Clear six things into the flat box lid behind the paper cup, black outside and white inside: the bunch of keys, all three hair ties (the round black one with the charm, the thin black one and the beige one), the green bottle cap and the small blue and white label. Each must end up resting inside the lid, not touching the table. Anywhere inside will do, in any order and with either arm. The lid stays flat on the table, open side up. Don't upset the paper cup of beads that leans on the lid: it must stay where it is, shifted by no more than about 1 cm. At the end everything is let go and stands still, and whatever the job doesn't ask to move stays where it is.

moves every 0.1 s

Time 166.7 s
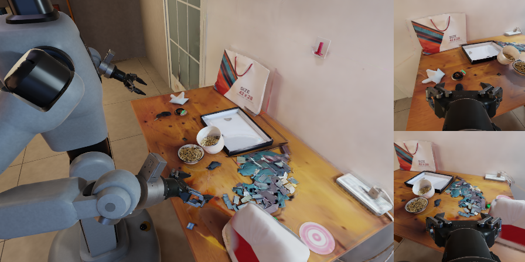C538 R506644362563558552565498424102e370606307 L437644515581558512512503401102e300596458

L502511500499498505460
L505521500497497510460
L510525497496497512465e502494553
L510528498497497513484e498460591
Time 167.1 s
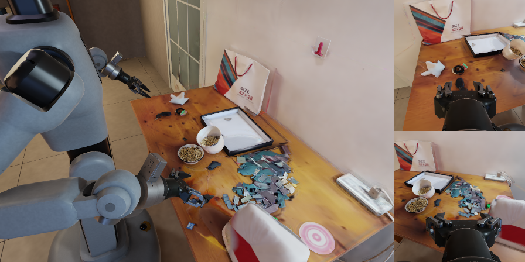C538 R506644362563558552565498424102e370606307 L439650515573567514517501402063e301597467

L506533496497497515495
L504535497496497516500
L502521498498499509500e521470560
L501518501499499508500
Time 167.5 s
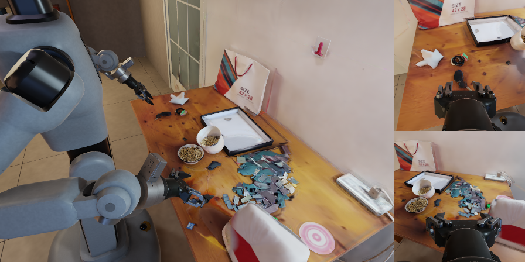C538 R506644362563558552565498424102e370606307 L442661515560579513521501402058e308580503

L501521499497497509500
L505519501498498508500e531491541
L502512501499499505500e522485531
L502510502500499505500
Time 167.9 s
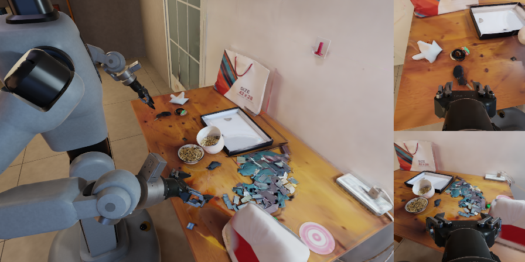C538 R506644362563558552565498424102e370606307 L443669514550586513525500403058e319576518

L501511500499499505500
L502510501499499504500e525481527
L501509502499499504500e526474528
L500507502500500504500
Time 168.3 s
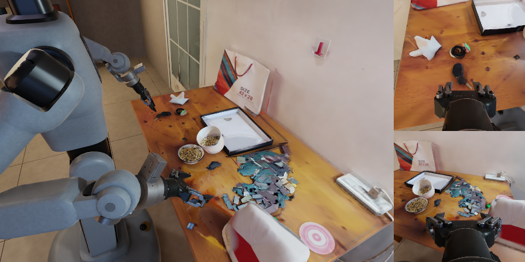C538 R506644362563558552565498424102e370606307 L444672514546588512526499403058e327571526

L500507501500499503500
L501506501500499503500e524480518
L501506501500499503500e527476519
L500505502
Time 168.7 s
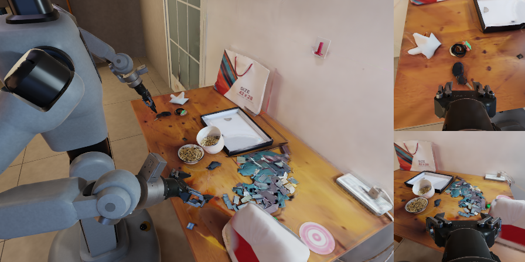C538 R506644362563558552565498424102e370606307 L444674514542590512527500404058e336564533

L499504501
L498502501
hold
Le502498501
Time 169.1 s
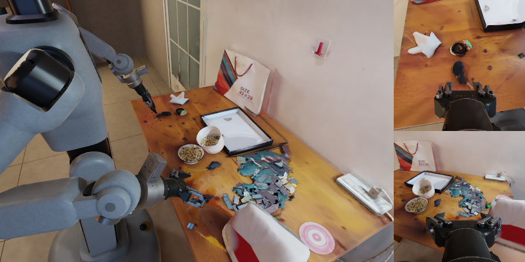C538 R506644362563558552565498424102e370606307 L444675514541590512527501404058e337563534

Le503497502
hold
hold
hold
hold
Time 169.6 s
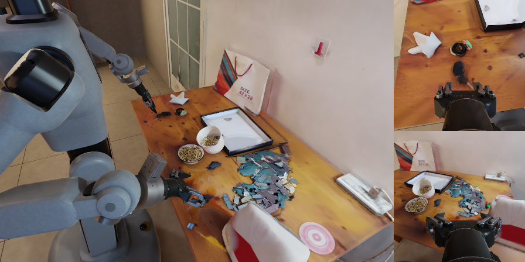C538 R506644362563558552565498424102e370606307 L444675514541590512527501404058e339561535

L503508500
L506515501
L504517503
L502514503
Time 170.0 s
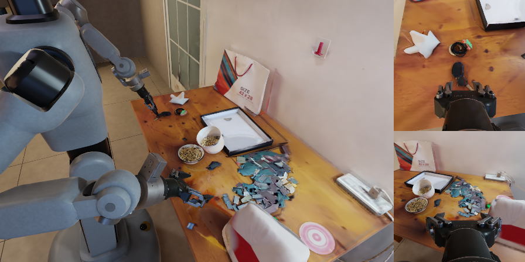C538 R506644362563558552565498424102e370606307 L446679515542590512528500404058e350555540

L502511502
L501509501
L502507501
L503506501
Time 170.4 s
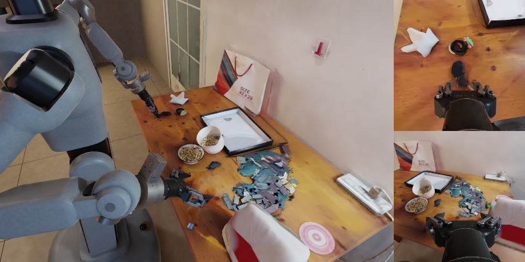C538 R506644362563558552565498424102e370606307 L447683515541590512528500404058e359551542

L503505501
L502505501
L502505501
L502503501
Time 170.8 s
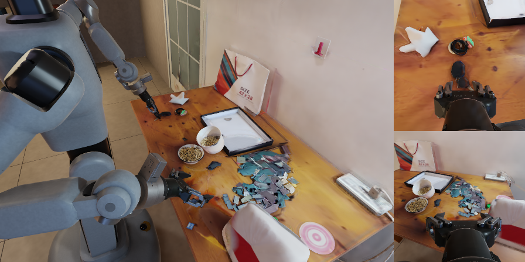C538 R506644362563558552565498424102e370606307 L448685515541590512527501404058e363550543

hold
hold
hold
hold
L501500499499500501460
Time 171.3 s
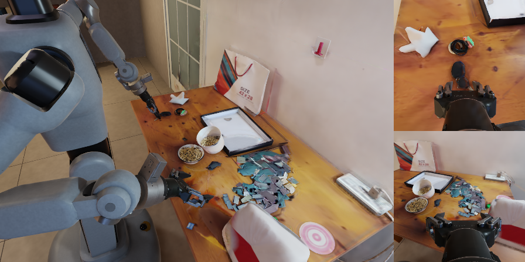C538 R506644362563558552565498424102e370606307 L448685516541590512527501404058e363550543

L500500499499500501460
L501499501500500500460
L500500500500500500466
L500500500500500500466
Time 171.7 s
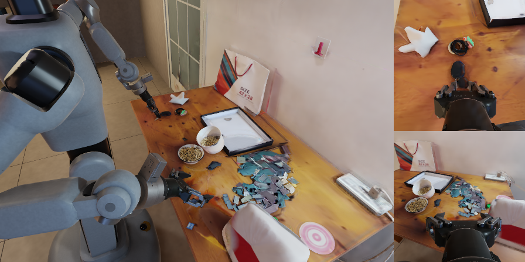C538 R506644362563558552565498424102e370606307 L448685515541591512527500404034e362550542

L499500500500500500466
L499486500
L500472500
L503461498
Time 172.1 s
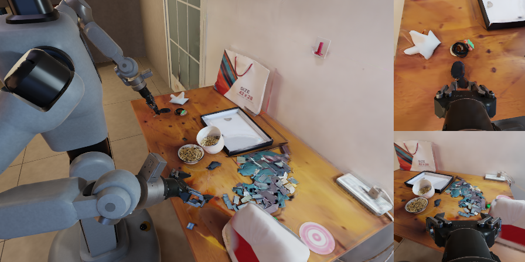C538 R506644362563558552565498424102e370606307 L447680516540591512527501404034e354552541

L503458497
L505473496
L506488498
hold
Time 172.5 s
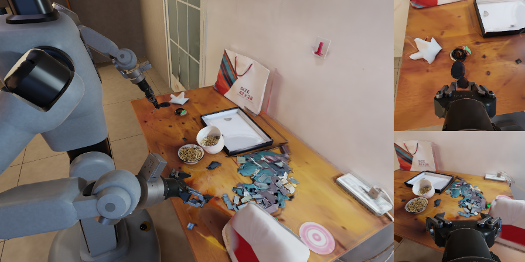C538 R506644362563558552565498424102e370606307 L448670515541591512527500404034e338563534

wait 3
L512497496
L523495492500501500490
L529494492
L529496491501502501490
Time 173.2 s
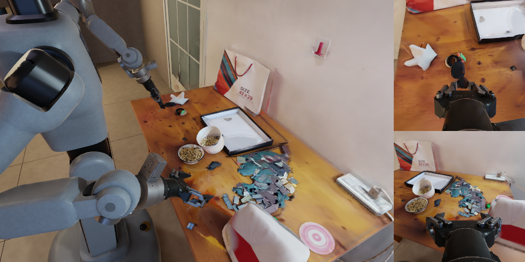C538 R506644362563558552565498424102e370606307 L457667511541591511527500404034e360547541

L531496489
L532496489500502500490
L533497490
L534498490
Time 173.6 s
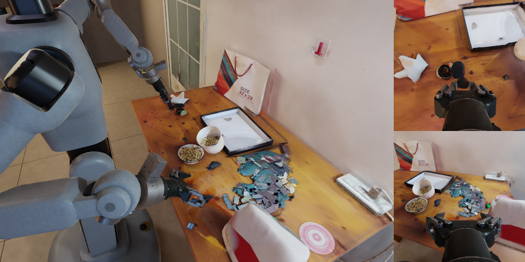C538 R506644362563558552565498424102e370606307 L470666506541591510525500403034e382539542

L534498490501501500490
L534499490501502500490
L534499490
L534500490
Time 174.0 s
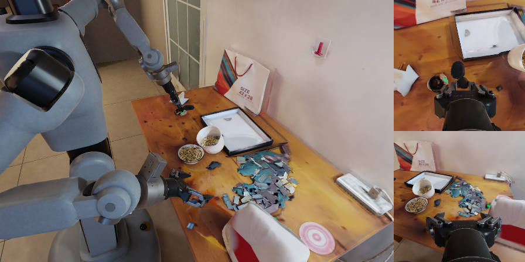C538 R506644362563558552565498424102e370606307 L483665501541591510523500403034e398537539

L535500490500501499490
L535500491
L535501490500501500490
L535501489
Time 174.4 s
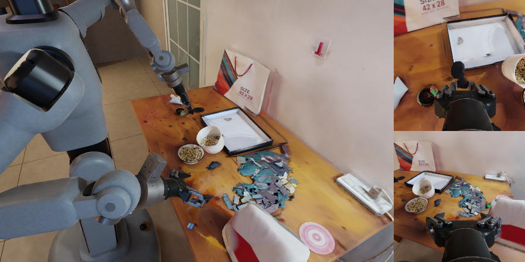C538 R506644362563558552565498424102e370606307 L496665496541591509521500402034e411537535

L535500490500501499490
L535500490
L534501490500501500490
L535500489
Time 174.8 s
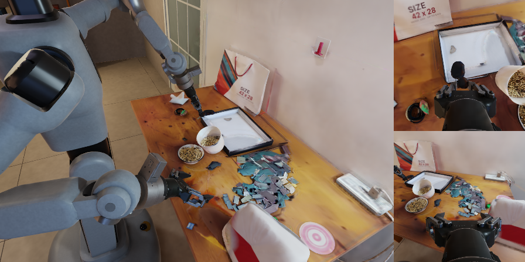C538 R506644362563558552565498424102e370606307 L509665491541591508519500402034e422538529

L535500490500501500490
L535500489
L536500490500501499490
L536500489e522511486
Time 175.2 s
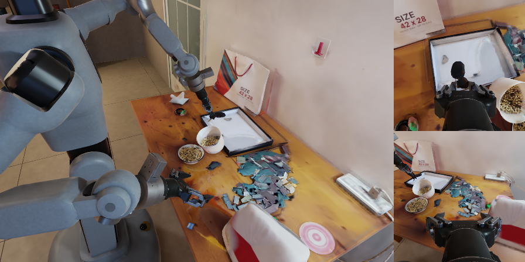C538 R506644362563558552565498424102e370606307 L523665485542591507517500401034e432540523

L535501490500501500490
L535500490
L536499490
L536500490500501499490
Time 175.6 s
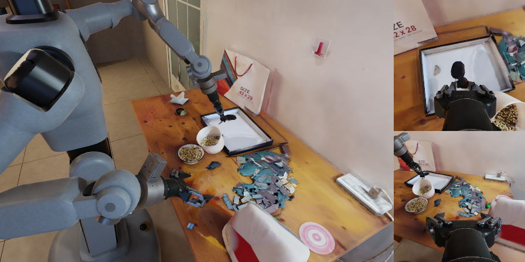C538 R506644362563558552565498424102e370606307 L536666480541591507515500401034e441544516

L535501490
L535501491
L534507490500500499490
L532513491
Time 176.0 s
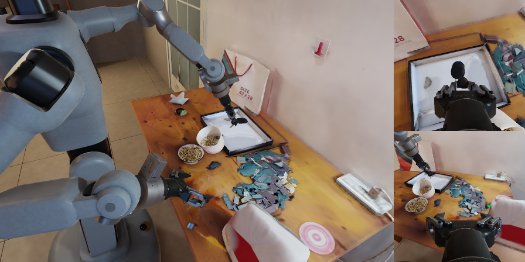C538 R506644362563558552565498424102e370606307 L549668475542591506514500401034e448549507

L521522496
L514522499
L507521501
L505512501
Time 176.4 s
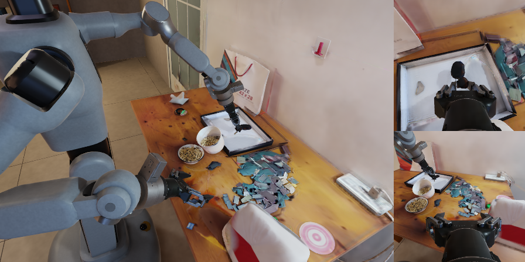C538 R506644362563558552565498424102e370606307 L553676474542591506514500401034e452556502

L502510501
L502510501
L500512500
L501510501
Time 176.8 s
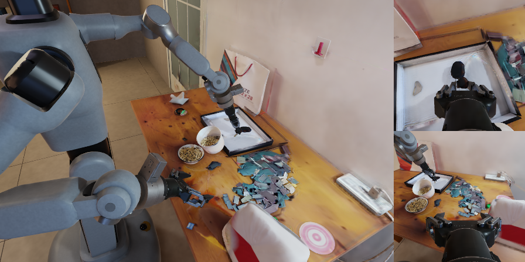C538 R506644362563558552565498424102e370606307 L554679474542590506514500401034e453558500

L501508501e504500494
L500507500e504499494
L501505501
L501505501
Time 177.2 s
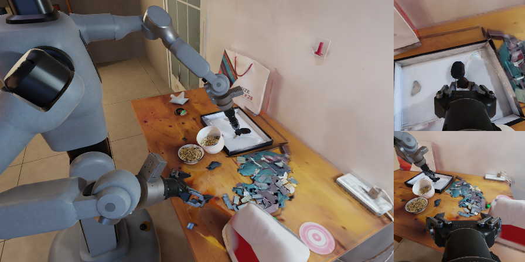C538 R506644362563558552565498424102e370606307 L554681474542590506514500401034e454558499

L501507500
L500505499
hold
hold
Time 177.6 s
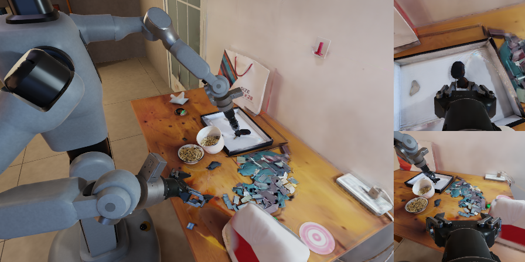C538 R506644362563558552565498424102e370606307 L554683474542590506515500401034e454559499

hold
L501499500500501500534
L501497500500501500534
L500485501500500500531
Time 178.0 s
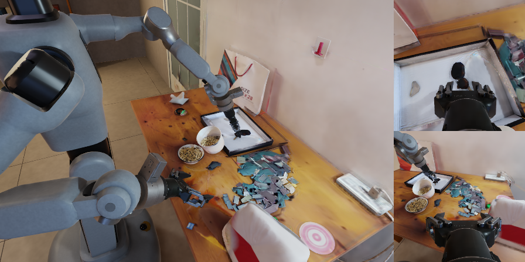C538 R506644362563558552565498424102e370606307 L554682474542590506514500401060e454558499

L499474500500500500513
L495467503
L489467504
L479477511500504501500
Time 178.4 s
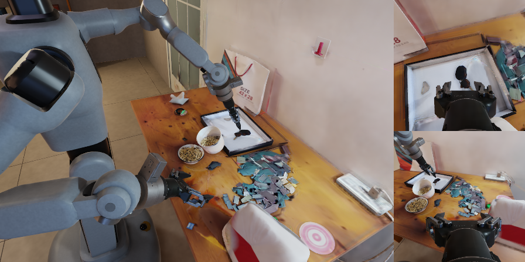C538 R506644362563558552565498424102e370606307 L552669477543590506513500401067e450549504

L472485512500507501500
L466496517500508501500
L466500515499508501500
L465503516499508501500
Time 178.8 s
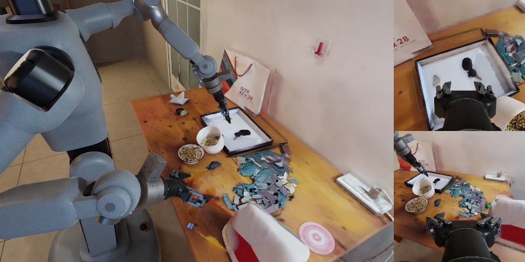C538 R506644362563558552565498424102e370606307 L540667484543590501502501400067e441543515

L466502517500508501500
L466502517500508501500
L467501516499508500500
L466501517499507500500
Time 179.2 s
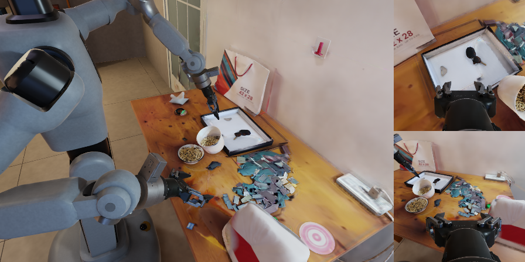C538 R506644362563558552565498424102e370606307 L529667491543590497492501400067e433539522

L466502518500507501500e477488514
L467502517500508501500e478487512
L467501518500507501500
L466502519499507501500
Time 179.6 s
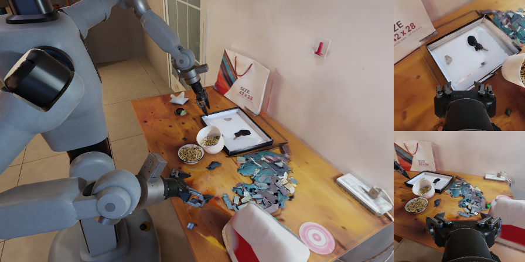C538 R506644362563558552565498424102e370606307 L515667500542591492480501402067e421535529

L467501517499507500500
L467501519500507500500
L467501517500507500500
L468501518499507500500
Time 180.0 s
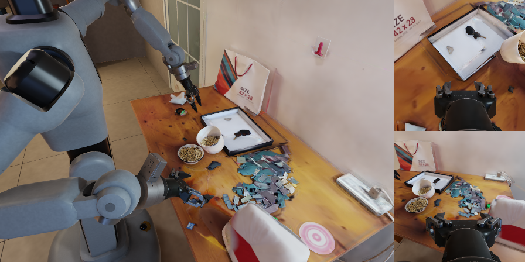C538 R506644362563558552565498424102e370606307 L503668507541590488471501404067e411533534

L468501518499507501500
L468501519500507501500
L469501518500507500500
L468502518500507500500
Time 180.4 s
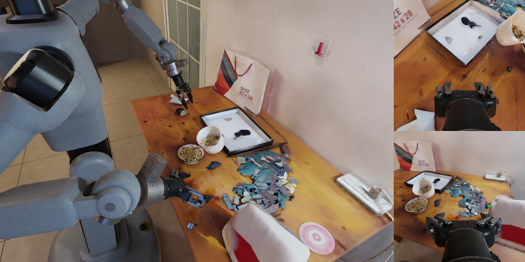C538 R506644362563558552565498424102e370606307 L489668516539591483459501409067e400531537

L468502519499507500500
L472504517499506500500
L476506516500503501500
L482505512500502500500
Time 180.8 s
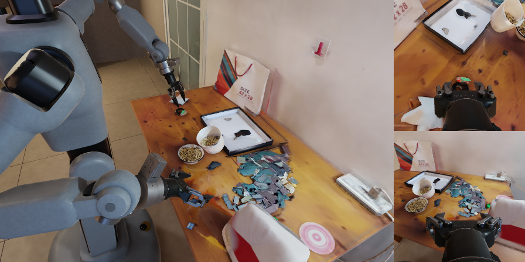C538 R506644362563558552565498424102e370606307 L478670522537591480452500412067e392531539

L490502507e488505503
L491504507e490506503
L492504505
L491505506
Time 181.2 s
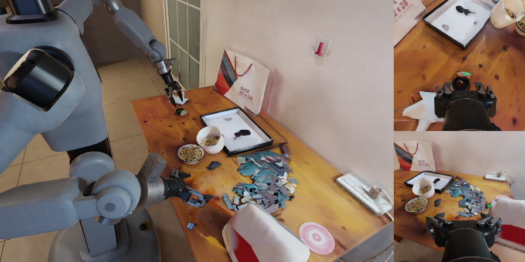C538 R506644362563558552565498424102e370606307 L475671525538590479451500413067e388533540

L492504505
L495503504
L496503504
L495503504
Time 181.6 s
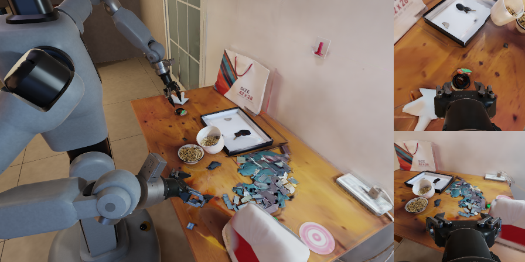C538 R506644362563558552565498424102e370606307 L473672526538590479451500413067e386533541

L494504504
L494503503
L497502502
L498501501
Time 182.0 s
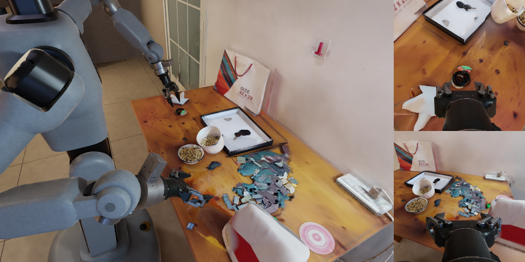C538 R506644362563558552565498424102e370606307 L471673527538590480452500413067e386534541

hold
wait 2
L503508498
L507514497
L508515497
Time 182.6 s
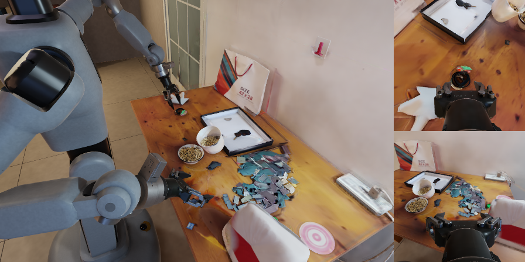C538 R506644362563558552565498424102e370606307 L473677526537590479451500413067e389535541

L508512499
L506510499
L504505500
L504504500
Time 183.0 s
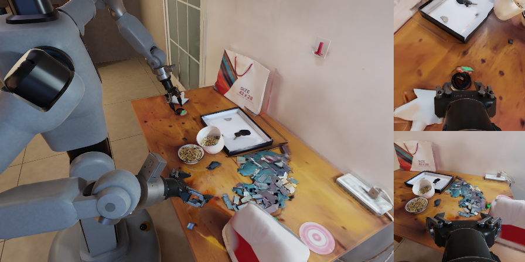C538 R506644362563558552565498424102e370606307 L474680525537590479452500413067e393537541

L504504499
L504505499
L504505499
L504505499
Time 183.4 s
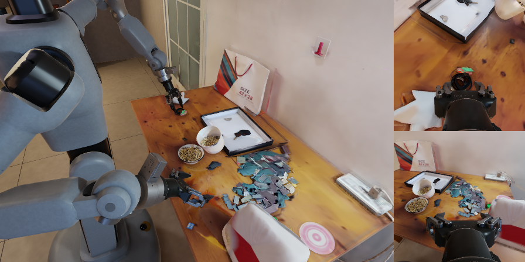C538 R506644362563558552565498424102e370606307 L475682525537590479452500413067e395539541

L503505499
L502503500
L502501501
L502499501
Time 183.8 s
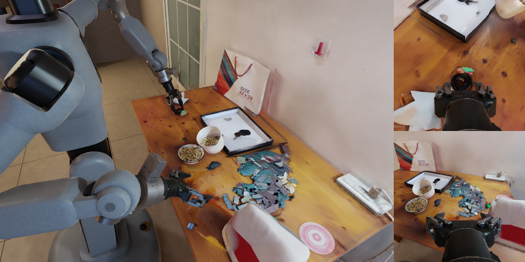C538 R506644362563558552565498424102e370606307 L475683525537590479452500413067e396539540

hold
hold
hold
L501500499500500500460
L501500499500500500460
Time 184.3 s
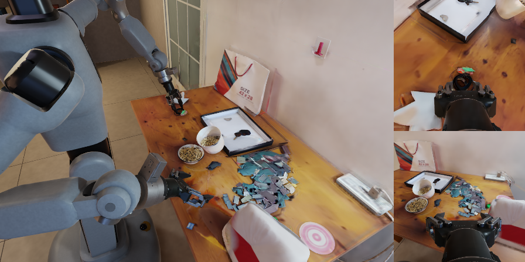C538 R506644362563558552565498424102e370606307 L476683525538590479452500413053e396539540

L501500500500500500460
L500500500500500501460
L500500500500500501460
L500500500500500500460
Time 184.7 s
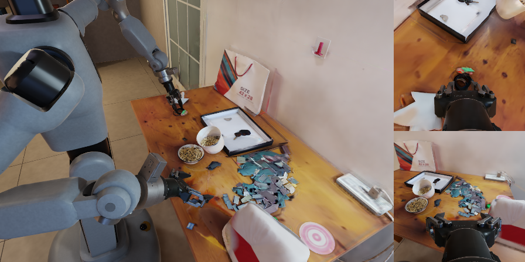C538 R506644362563558552565498424102e370606307 L476683525537591479452500413048e395539540

L499487500
L499473500
L501462499
L500459498
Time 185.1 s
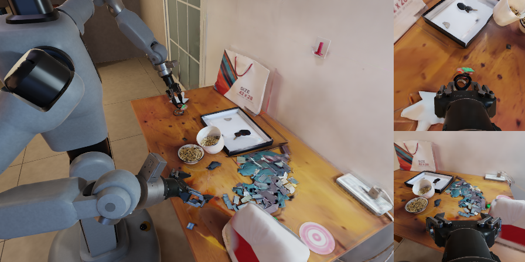C538 R506644362563558552565498424102e370606307 L476672526537591480452500412048e390534540

L500475498
L499492497
L496501498
hold
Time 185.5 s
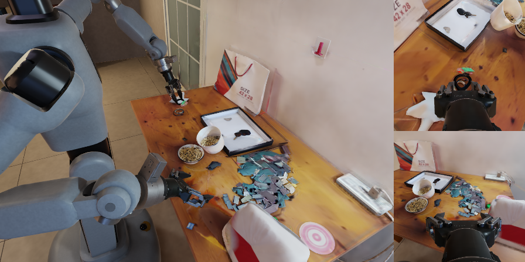C538 R506644362563558552565498424102e370606307 L476668525538590480452500412048e387531540

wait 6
L511498495
L522496491
L533493489
L534494490
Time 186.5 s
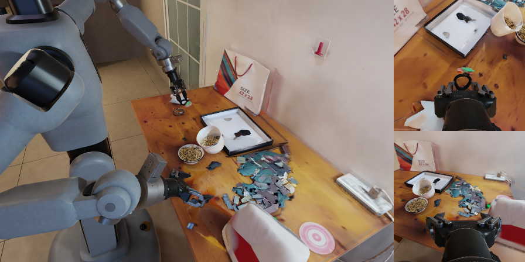C538 R506644362563558552565498424102e370606307 L483666521537591479452499412048e393531539

L535494489
L535495489
L535496489
L535497489501499500490
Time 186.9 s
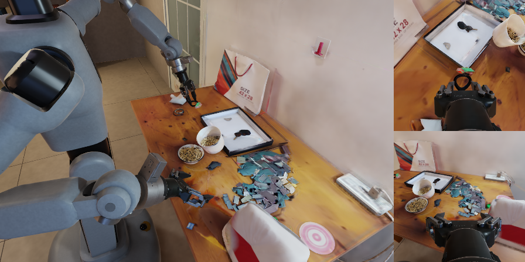C538 R506644362563558552565498424102e370606307 L497664515537591479452499412048e406531535

L535498490e525507493
L536498489e525508492
L536499489
L536499488500499499490
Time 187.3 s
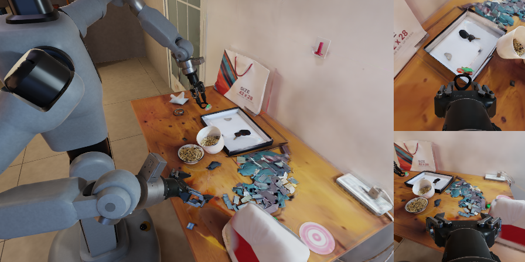C538 R506644362563558552565498424102e370606307 L511664509537591480452500412048e417533531

L535500489
L535500489
L536499489
L536499489
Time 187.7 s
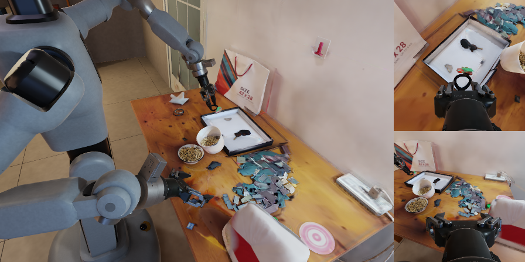C538 R506644362563558552565498424102e370606307 L522664505537591480453499412048e426536527

L536500489501499499490
L536500488
L536500488e529507477
L536500489500499500490e529508475
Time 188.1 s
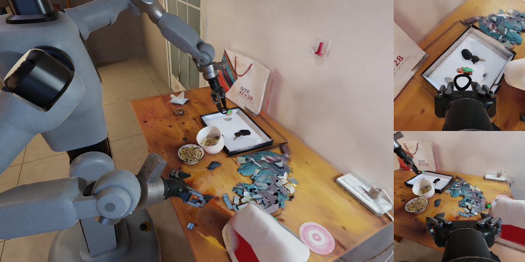C538 R506644362563558552565498424102e370606307 L537665498537591480453500412048e438540518

L534507492
L532513493
L523520494
L515521497
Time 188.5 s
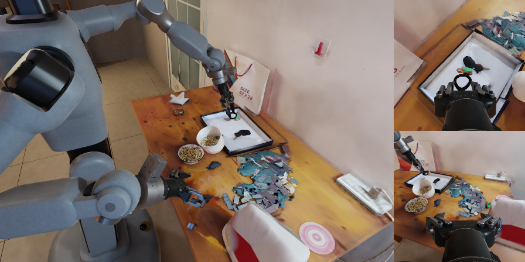C538 R506644362563558552565498424102e370606307 L547671495537591481454500411048e446547510

L509520500
L506511499
L504508500
L503509500
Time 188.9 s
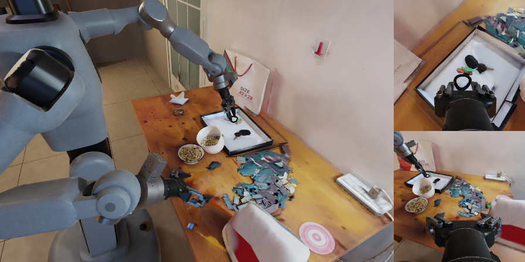C538 R506644362563558552565498424102e370606307 L549675495537591481454500411048e448552508

L501511498
L501509499
L502507500
L502506499
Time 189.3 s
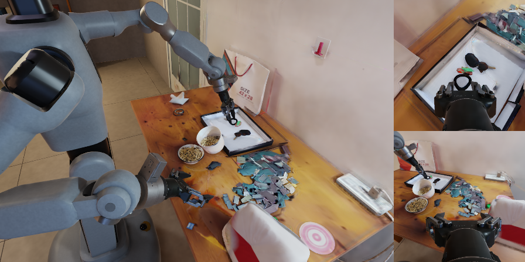C538 R506644362563558552565498424102e370606307 L549680495537591481454500411048e449555507

L501506499e504501495
L501506499e504501495
L501506500
L502503500
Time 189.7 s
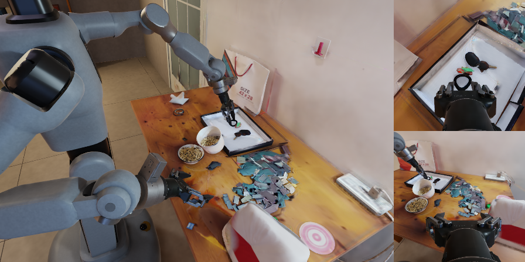C538 R506644362563558552565498424102e370606307 L549682495537591481454500411048e450556506

L501502499
hold
hold
hold
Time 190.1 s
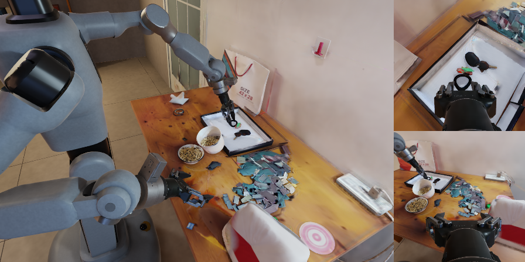C538 R506644362563558552565498424102e370606307 L549682495537591481454500411048e450556506

hold
L500498500500499499521
L500497500500499499521
L499485500500500500519
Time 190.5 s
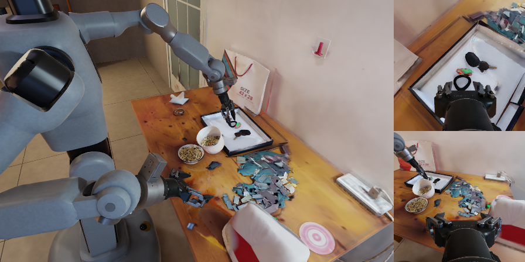C538 R506644362563558552565498424102e370606307 L548681494538591481454500411064e449555507

L500473500500500500506
L494466504
L485469506499501500500
L474480509499504501500
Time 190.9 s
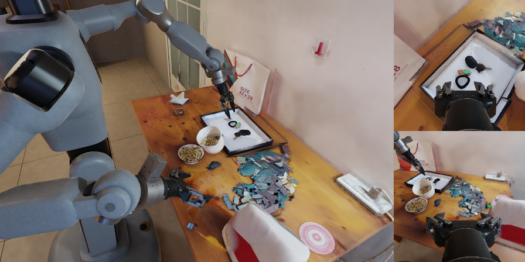C538 R506644362563558552565498424102e370606307 L547670496538590481454501411067e446546510

L467490511500506501500
L463498512500506501500
L463501511500507501500
L463502512500507501500
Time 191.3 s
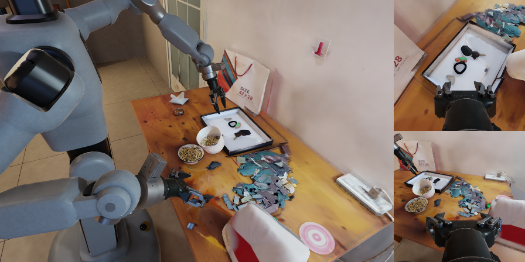C538 R506644362563558552565498424102e370606307 L532667503536591478445501416067e437538518

L464501513499506500500
L464501513499506500500
L464501513500506501500
L465501512500506501500
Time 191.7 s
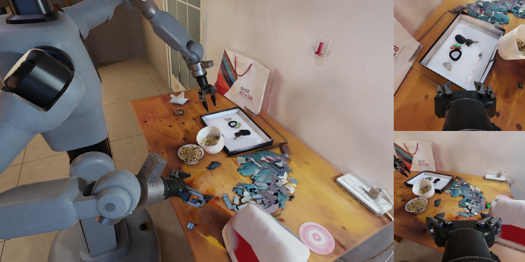C538 R506644362563558552565498424102e370606307 L518668509534591474438501421067e428535524

L465500513500506500500
L464501513499506500500e474496516
L465501512499506501500e474498515
L466501513500506501500
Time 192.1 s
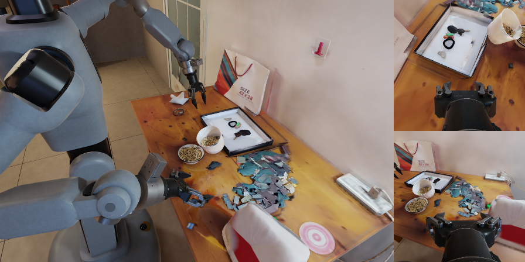C538 R506644362563558552565498424102e370606307 L504668515531591471431500427067e419533530

L467499513500506500500
L465500513499506500500
L465501513499506500500
L466502513500506500500
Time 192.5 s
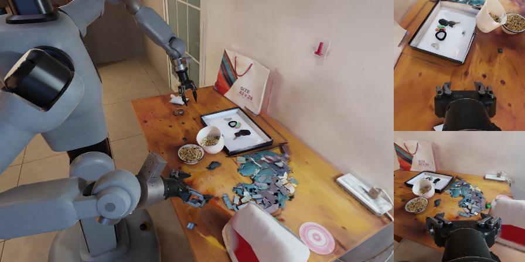C538 R506644362563558552565498424102e370606307 L491668521529590468425501434067e411532534

L466502513500506500500
L469505512500504500500
L474508510500502500500
L480508507
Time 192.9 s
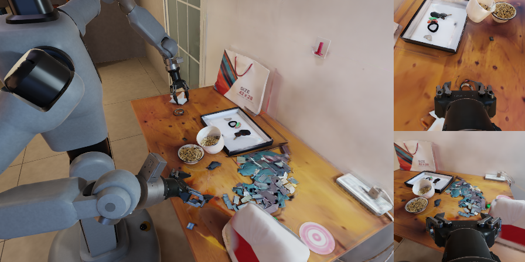C538 R506644362563558552565498424102e370606307 L479671526527591467422501438067e404531536

L489504504
L492504503
L493505503
L491507504e492507504
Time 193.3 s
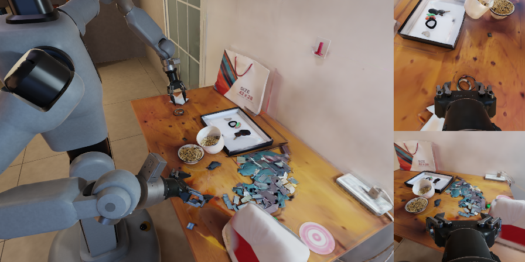C538 R506644362563558552565498424102e370606307 L476672527527590467422501438067e402532537

L492506503e493507504
L495504502
L496503502
L495504502
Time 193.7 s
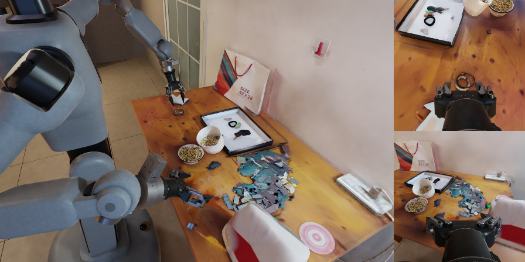C538 R506644362563558552565498424102e370606307 L474674528527590467421501438067e400534538

L495504503
L495504502
L497503502
L498502501
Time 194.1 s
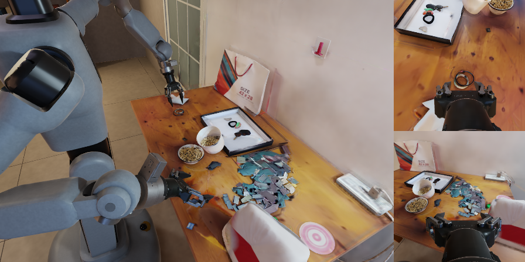C538 R506644362563558552565498424102e370606307 L472675529527590467422500438067e399534538

hold
hold
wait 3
L501508496500501500515
L501514493500501501515
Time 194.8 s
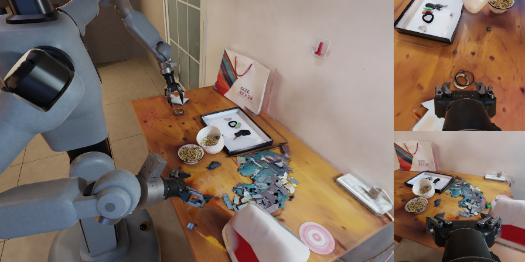C538 R506644362563558552565498424102e370606307 L472678528526591467421500438075e400535538

L502514492500501501511
L504511494
L503509495
L503507496
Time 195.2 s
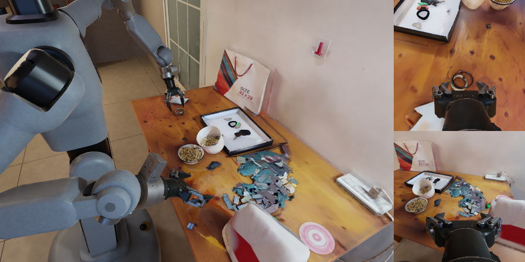C538 R506644362563558552565498424102e370606307 L472682526526591467421500439082e404538538

L504505498
L504504498
L504504498
L504505497
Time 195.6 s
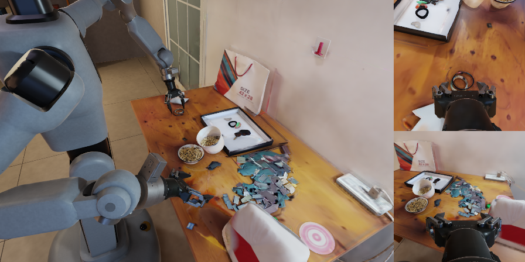C538 R506644362563558552565498424102e370606307 L473685525526591467421500439082e405539538

L503505498
L503502499
L503500500
L503499499
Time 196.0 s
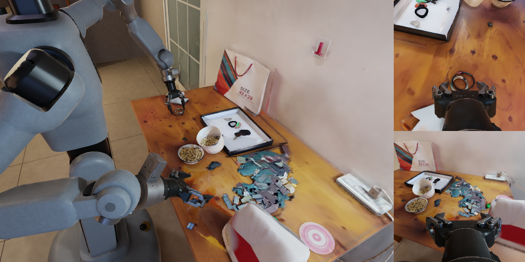C538 R506644362563558552565498424102e370606307 L473686525526591467421500439082e406540538

L502499499
L502499499
L502499499
hold
hold
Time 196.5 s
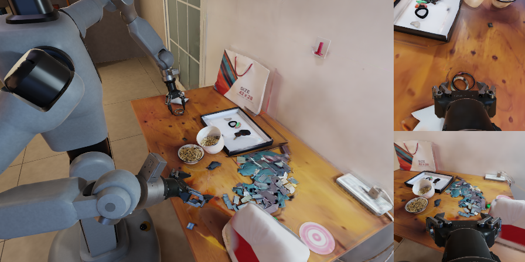C538 R506644362563558552565498424102e370606307 L474686525526591467421500439082e406540538

hold
hold
L500500500500500500460
L500500500500500500460
L500500500500500500460
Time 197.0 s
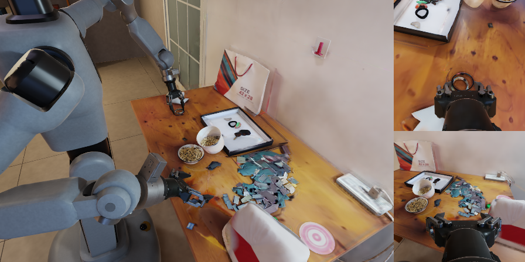C538 R506644362563558552565498424102e370606307 L474685525526591467421500439065e406540538

L499500500500500500460
L499500500500500500460
L499500500500500500460
L499486500
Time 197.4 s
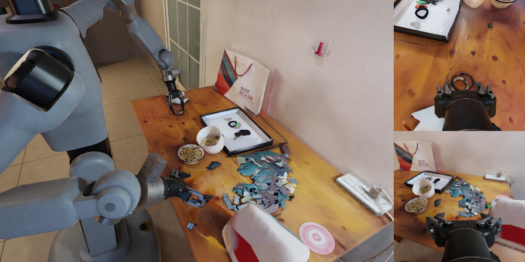C538 R506644362563558552565498424102e370606307 L474685524526591467421500439065e406540538

L499472501
L501462499
L499460498
L499475498
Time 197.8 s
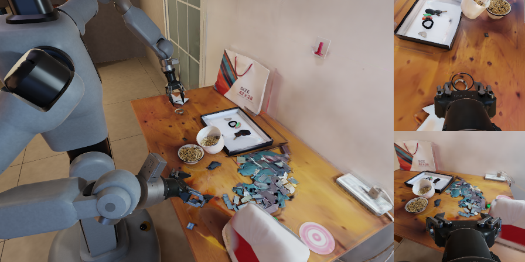C538 R506644362563558552565498424102e370606307 L474671525526591467421501439065e399532538

L499492498e491499502
L497502499e495504502
hold
hold
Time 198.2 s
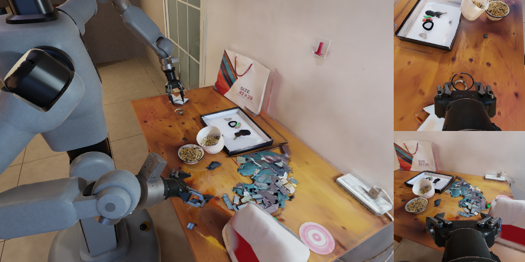C538 R506644362563558552565498424102e370606307 L474670525526591467421500439065e397531538

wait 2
L509497493500495500490
L519495485500490500490
L527493477499488499490
L529494477500487499490
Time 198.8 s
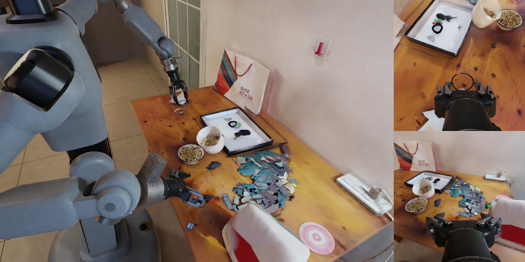C538 R506644362563558552565498424102e370606307 L482668520531591471431501427065e399531537

L528496477500487500490
L527495475499487500490
L527496476500487500490
L527498476500487500490
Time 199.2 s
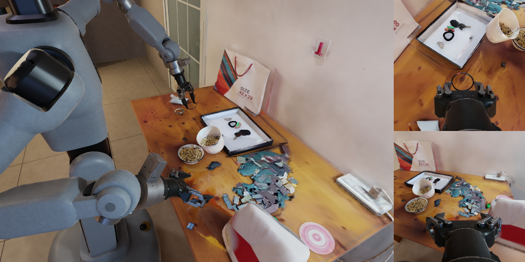C538 R506644362563558552565498424102e370606307 L492666512536591477446501416065e404531536

L528498475500488500490e516509497
L528499476500487500490e518509496
L529499476500487500490
L528500476500487500490
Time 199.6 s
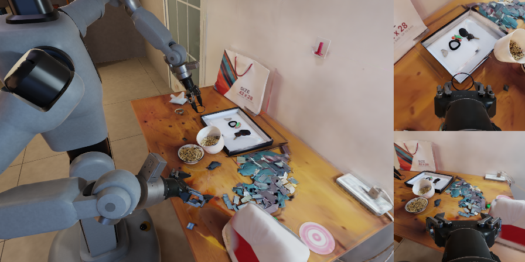C538 R506644362563558552565498424102e370606307 L506666502540590486466500406065e413534533

L528501477500487500490
L528501478500487500490
L529501479500487500490
L529500480500487500490e531503482
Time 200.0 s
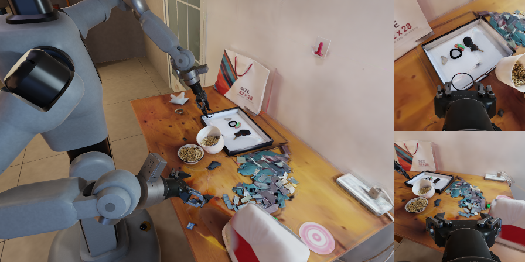C538 R506644362563558552565498424102e370606307 L517666493542591494485500401065e423537528

L530500480500487500490e532503480
L530500481501487500490
L528508482501487500490
L527513482500488499490
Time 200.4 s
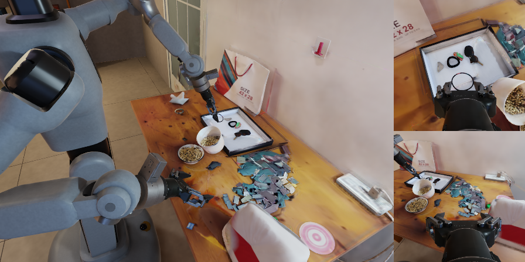C538 R506644362563558552565498424102e370606307 L528668485542591502504500400065e435540520

L519521488500493499490
L511522495
L506521499
L504512500
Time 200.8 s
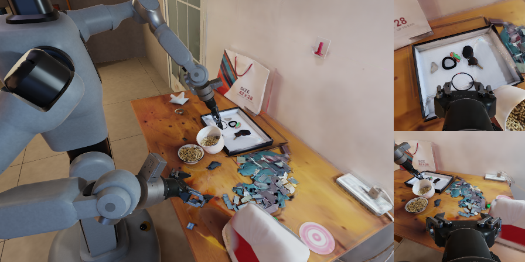C538 R506644362563558552565498424102e370606307 L532676482542590504508500400065e441547516

L502510500
L501511501
L499512500
L499509501
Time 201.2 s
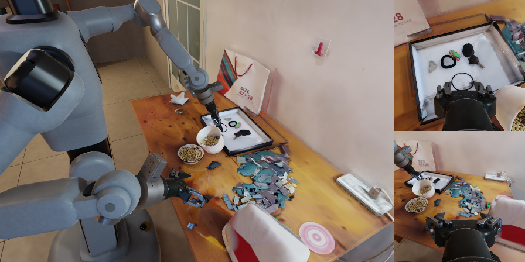C538 R506644362563558552565498424102e370606307 L533680482543590504509500400065e442550515

L500507501
L500507500e505500494
L500507500e506499493
L500506501
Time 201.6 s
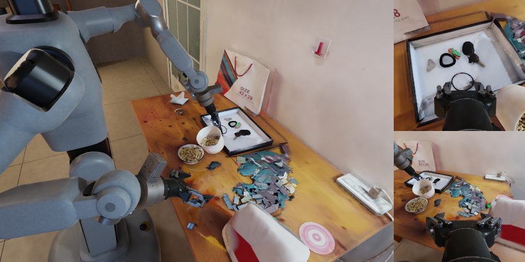C538 R506644362563558552565498424102e370606307 L533683482543590504508500400065e444550513

L500505502
L500504501
hold
hold
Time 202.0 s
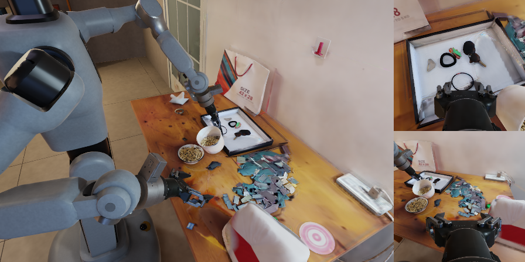C538 R506644362563558552565498424102e370606307 L533684482543590504509500400065e444551513

hold
hold
L500499499500500501514
L500497500500500500512
L501485500500500500511
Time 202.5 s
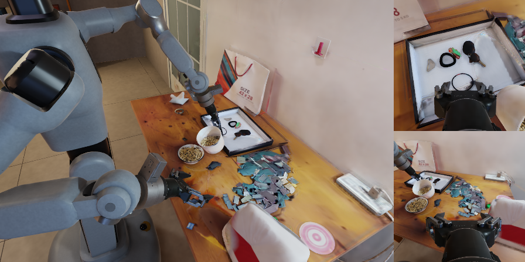C538 R506644362563558552565498424102e370606307 L533683482542591504508500400074e444549513

L500474501
L498466502
L492466504
L483474509
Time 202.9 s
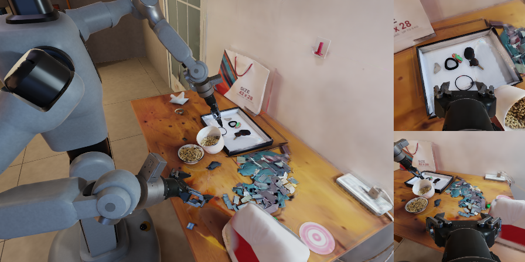C538 R506644362563558552565498424102e370606307 L531671484542590504509500400076e439542517

L477481514
L470492518
L469497518500501500500
L468501518
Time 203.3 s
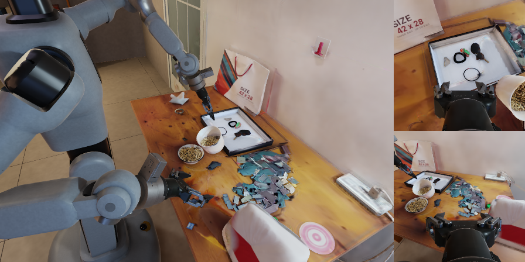C538 R506644362563558552565498424102e370606307 L521667492543590504508500400076e430537524

L469501518
L470500518500501501500
L470500518
L470500518500501500500e468501518
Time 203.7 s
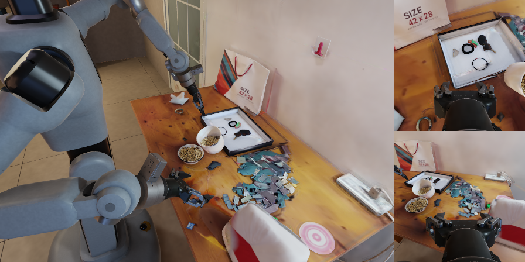C538 R506644362563558552565498424102e370606307 L509667500542590504507501400076e419535530

L469501518e466503518
L469501517499501500500
L470500517
L469501519
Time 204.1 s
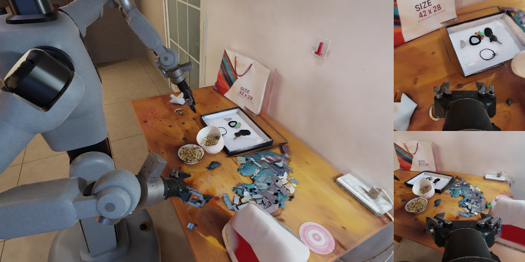C538 R506644362563558552565498424102e370606307 L499668508543590503506501400076e407535536

L470501518500501501500
L470501518
L471500518
L470502519499501500500
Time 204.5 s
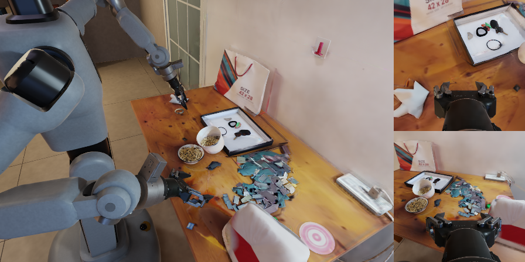C538 R506644362563558552565498424102e370606307 L486668517543590503504501400076e393535540

L470503518e461506507
L482502511
L486504508
L486505509
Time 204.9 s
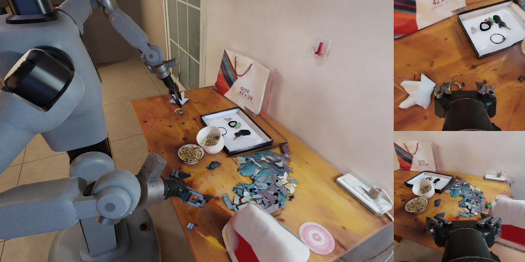C538 R506644362563558552565498424102e370606307 L478670522543590502503501400076e383537542

L481508511
L490503506
L493504504
L493505504
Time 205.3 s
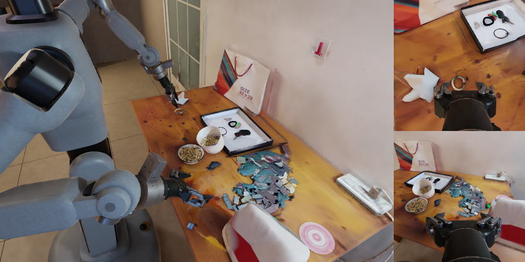C538 R506644362563558552565498424102e370606307 L474672525543590502503500400076e379538542

L492506505
L494505505
L495504504
L495504504
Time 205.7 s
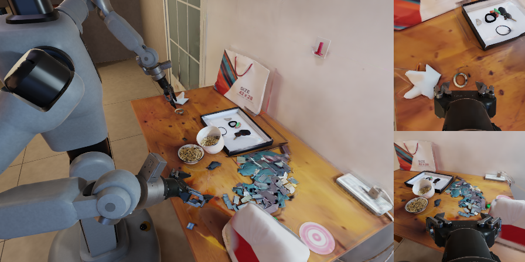C538 R506644362563558552565498424102e370606307 L471674527543590502503500400076e377539542

L496503503
L496503504
L496503503
L497502502
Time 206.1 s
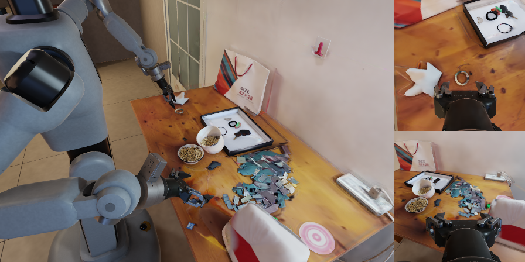C538 R506644362563558552565498424102e370606307 L470675528542591502503500400076e376540543

hold
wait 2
L504508500
L507514501
L508515501
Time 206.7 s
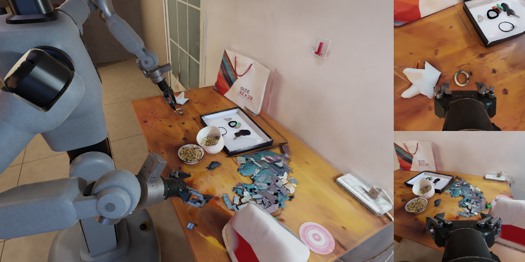C538 R506644362563558552565498424102e370606307 L471678528543590502503500400076e379541543

L507511502
L506509501
L505507501
L504506500
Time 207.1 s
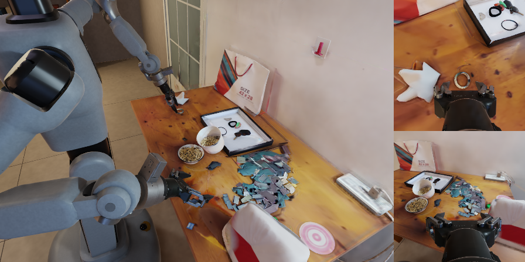C538 R506644362563558552565498424102e370606307 L473682528542591502504500400076e385542543

L503505500
L503505500
L504505500
L504504500
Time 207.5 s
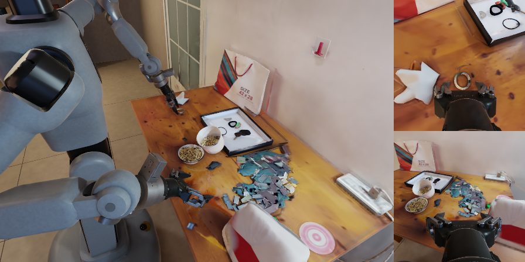C538 R506644362563558552565498424102e370606307 L474685528542591502504500400076e387543542

L503502501
hold
hold
hold
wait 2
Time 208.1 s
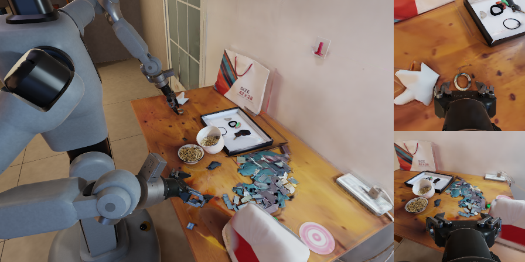C538 R506644362563558552565498424102e370606307 L474685528542591502504500400076e388543542

L500500499500500500460
L500500500500500500460
L500500500500500500460
L500500500500500500460
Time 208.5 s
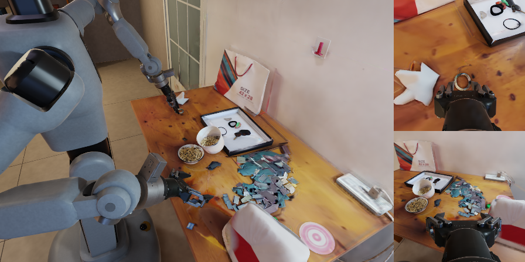C538 R506644362563558552565498424102e370606307 L474685528543590502504500400049e388543542

L500500500500500500460
L500500500500500500460
L500486500
L500472500
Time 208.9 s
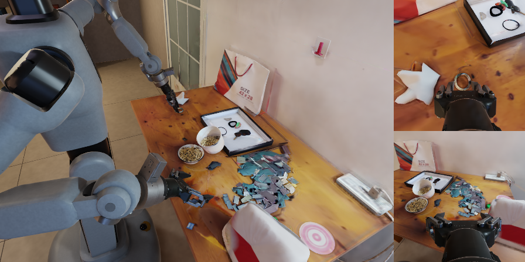C538 R506644362563558552565498424102e370606307 L474681529542591502504500400049e386542542

L501461499
L499460498
L500475498
L500492499
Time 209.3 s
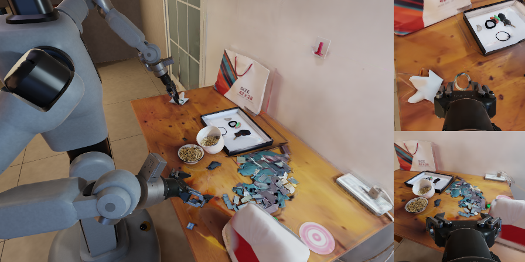C538 R506644362563558552565498424102e370606307 L475669528543590502504500400049e377538542

L497501500
hold
hold
L508499495
L519496489
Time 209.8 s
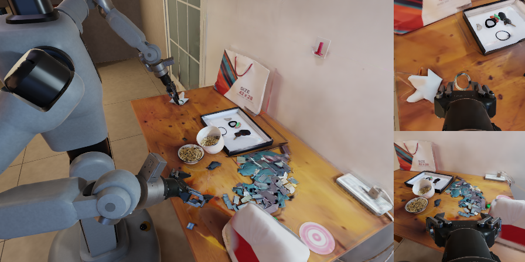C538 R506644362563558552565498424102e370606307 L475670528542591502504500400049e378538542

L529493485
L530494485
L530495484
L530495484
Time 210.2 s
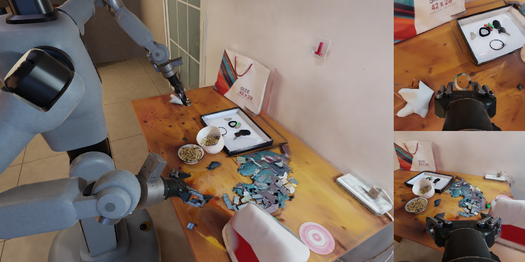C538 R506644362563558552565498424102e370606307 L486667521542591501504500400049e391535540

L531496484
L531497485
L531498485
L531498485
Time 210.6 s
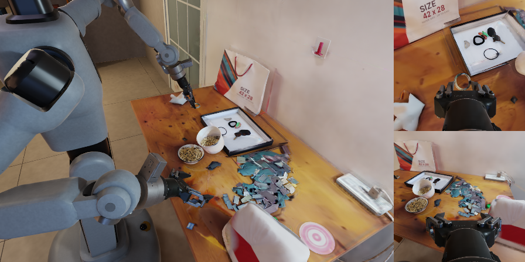C538 R506644362563558552565498424102e370606307 L500666512542591501504500400049e405535537

L531498485
L531499485
L531500485
L531500485
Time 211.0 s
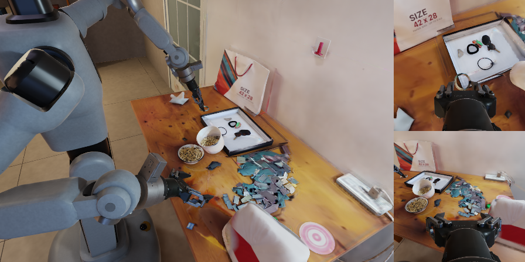C538 R506644362563558552565498424102e370606307 L511666505542591501503500400049e417536532

L531501485
L531502485
L529509486
L527515488
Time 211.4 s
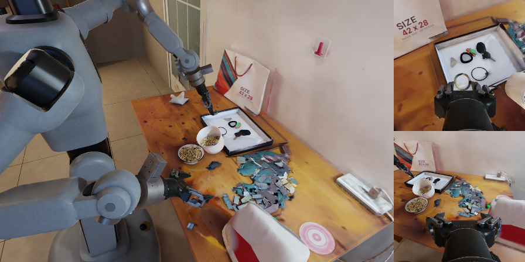C538 R506644362563558552565498424102e370606307 L523668498542591501503500400049e427539526

L518521493
L511521497
L506520499
L504511499
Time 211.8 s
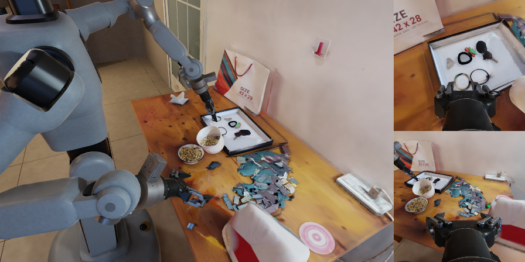C538 R506644362563558552565498424102e370606307 L526676497542591502504500400049e433544523

L503509500
L502510500
L500511499
L501508500
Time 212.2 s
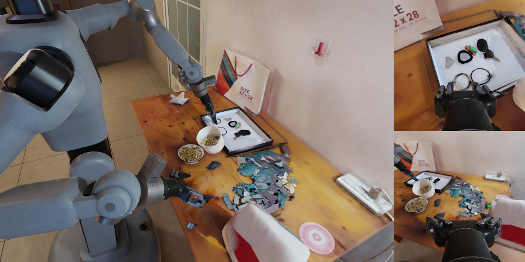C538 R506644362563558552565498424102e370606307 L527680497542591502504500400049e434547522

L501507500
L501507500e506500495
L500507500e506499495
L501505501
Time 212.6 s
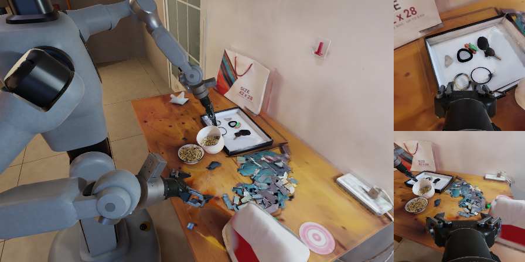C538 R506644362563558552565498424102e370606307 L527682496542591502503500400049e436547521

L501505501
L501504500
hold
hold
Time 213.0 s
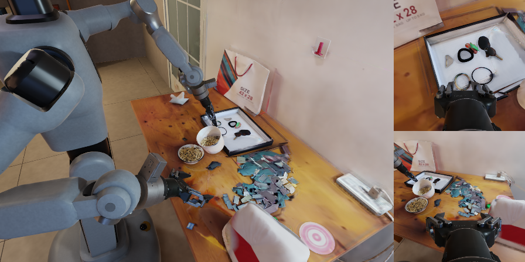C538 R506644362563558552565498424102e370606307 L527683497542591502504500400049e436548521

hold
hold
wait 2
R495511495496497503460 L500498500500500500514
R491522490493494507460 L500497500500500500513
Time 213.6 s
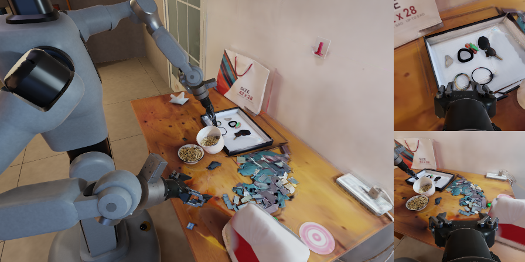C538 R504647361559561552567498426083e372605304 L527683497543590502504500400054e436547521

R488530485490493509460 L500485500500500500512
R488532483489493509466e521475464 L499474500
R486533484490492510477e524472463 L497465502
R485534483489491510488 L493464502
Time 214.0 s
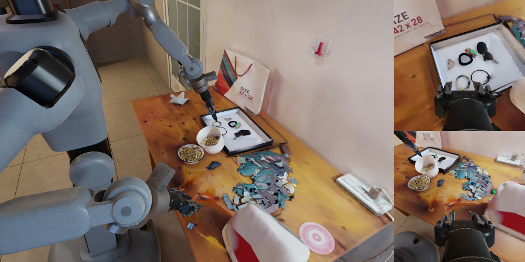C538 R500657356547573549574497433042e379597292 L527675497543590502504500400061e434542522

R485534483489492510500 L486468506
R485533484489492510500 L481472510
R485533484490492510500e535476473 L473479514
R486532484490492510500e539475473 L471483515
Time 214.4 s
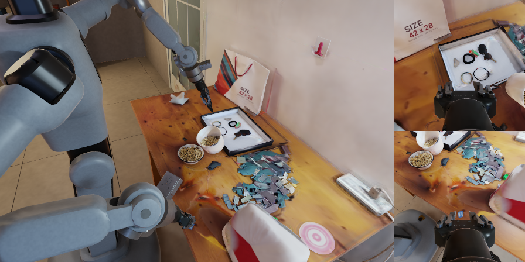C538 R494672349529587540582499443039e391589282 L519662503543590502504500400061e422533528

R490521488493495507500 L469486515
R497508495497498502500 L469486515
R499502499 L472487513
Re506490495 L476490510
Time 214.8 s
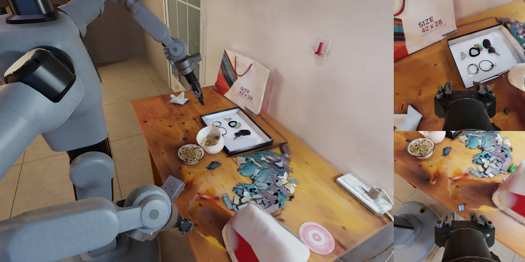C538 R492675347525589538584499445039e396586278 L508657510543590502504501400061e410529533

Re508488493 L481492508e482489503
L488495504e492490499
L491496504
L490496504
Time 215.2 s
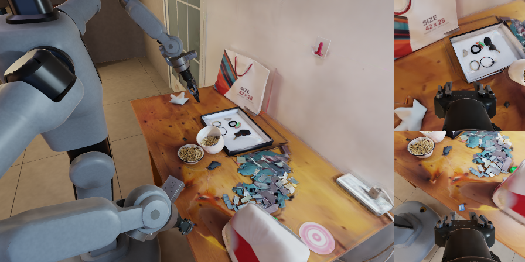C538 R492675347525589537584499446039e398584277 L503655512543590502504500400061e406526534

Re509486493 L490495505
Re511483492 L492496503
L494497502e497492498
L494498501e499491497
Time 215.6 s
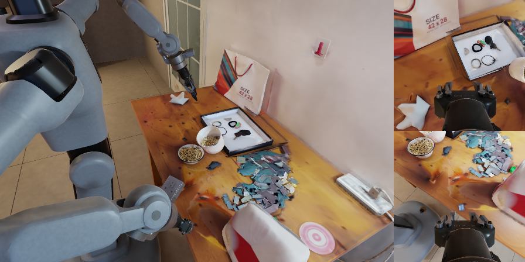C538 R492675347525589537584499446039e400580275 L500654514543590502504500400061e402524534

L495497502
Re512483493 L495497501
Re514480491 L495497502
L496499501
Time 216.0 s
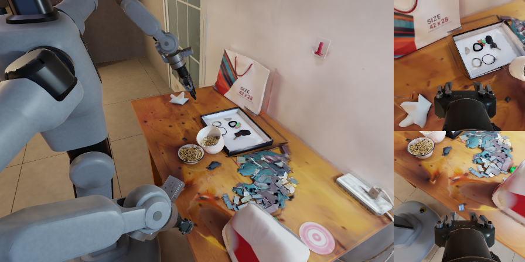C538 R492675347525589537584499446039e402576273 L499653515543590502504500400061e401523534

L498499500e502495497
Le503495497
hold
hold
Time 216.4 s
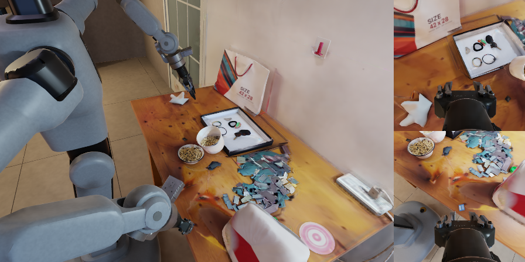C538 R492675347525589537584499446039e403576273 L498653515542591502504500400061e401522533

hold
hold
hold
hold
R502508504
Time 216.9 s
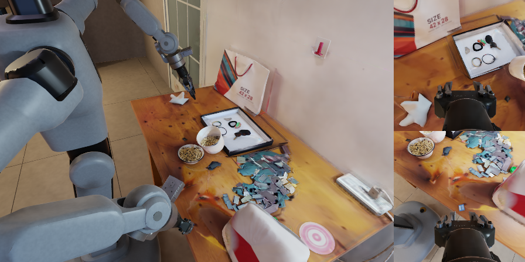C538 R492676348525589537584499446039e404575273 L498653515542591502504500400061e401522533

R504514506
R503516506
R503513505e521493495
R502511504e523489494
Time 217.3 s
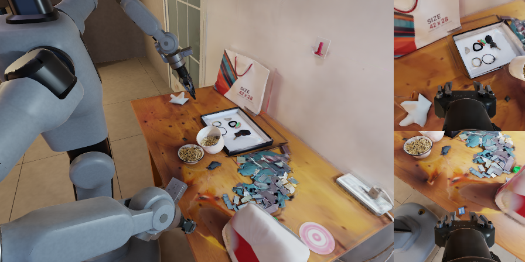C538 R494680350526589538584499446039e409576272 L498653515543590502504500400061e401522533

R500510501
R499509501
R500505501
R501504501e515489497
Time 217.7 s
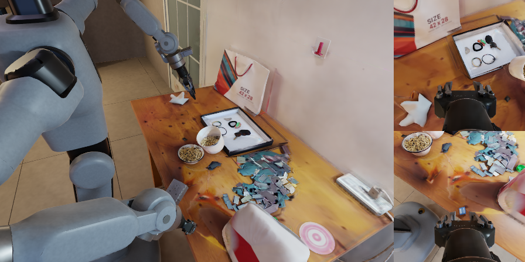C538 R494683351525589538584499446039e414574271 L498653515543590502504500400061e401522533

R501505501e519486496
R500507499
R499507500
R500504500
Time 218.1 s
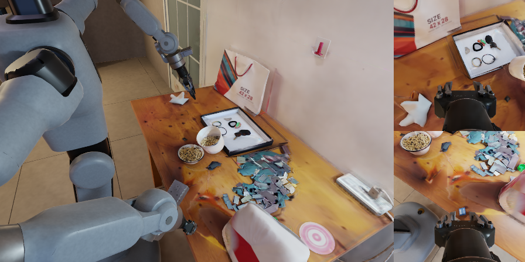C538 R495685352525589537584499446039e419572270 L498653515543590502504500400061e401522533

Re507495499
Re506495499
R500502498
R500501498
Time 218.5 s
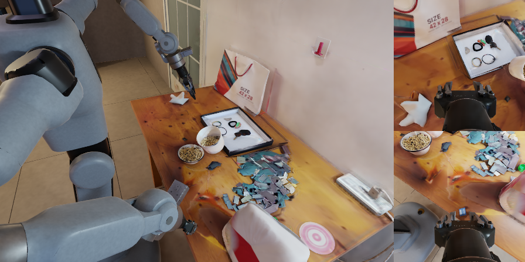C538 R495685352525589537584499446039e420570270 L498653515543590502504500400061e401522533

hold
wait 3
R500501500501500501460
R500500500501500500460
R501500499500500500472
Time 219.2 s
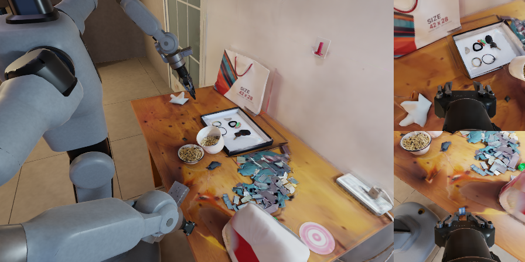C538 R495685351525589538584500446019e420570270 L498653515543590502504500400061e401522533

R501500500500500500482
R500500501500500500482
R500500501500500500482
R500486501
R499472501
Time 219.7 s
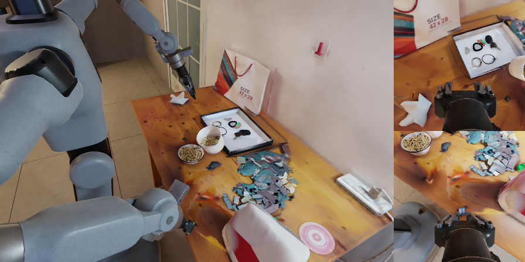C538 R495682351524590537584500446019e419569270 L498653515543590502504500400061e401522533

R501461502
R501458501e485482499
R502473501e494485499
R499491500
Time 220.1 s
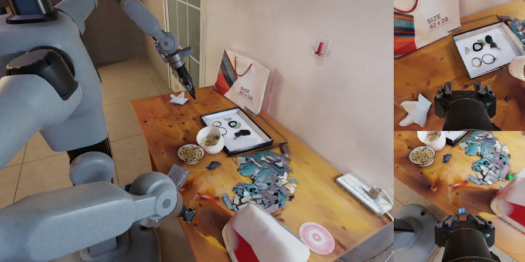C538 R495670352525589538584499446019e414565270 L498653515543590502504500400061e401522533

R498500500
hold
hold
R506497510
R512495520
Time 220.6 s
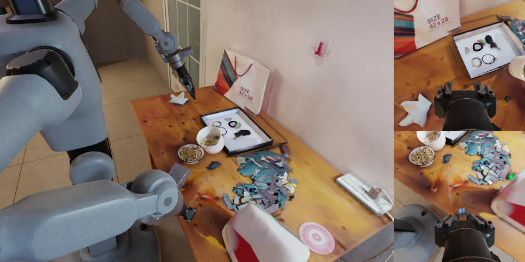C538 R495670352524590537584500445019e415565270 L498653515543590502504500400061e401522533

R518493529500500499490
R518493531e550491501
R519493532500500500490e557484503
R519495530500500500490
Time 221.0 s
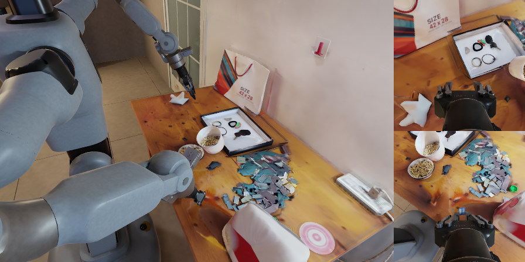C538 R503666366525589537583501444019e436563271 L498653515543590502504500400061e401522533

R521497528
R522498528
R523498528499500499490
R523498527499501499490
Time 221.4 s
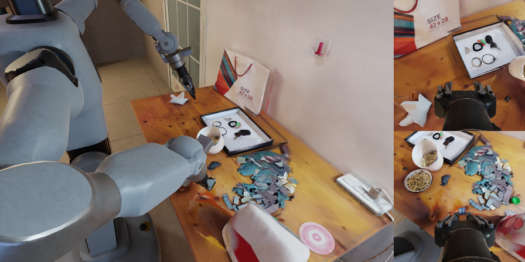C538 R512665378526589537582501442018e457557277 L498653515543590502504500400061e401522533

R523499527
R523500527499501499490
R524501527
R524501527
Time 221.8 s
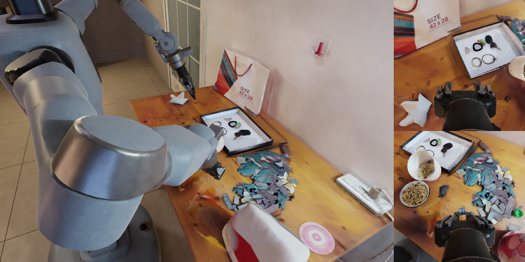C538 R520665389526589537581500441018e476550288 L498653515543590502504500400061e401522533

R525500526499501500490
R525500527
R525499528500501499490
R525500528e528487536
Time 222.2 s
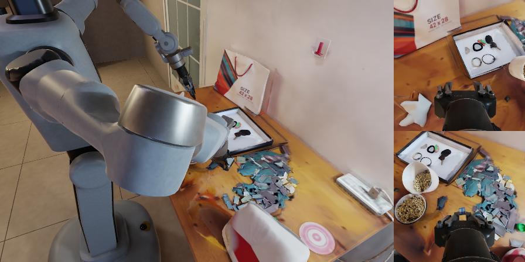C538 R529665400526589536580501440018e488547300 L498653515543590502504500400061e401522533

R525500528500501499490e527487538
R525500528
R524500528500502499490
R523500530
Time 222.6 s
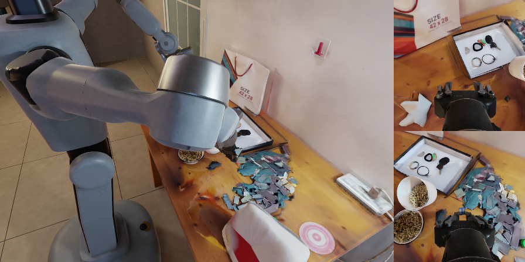C538 R537665410527589536579501439018e497544312 L498653515543590502504500400061e401522533

R522500530
R522500531500501499490e516496537
R521500531e515496538
R521500531499501499490
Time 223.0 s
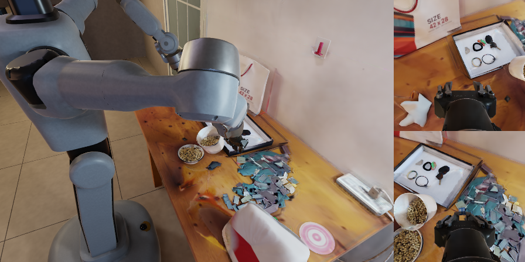C538 R545665424528589535578501437018e504543327 L498653515543590502504500400061e401522533

R520500531
R518500533500502499490
R517500533
R516501533
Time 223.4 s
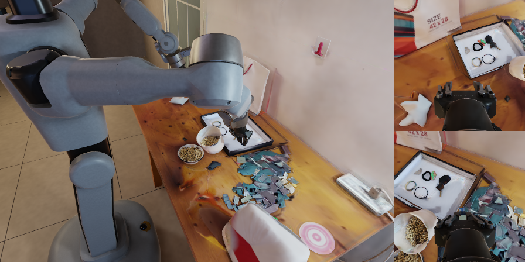C538 R552665436529589535577500436018e507545340 L498653515543590502504500400061e401522533

R515501534500501499490e506500539
R514501535500502500490e504499540
R515500534
R516501533500502499490
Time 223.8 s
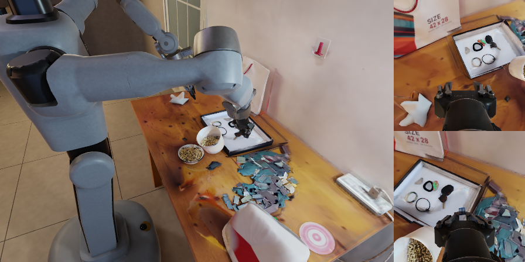C538 R557666450529589534576500435018e509546354 L498653515543590502504500400061e401522533

R513508532
R512515530
R509522520e498514531
R506523511e498512524
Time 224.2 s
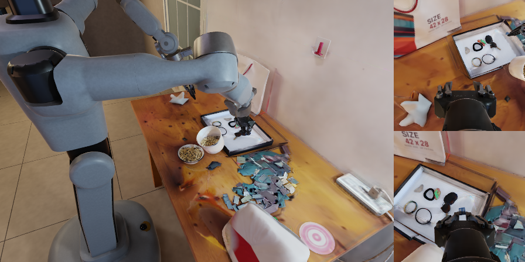C538 R560671460529589534575501434018e509551365 L498653515543590502504500400061e401522533

R505522504
R503513502
R503510501
R503510501
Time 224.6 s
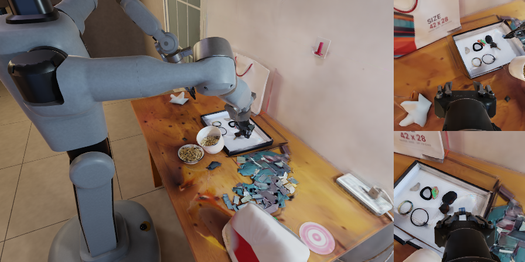C538 R561677461530589534575500434018e509555369 L498653515543590502504500400061e401522533

R501512500
R501509500
R501507500e499501507
R502506500e499500508
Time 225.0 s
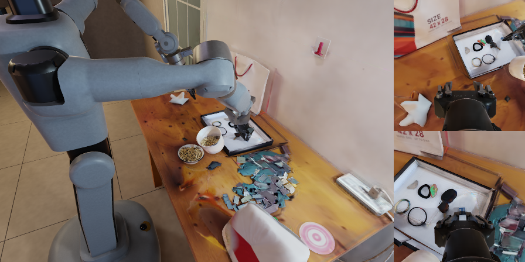C538 R561681461530589534575500434018e509557371 L498653515543590502504500400061e401522533

R502506500
R503505501
R501506500
R501504500
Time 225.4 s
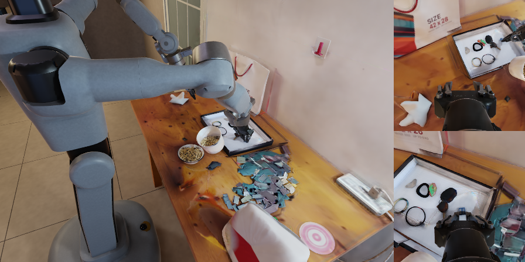C538 R561683461530589534575500434018e508558372 L498653515543590502504500400061e401522533

hold
hold
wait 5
R500498500500500500515
R500497500500500500515
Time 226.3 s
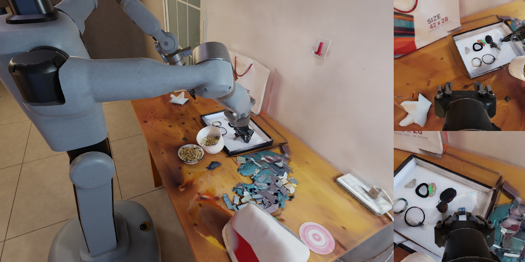C538 R561683461530589534575500434024e508558372 L498653515543590502504500400061e401522533

R500485500500500500513
R499474500
R501465498
R500464497
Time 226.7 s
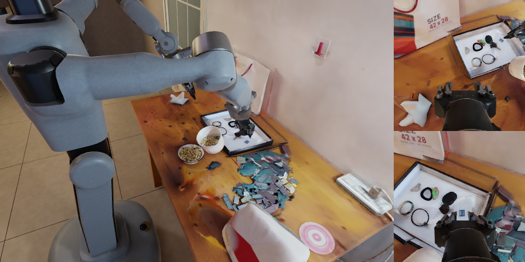C538 R561674461530589534575500434032e508551370 L498653515543590502504500400061e401522533

R501469487498499500500
R501473479497496501500
R502483470495493501500
R503491465494492502500
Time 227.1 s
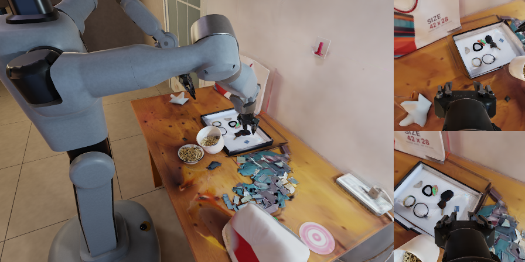C538 R561665452526591531580498440032e508542364 L498653515543590502504500400061e401522533

R502498463493491502500
R504499462493491502500e497481496
R503500463492491502500e496480500
R505499462492491501500
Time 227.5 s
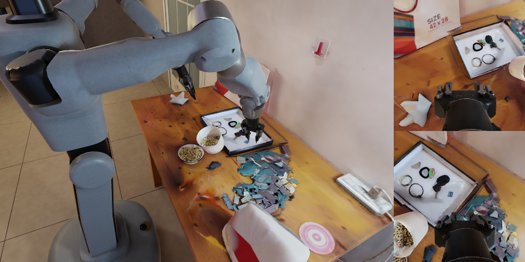C538 R561665438519595525588495452032e507536362 L498653515543590502504500400061e401522533

R504499464493491501500
R505499462493492501500e496484501
R504499463493492501500e495484505
R505499463492490501500
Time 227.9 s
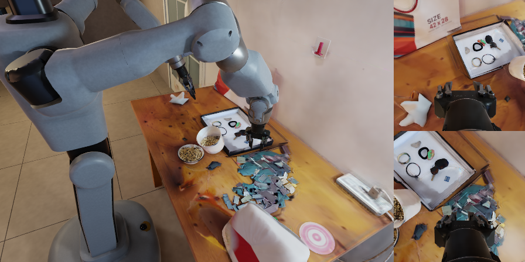C538 R562665424514597518593493465032e506531361 L498653515543590502504500400061e401522533

R504499463492491501500
R505499464493491501500
R504499465494491502500
R505499463493492502500e497493503
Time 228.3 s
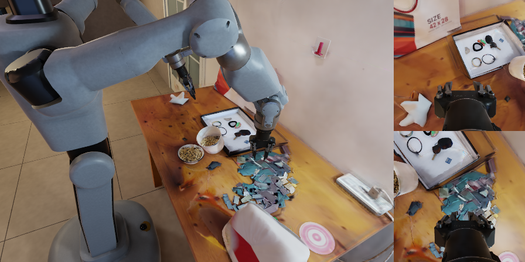C538 R562666409509599510598493480032e505529361 L498653515543590502504500400061e401522533

R505499463493491501500e497493504
R505499465493490501500
R504499464493491501500
R504499464493491501500
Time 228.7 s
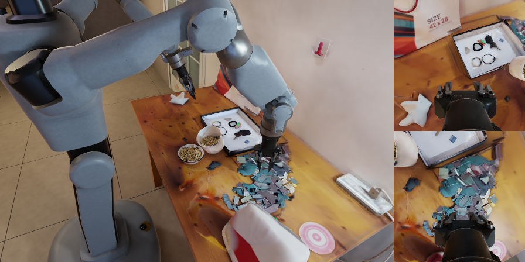C538 R563666395506600501600494494032e504527362 L498653515543590502504500400061e401522533

R503499465493491501500
R503499465493491501500
R504499465493491502500
R504499465493491502500e501502489
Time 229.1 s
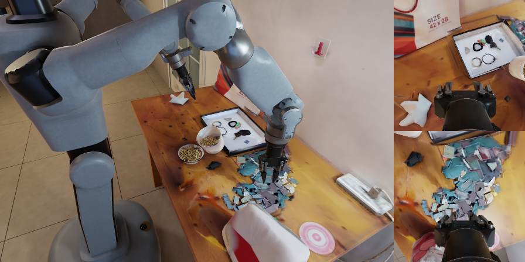C538 R564666382504600493600496507032e504526362 L498653515543590502504500400061e401522533

R504501465493491501500e502503487
R501504467494492502500
R501508469496494502500
R502509473497497501500
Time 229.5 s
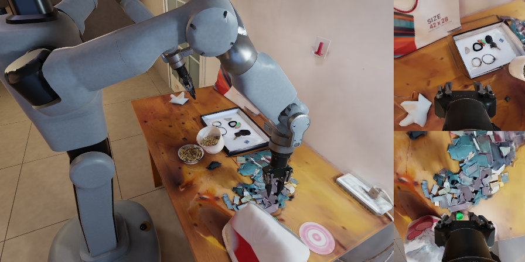C538 R565667369504599484598500520032e505528359 L498653515543590502504500400061e401522533

R501508477
R501505488
R501506490
R501507492
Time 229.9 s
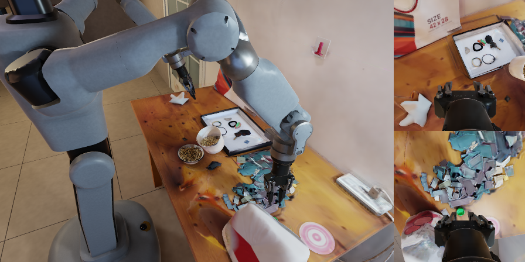C538 R565670363503598483598500521032e505529357 L498653515543590502504500400061e401522533

R501507490
R501505492
R501504493
R501504494
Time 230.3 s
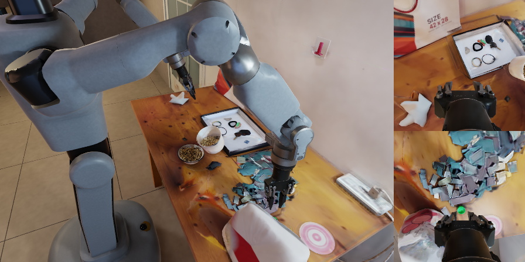C538 R565672360503598483598500521032e506531356 L498653515543590502504500400061e401522533

R501504494
R501504494
R501504494
R501502496
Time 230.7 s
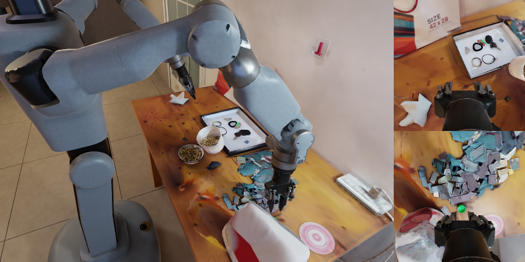C538 R565674358503598483598500521032e506532355 L498653515543590502504500400061e401522533

R501501498
hold
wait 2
R501509498500499499510
R501516497500499499510
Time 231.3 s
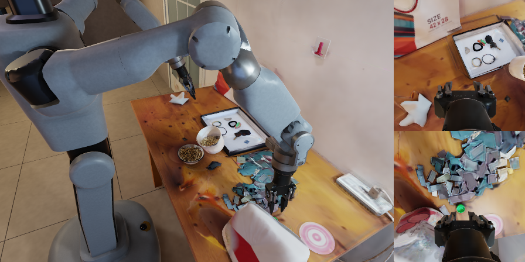C538 R566676358504598483598499522037e506533355 L498653515543590502504500400061e401522533

R498518497500500501507
R500514498
R501511499
R500506500
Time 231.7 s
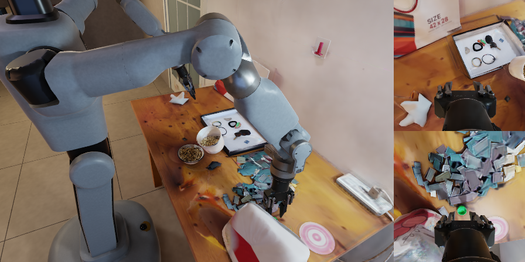C538 R565681356504598482598500522041e508538355 L498653515543590502504500400061e401522533

R500505500
R501505500
R500506500
R500506500
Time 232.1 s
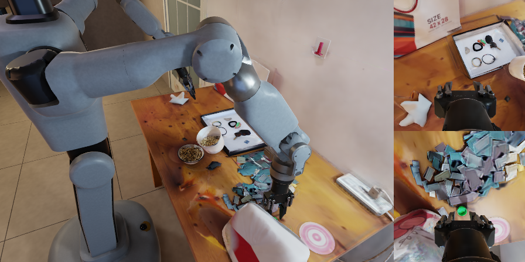C538 R566683356504598482598500522041e508539355 L498653515543590502504500400061e401522533

R500506500
R500506500
R500504501
hold
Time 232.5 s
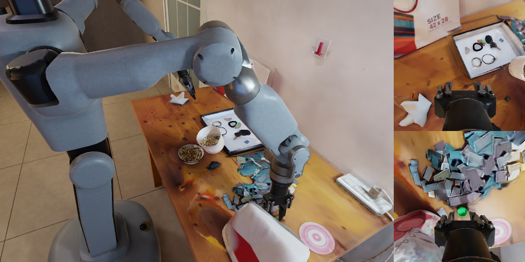C538 R566685356504598482598500522041e508541355 L498653515543590502504500400061e401522533

hold
hold
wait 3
R500500500500500500460
R500500500500500500460
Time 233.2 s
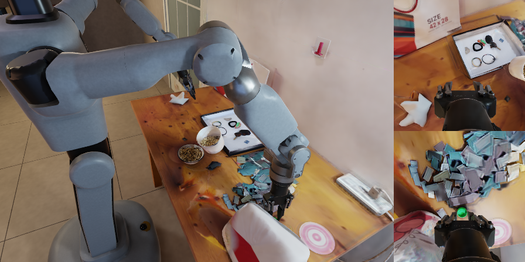C538 R566685356504598483598500521029e508541355 L498653515543590502504500400061e401522533

R500500500500500500470
R500500500500500500473
R500500500500500500473
R500500500500500500473
R500486500
R500472500
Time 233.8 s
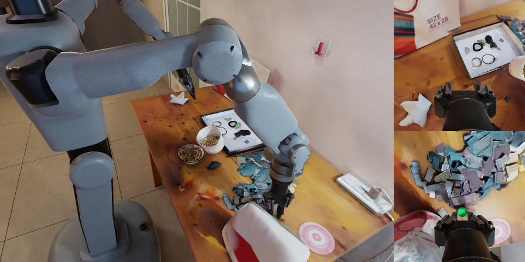C538 R566682356504598483598500521027e508538355 L498653515543590502504500400061e401522533

R501460499
R500457498
R499473498
R499491499
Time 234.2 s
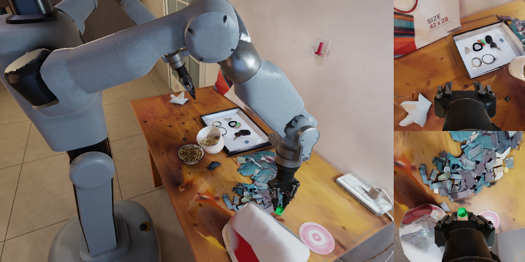C538 R567669357504599483598499521027e505529353 L498653515543590502504500400061e401522533

R496501498
R498501498
R499500498
R499500498e500500495
hold
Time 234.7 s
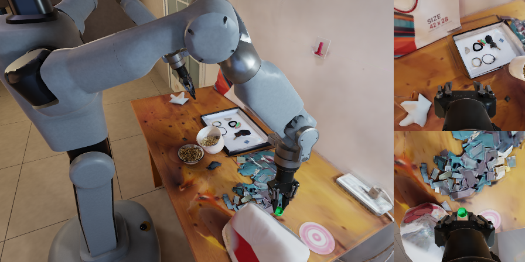C538 R566669356504598483598500522027e505529353 L498653515543590502504500400061e401522533

hold
hold
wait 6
R498497511501504499490
R496494523502507499490
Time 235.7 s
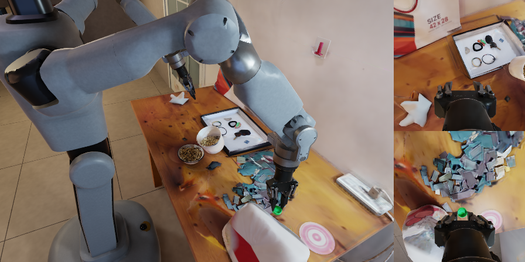C538 R565669358503599483599500517027e505528352 L498653515543590502504500400061e401522533

R496492535504508499490
R496491538504509498490
R495492537504510498490
R495493538504509499490
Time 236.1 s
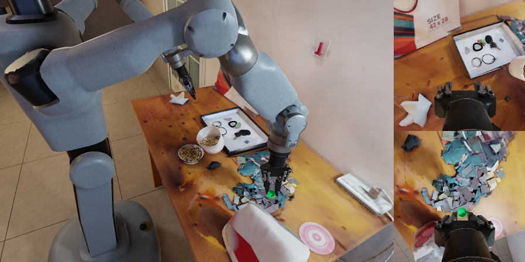C538 R563666372503599488600498503027e504526355 L498653515543590502504500400061e401522533

R495494538504509499490
R496495538504509498490
R495496537504510498490
R495496538504510498490
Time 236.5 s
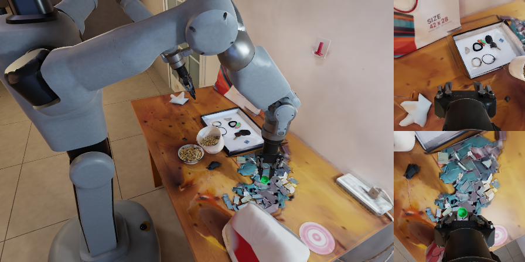C538 R561664387504600493599496488027e504526357 L498653515543590502504500400061e401522533

R495498538504509499490
R494500538504509499490e498499520
R495500537504509498490e498498523
R496499534503509498490
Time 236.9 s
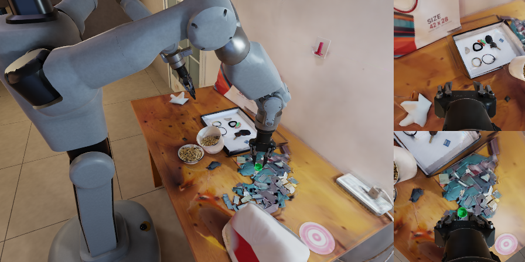C538 R558664402504600498596495473027e504526363 L498653515543590502504500400061e401522533

R495499534503510499490
R495500537503509499490
R496500538504509498490e496499523
R496500538504510498490e495498525
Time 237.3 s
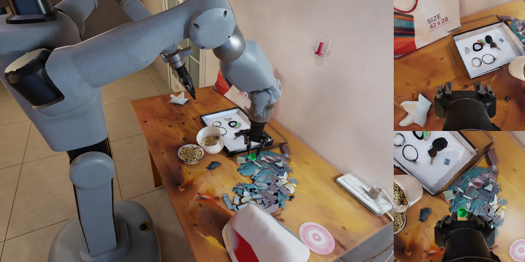C538 R556664416505600503591496459027e504527369 L498653515543590502504500400061e401522533

R497499534503509497490
R497499535503509498490
R494500537503509499490
R495500538504509499490
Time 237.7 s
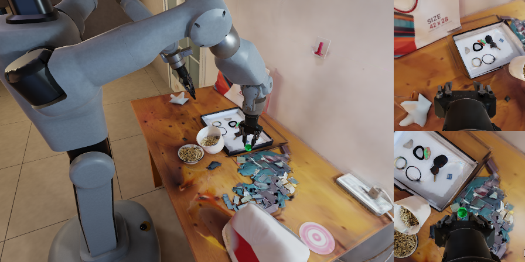C538 R554664430508599506584497446027e503528375 L498653515543590502504500400061e401522533

R495499537504509498490
R496500536503510498490
R495500538504510498490
R495500538504509498490
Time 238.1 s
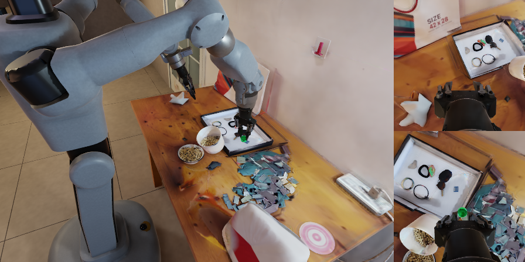C538 R552664444511599510575498434027e502532381 L498653515543590502504500400061e401522533

R496507535503509499490
R496513534503509499490e506527504
R498521523502505499490e510534496
R497523515503502500490
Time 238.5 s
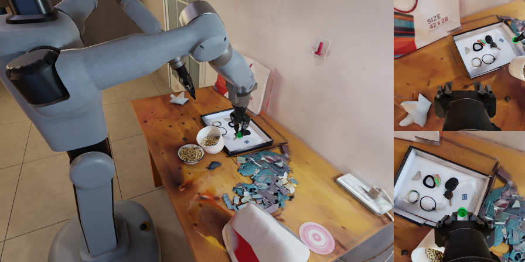C538 R550671455514598512569500427027e504540383 L498653515543590502504500400061e401522533

R501521507
R501511504e504519496
R501508504e505518493
R501509502
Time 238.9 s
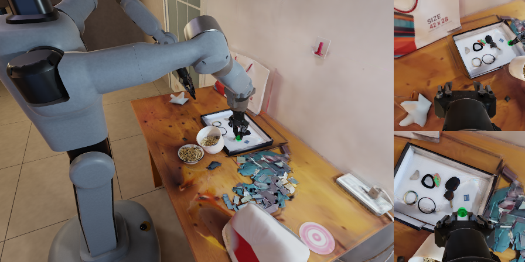C538 R550675457514598513569499427027e505547382 L498653515543590502504500400061e401522533

R502511500
R502509500
R502507501
R501506501
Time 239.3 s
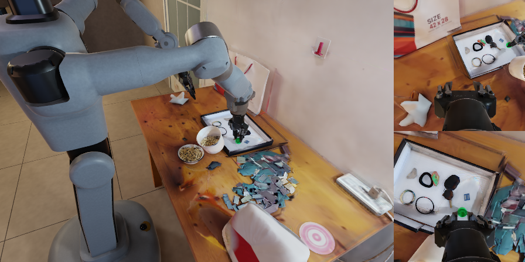C538 R550679456514598513568500427027e505550383 L498653515543590502504500400061e401522533

R502505501e501509499
R502505501e501510499
R501506501
R502503499
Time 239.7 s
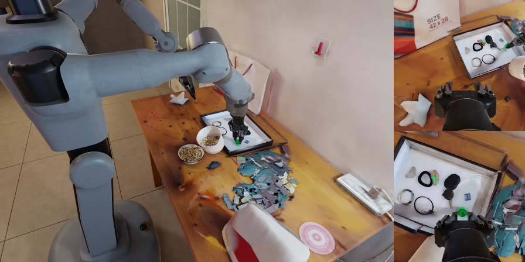C538 R550682457514598513569500427027e506553382 L498653515543590502504500400061e401522533

R503501500
R503499501
R502499501
hold
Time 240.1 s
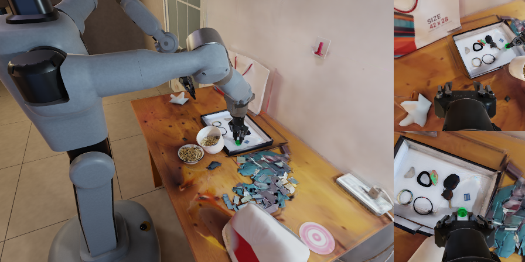C538 R550682456514598513568500427027e506553382 L498653515543590502504500400061e401522533

hold
R501498501500500500520
R501497501500500500520
R501487500500500500518
R500478500500500500506
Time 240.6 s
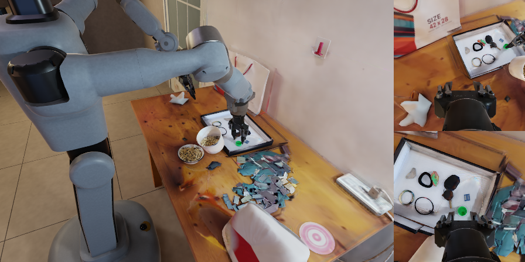C538 R550679457514598513568500427046e506551382 L498653515543590502504500400061e401522533

R501471497
R500469494
R499470490
R499471488
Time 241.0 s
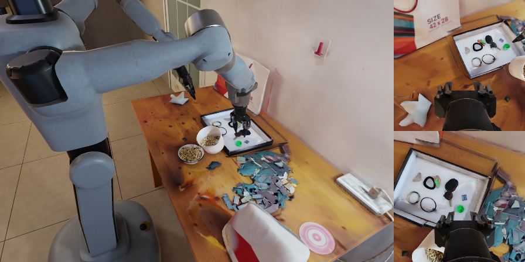C538 R550667455514598513568500427047e506542377 L498653515543590502504500400061e401522533

R499474483
R499475480
R498477477
R498478476
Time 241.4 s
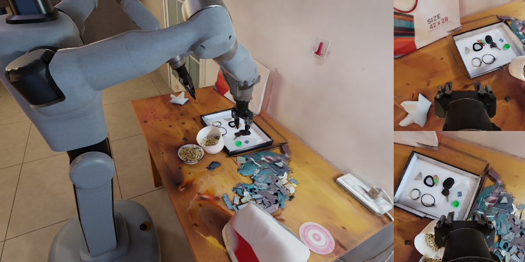C538 R550658448515598513568500427047e505533371 L498653515543590502504500400061e401522533

R498479475
R498479476
R498487485e494482493
R499496493e497491500
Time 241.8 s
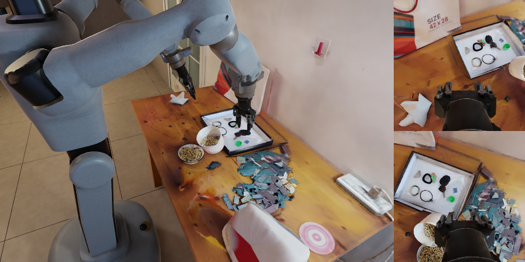C538 R550650440514598513568500427047e503525365 L498653515543590502504500400061e401522533

R499501498
hold
hold
hold
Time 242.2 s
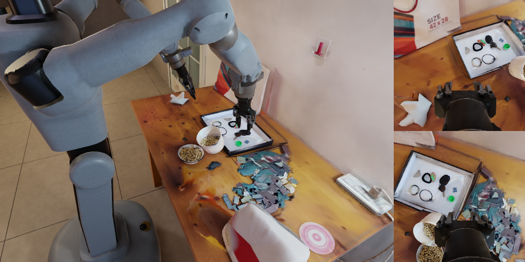C538 R550651440514598513568500427047e503524365 L498653515543590502504500400061e401522533

hold
hold
hold
hold
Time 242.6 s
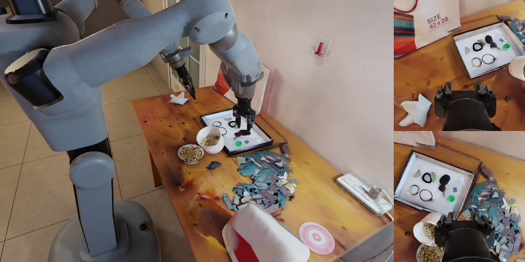C538 R550651440514598513568500427047e503524365 L498653515543590502504500400061e401522533

hold
hold
hold
hold
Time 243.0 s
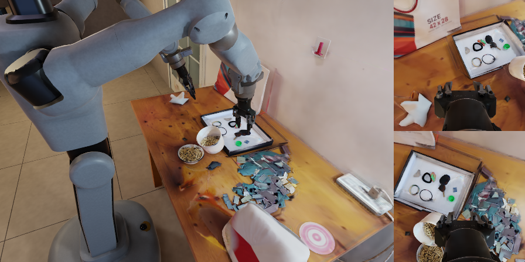C538 R550651440514598513568500427047e503524365 L498653515543590502504500400061e401522533

done
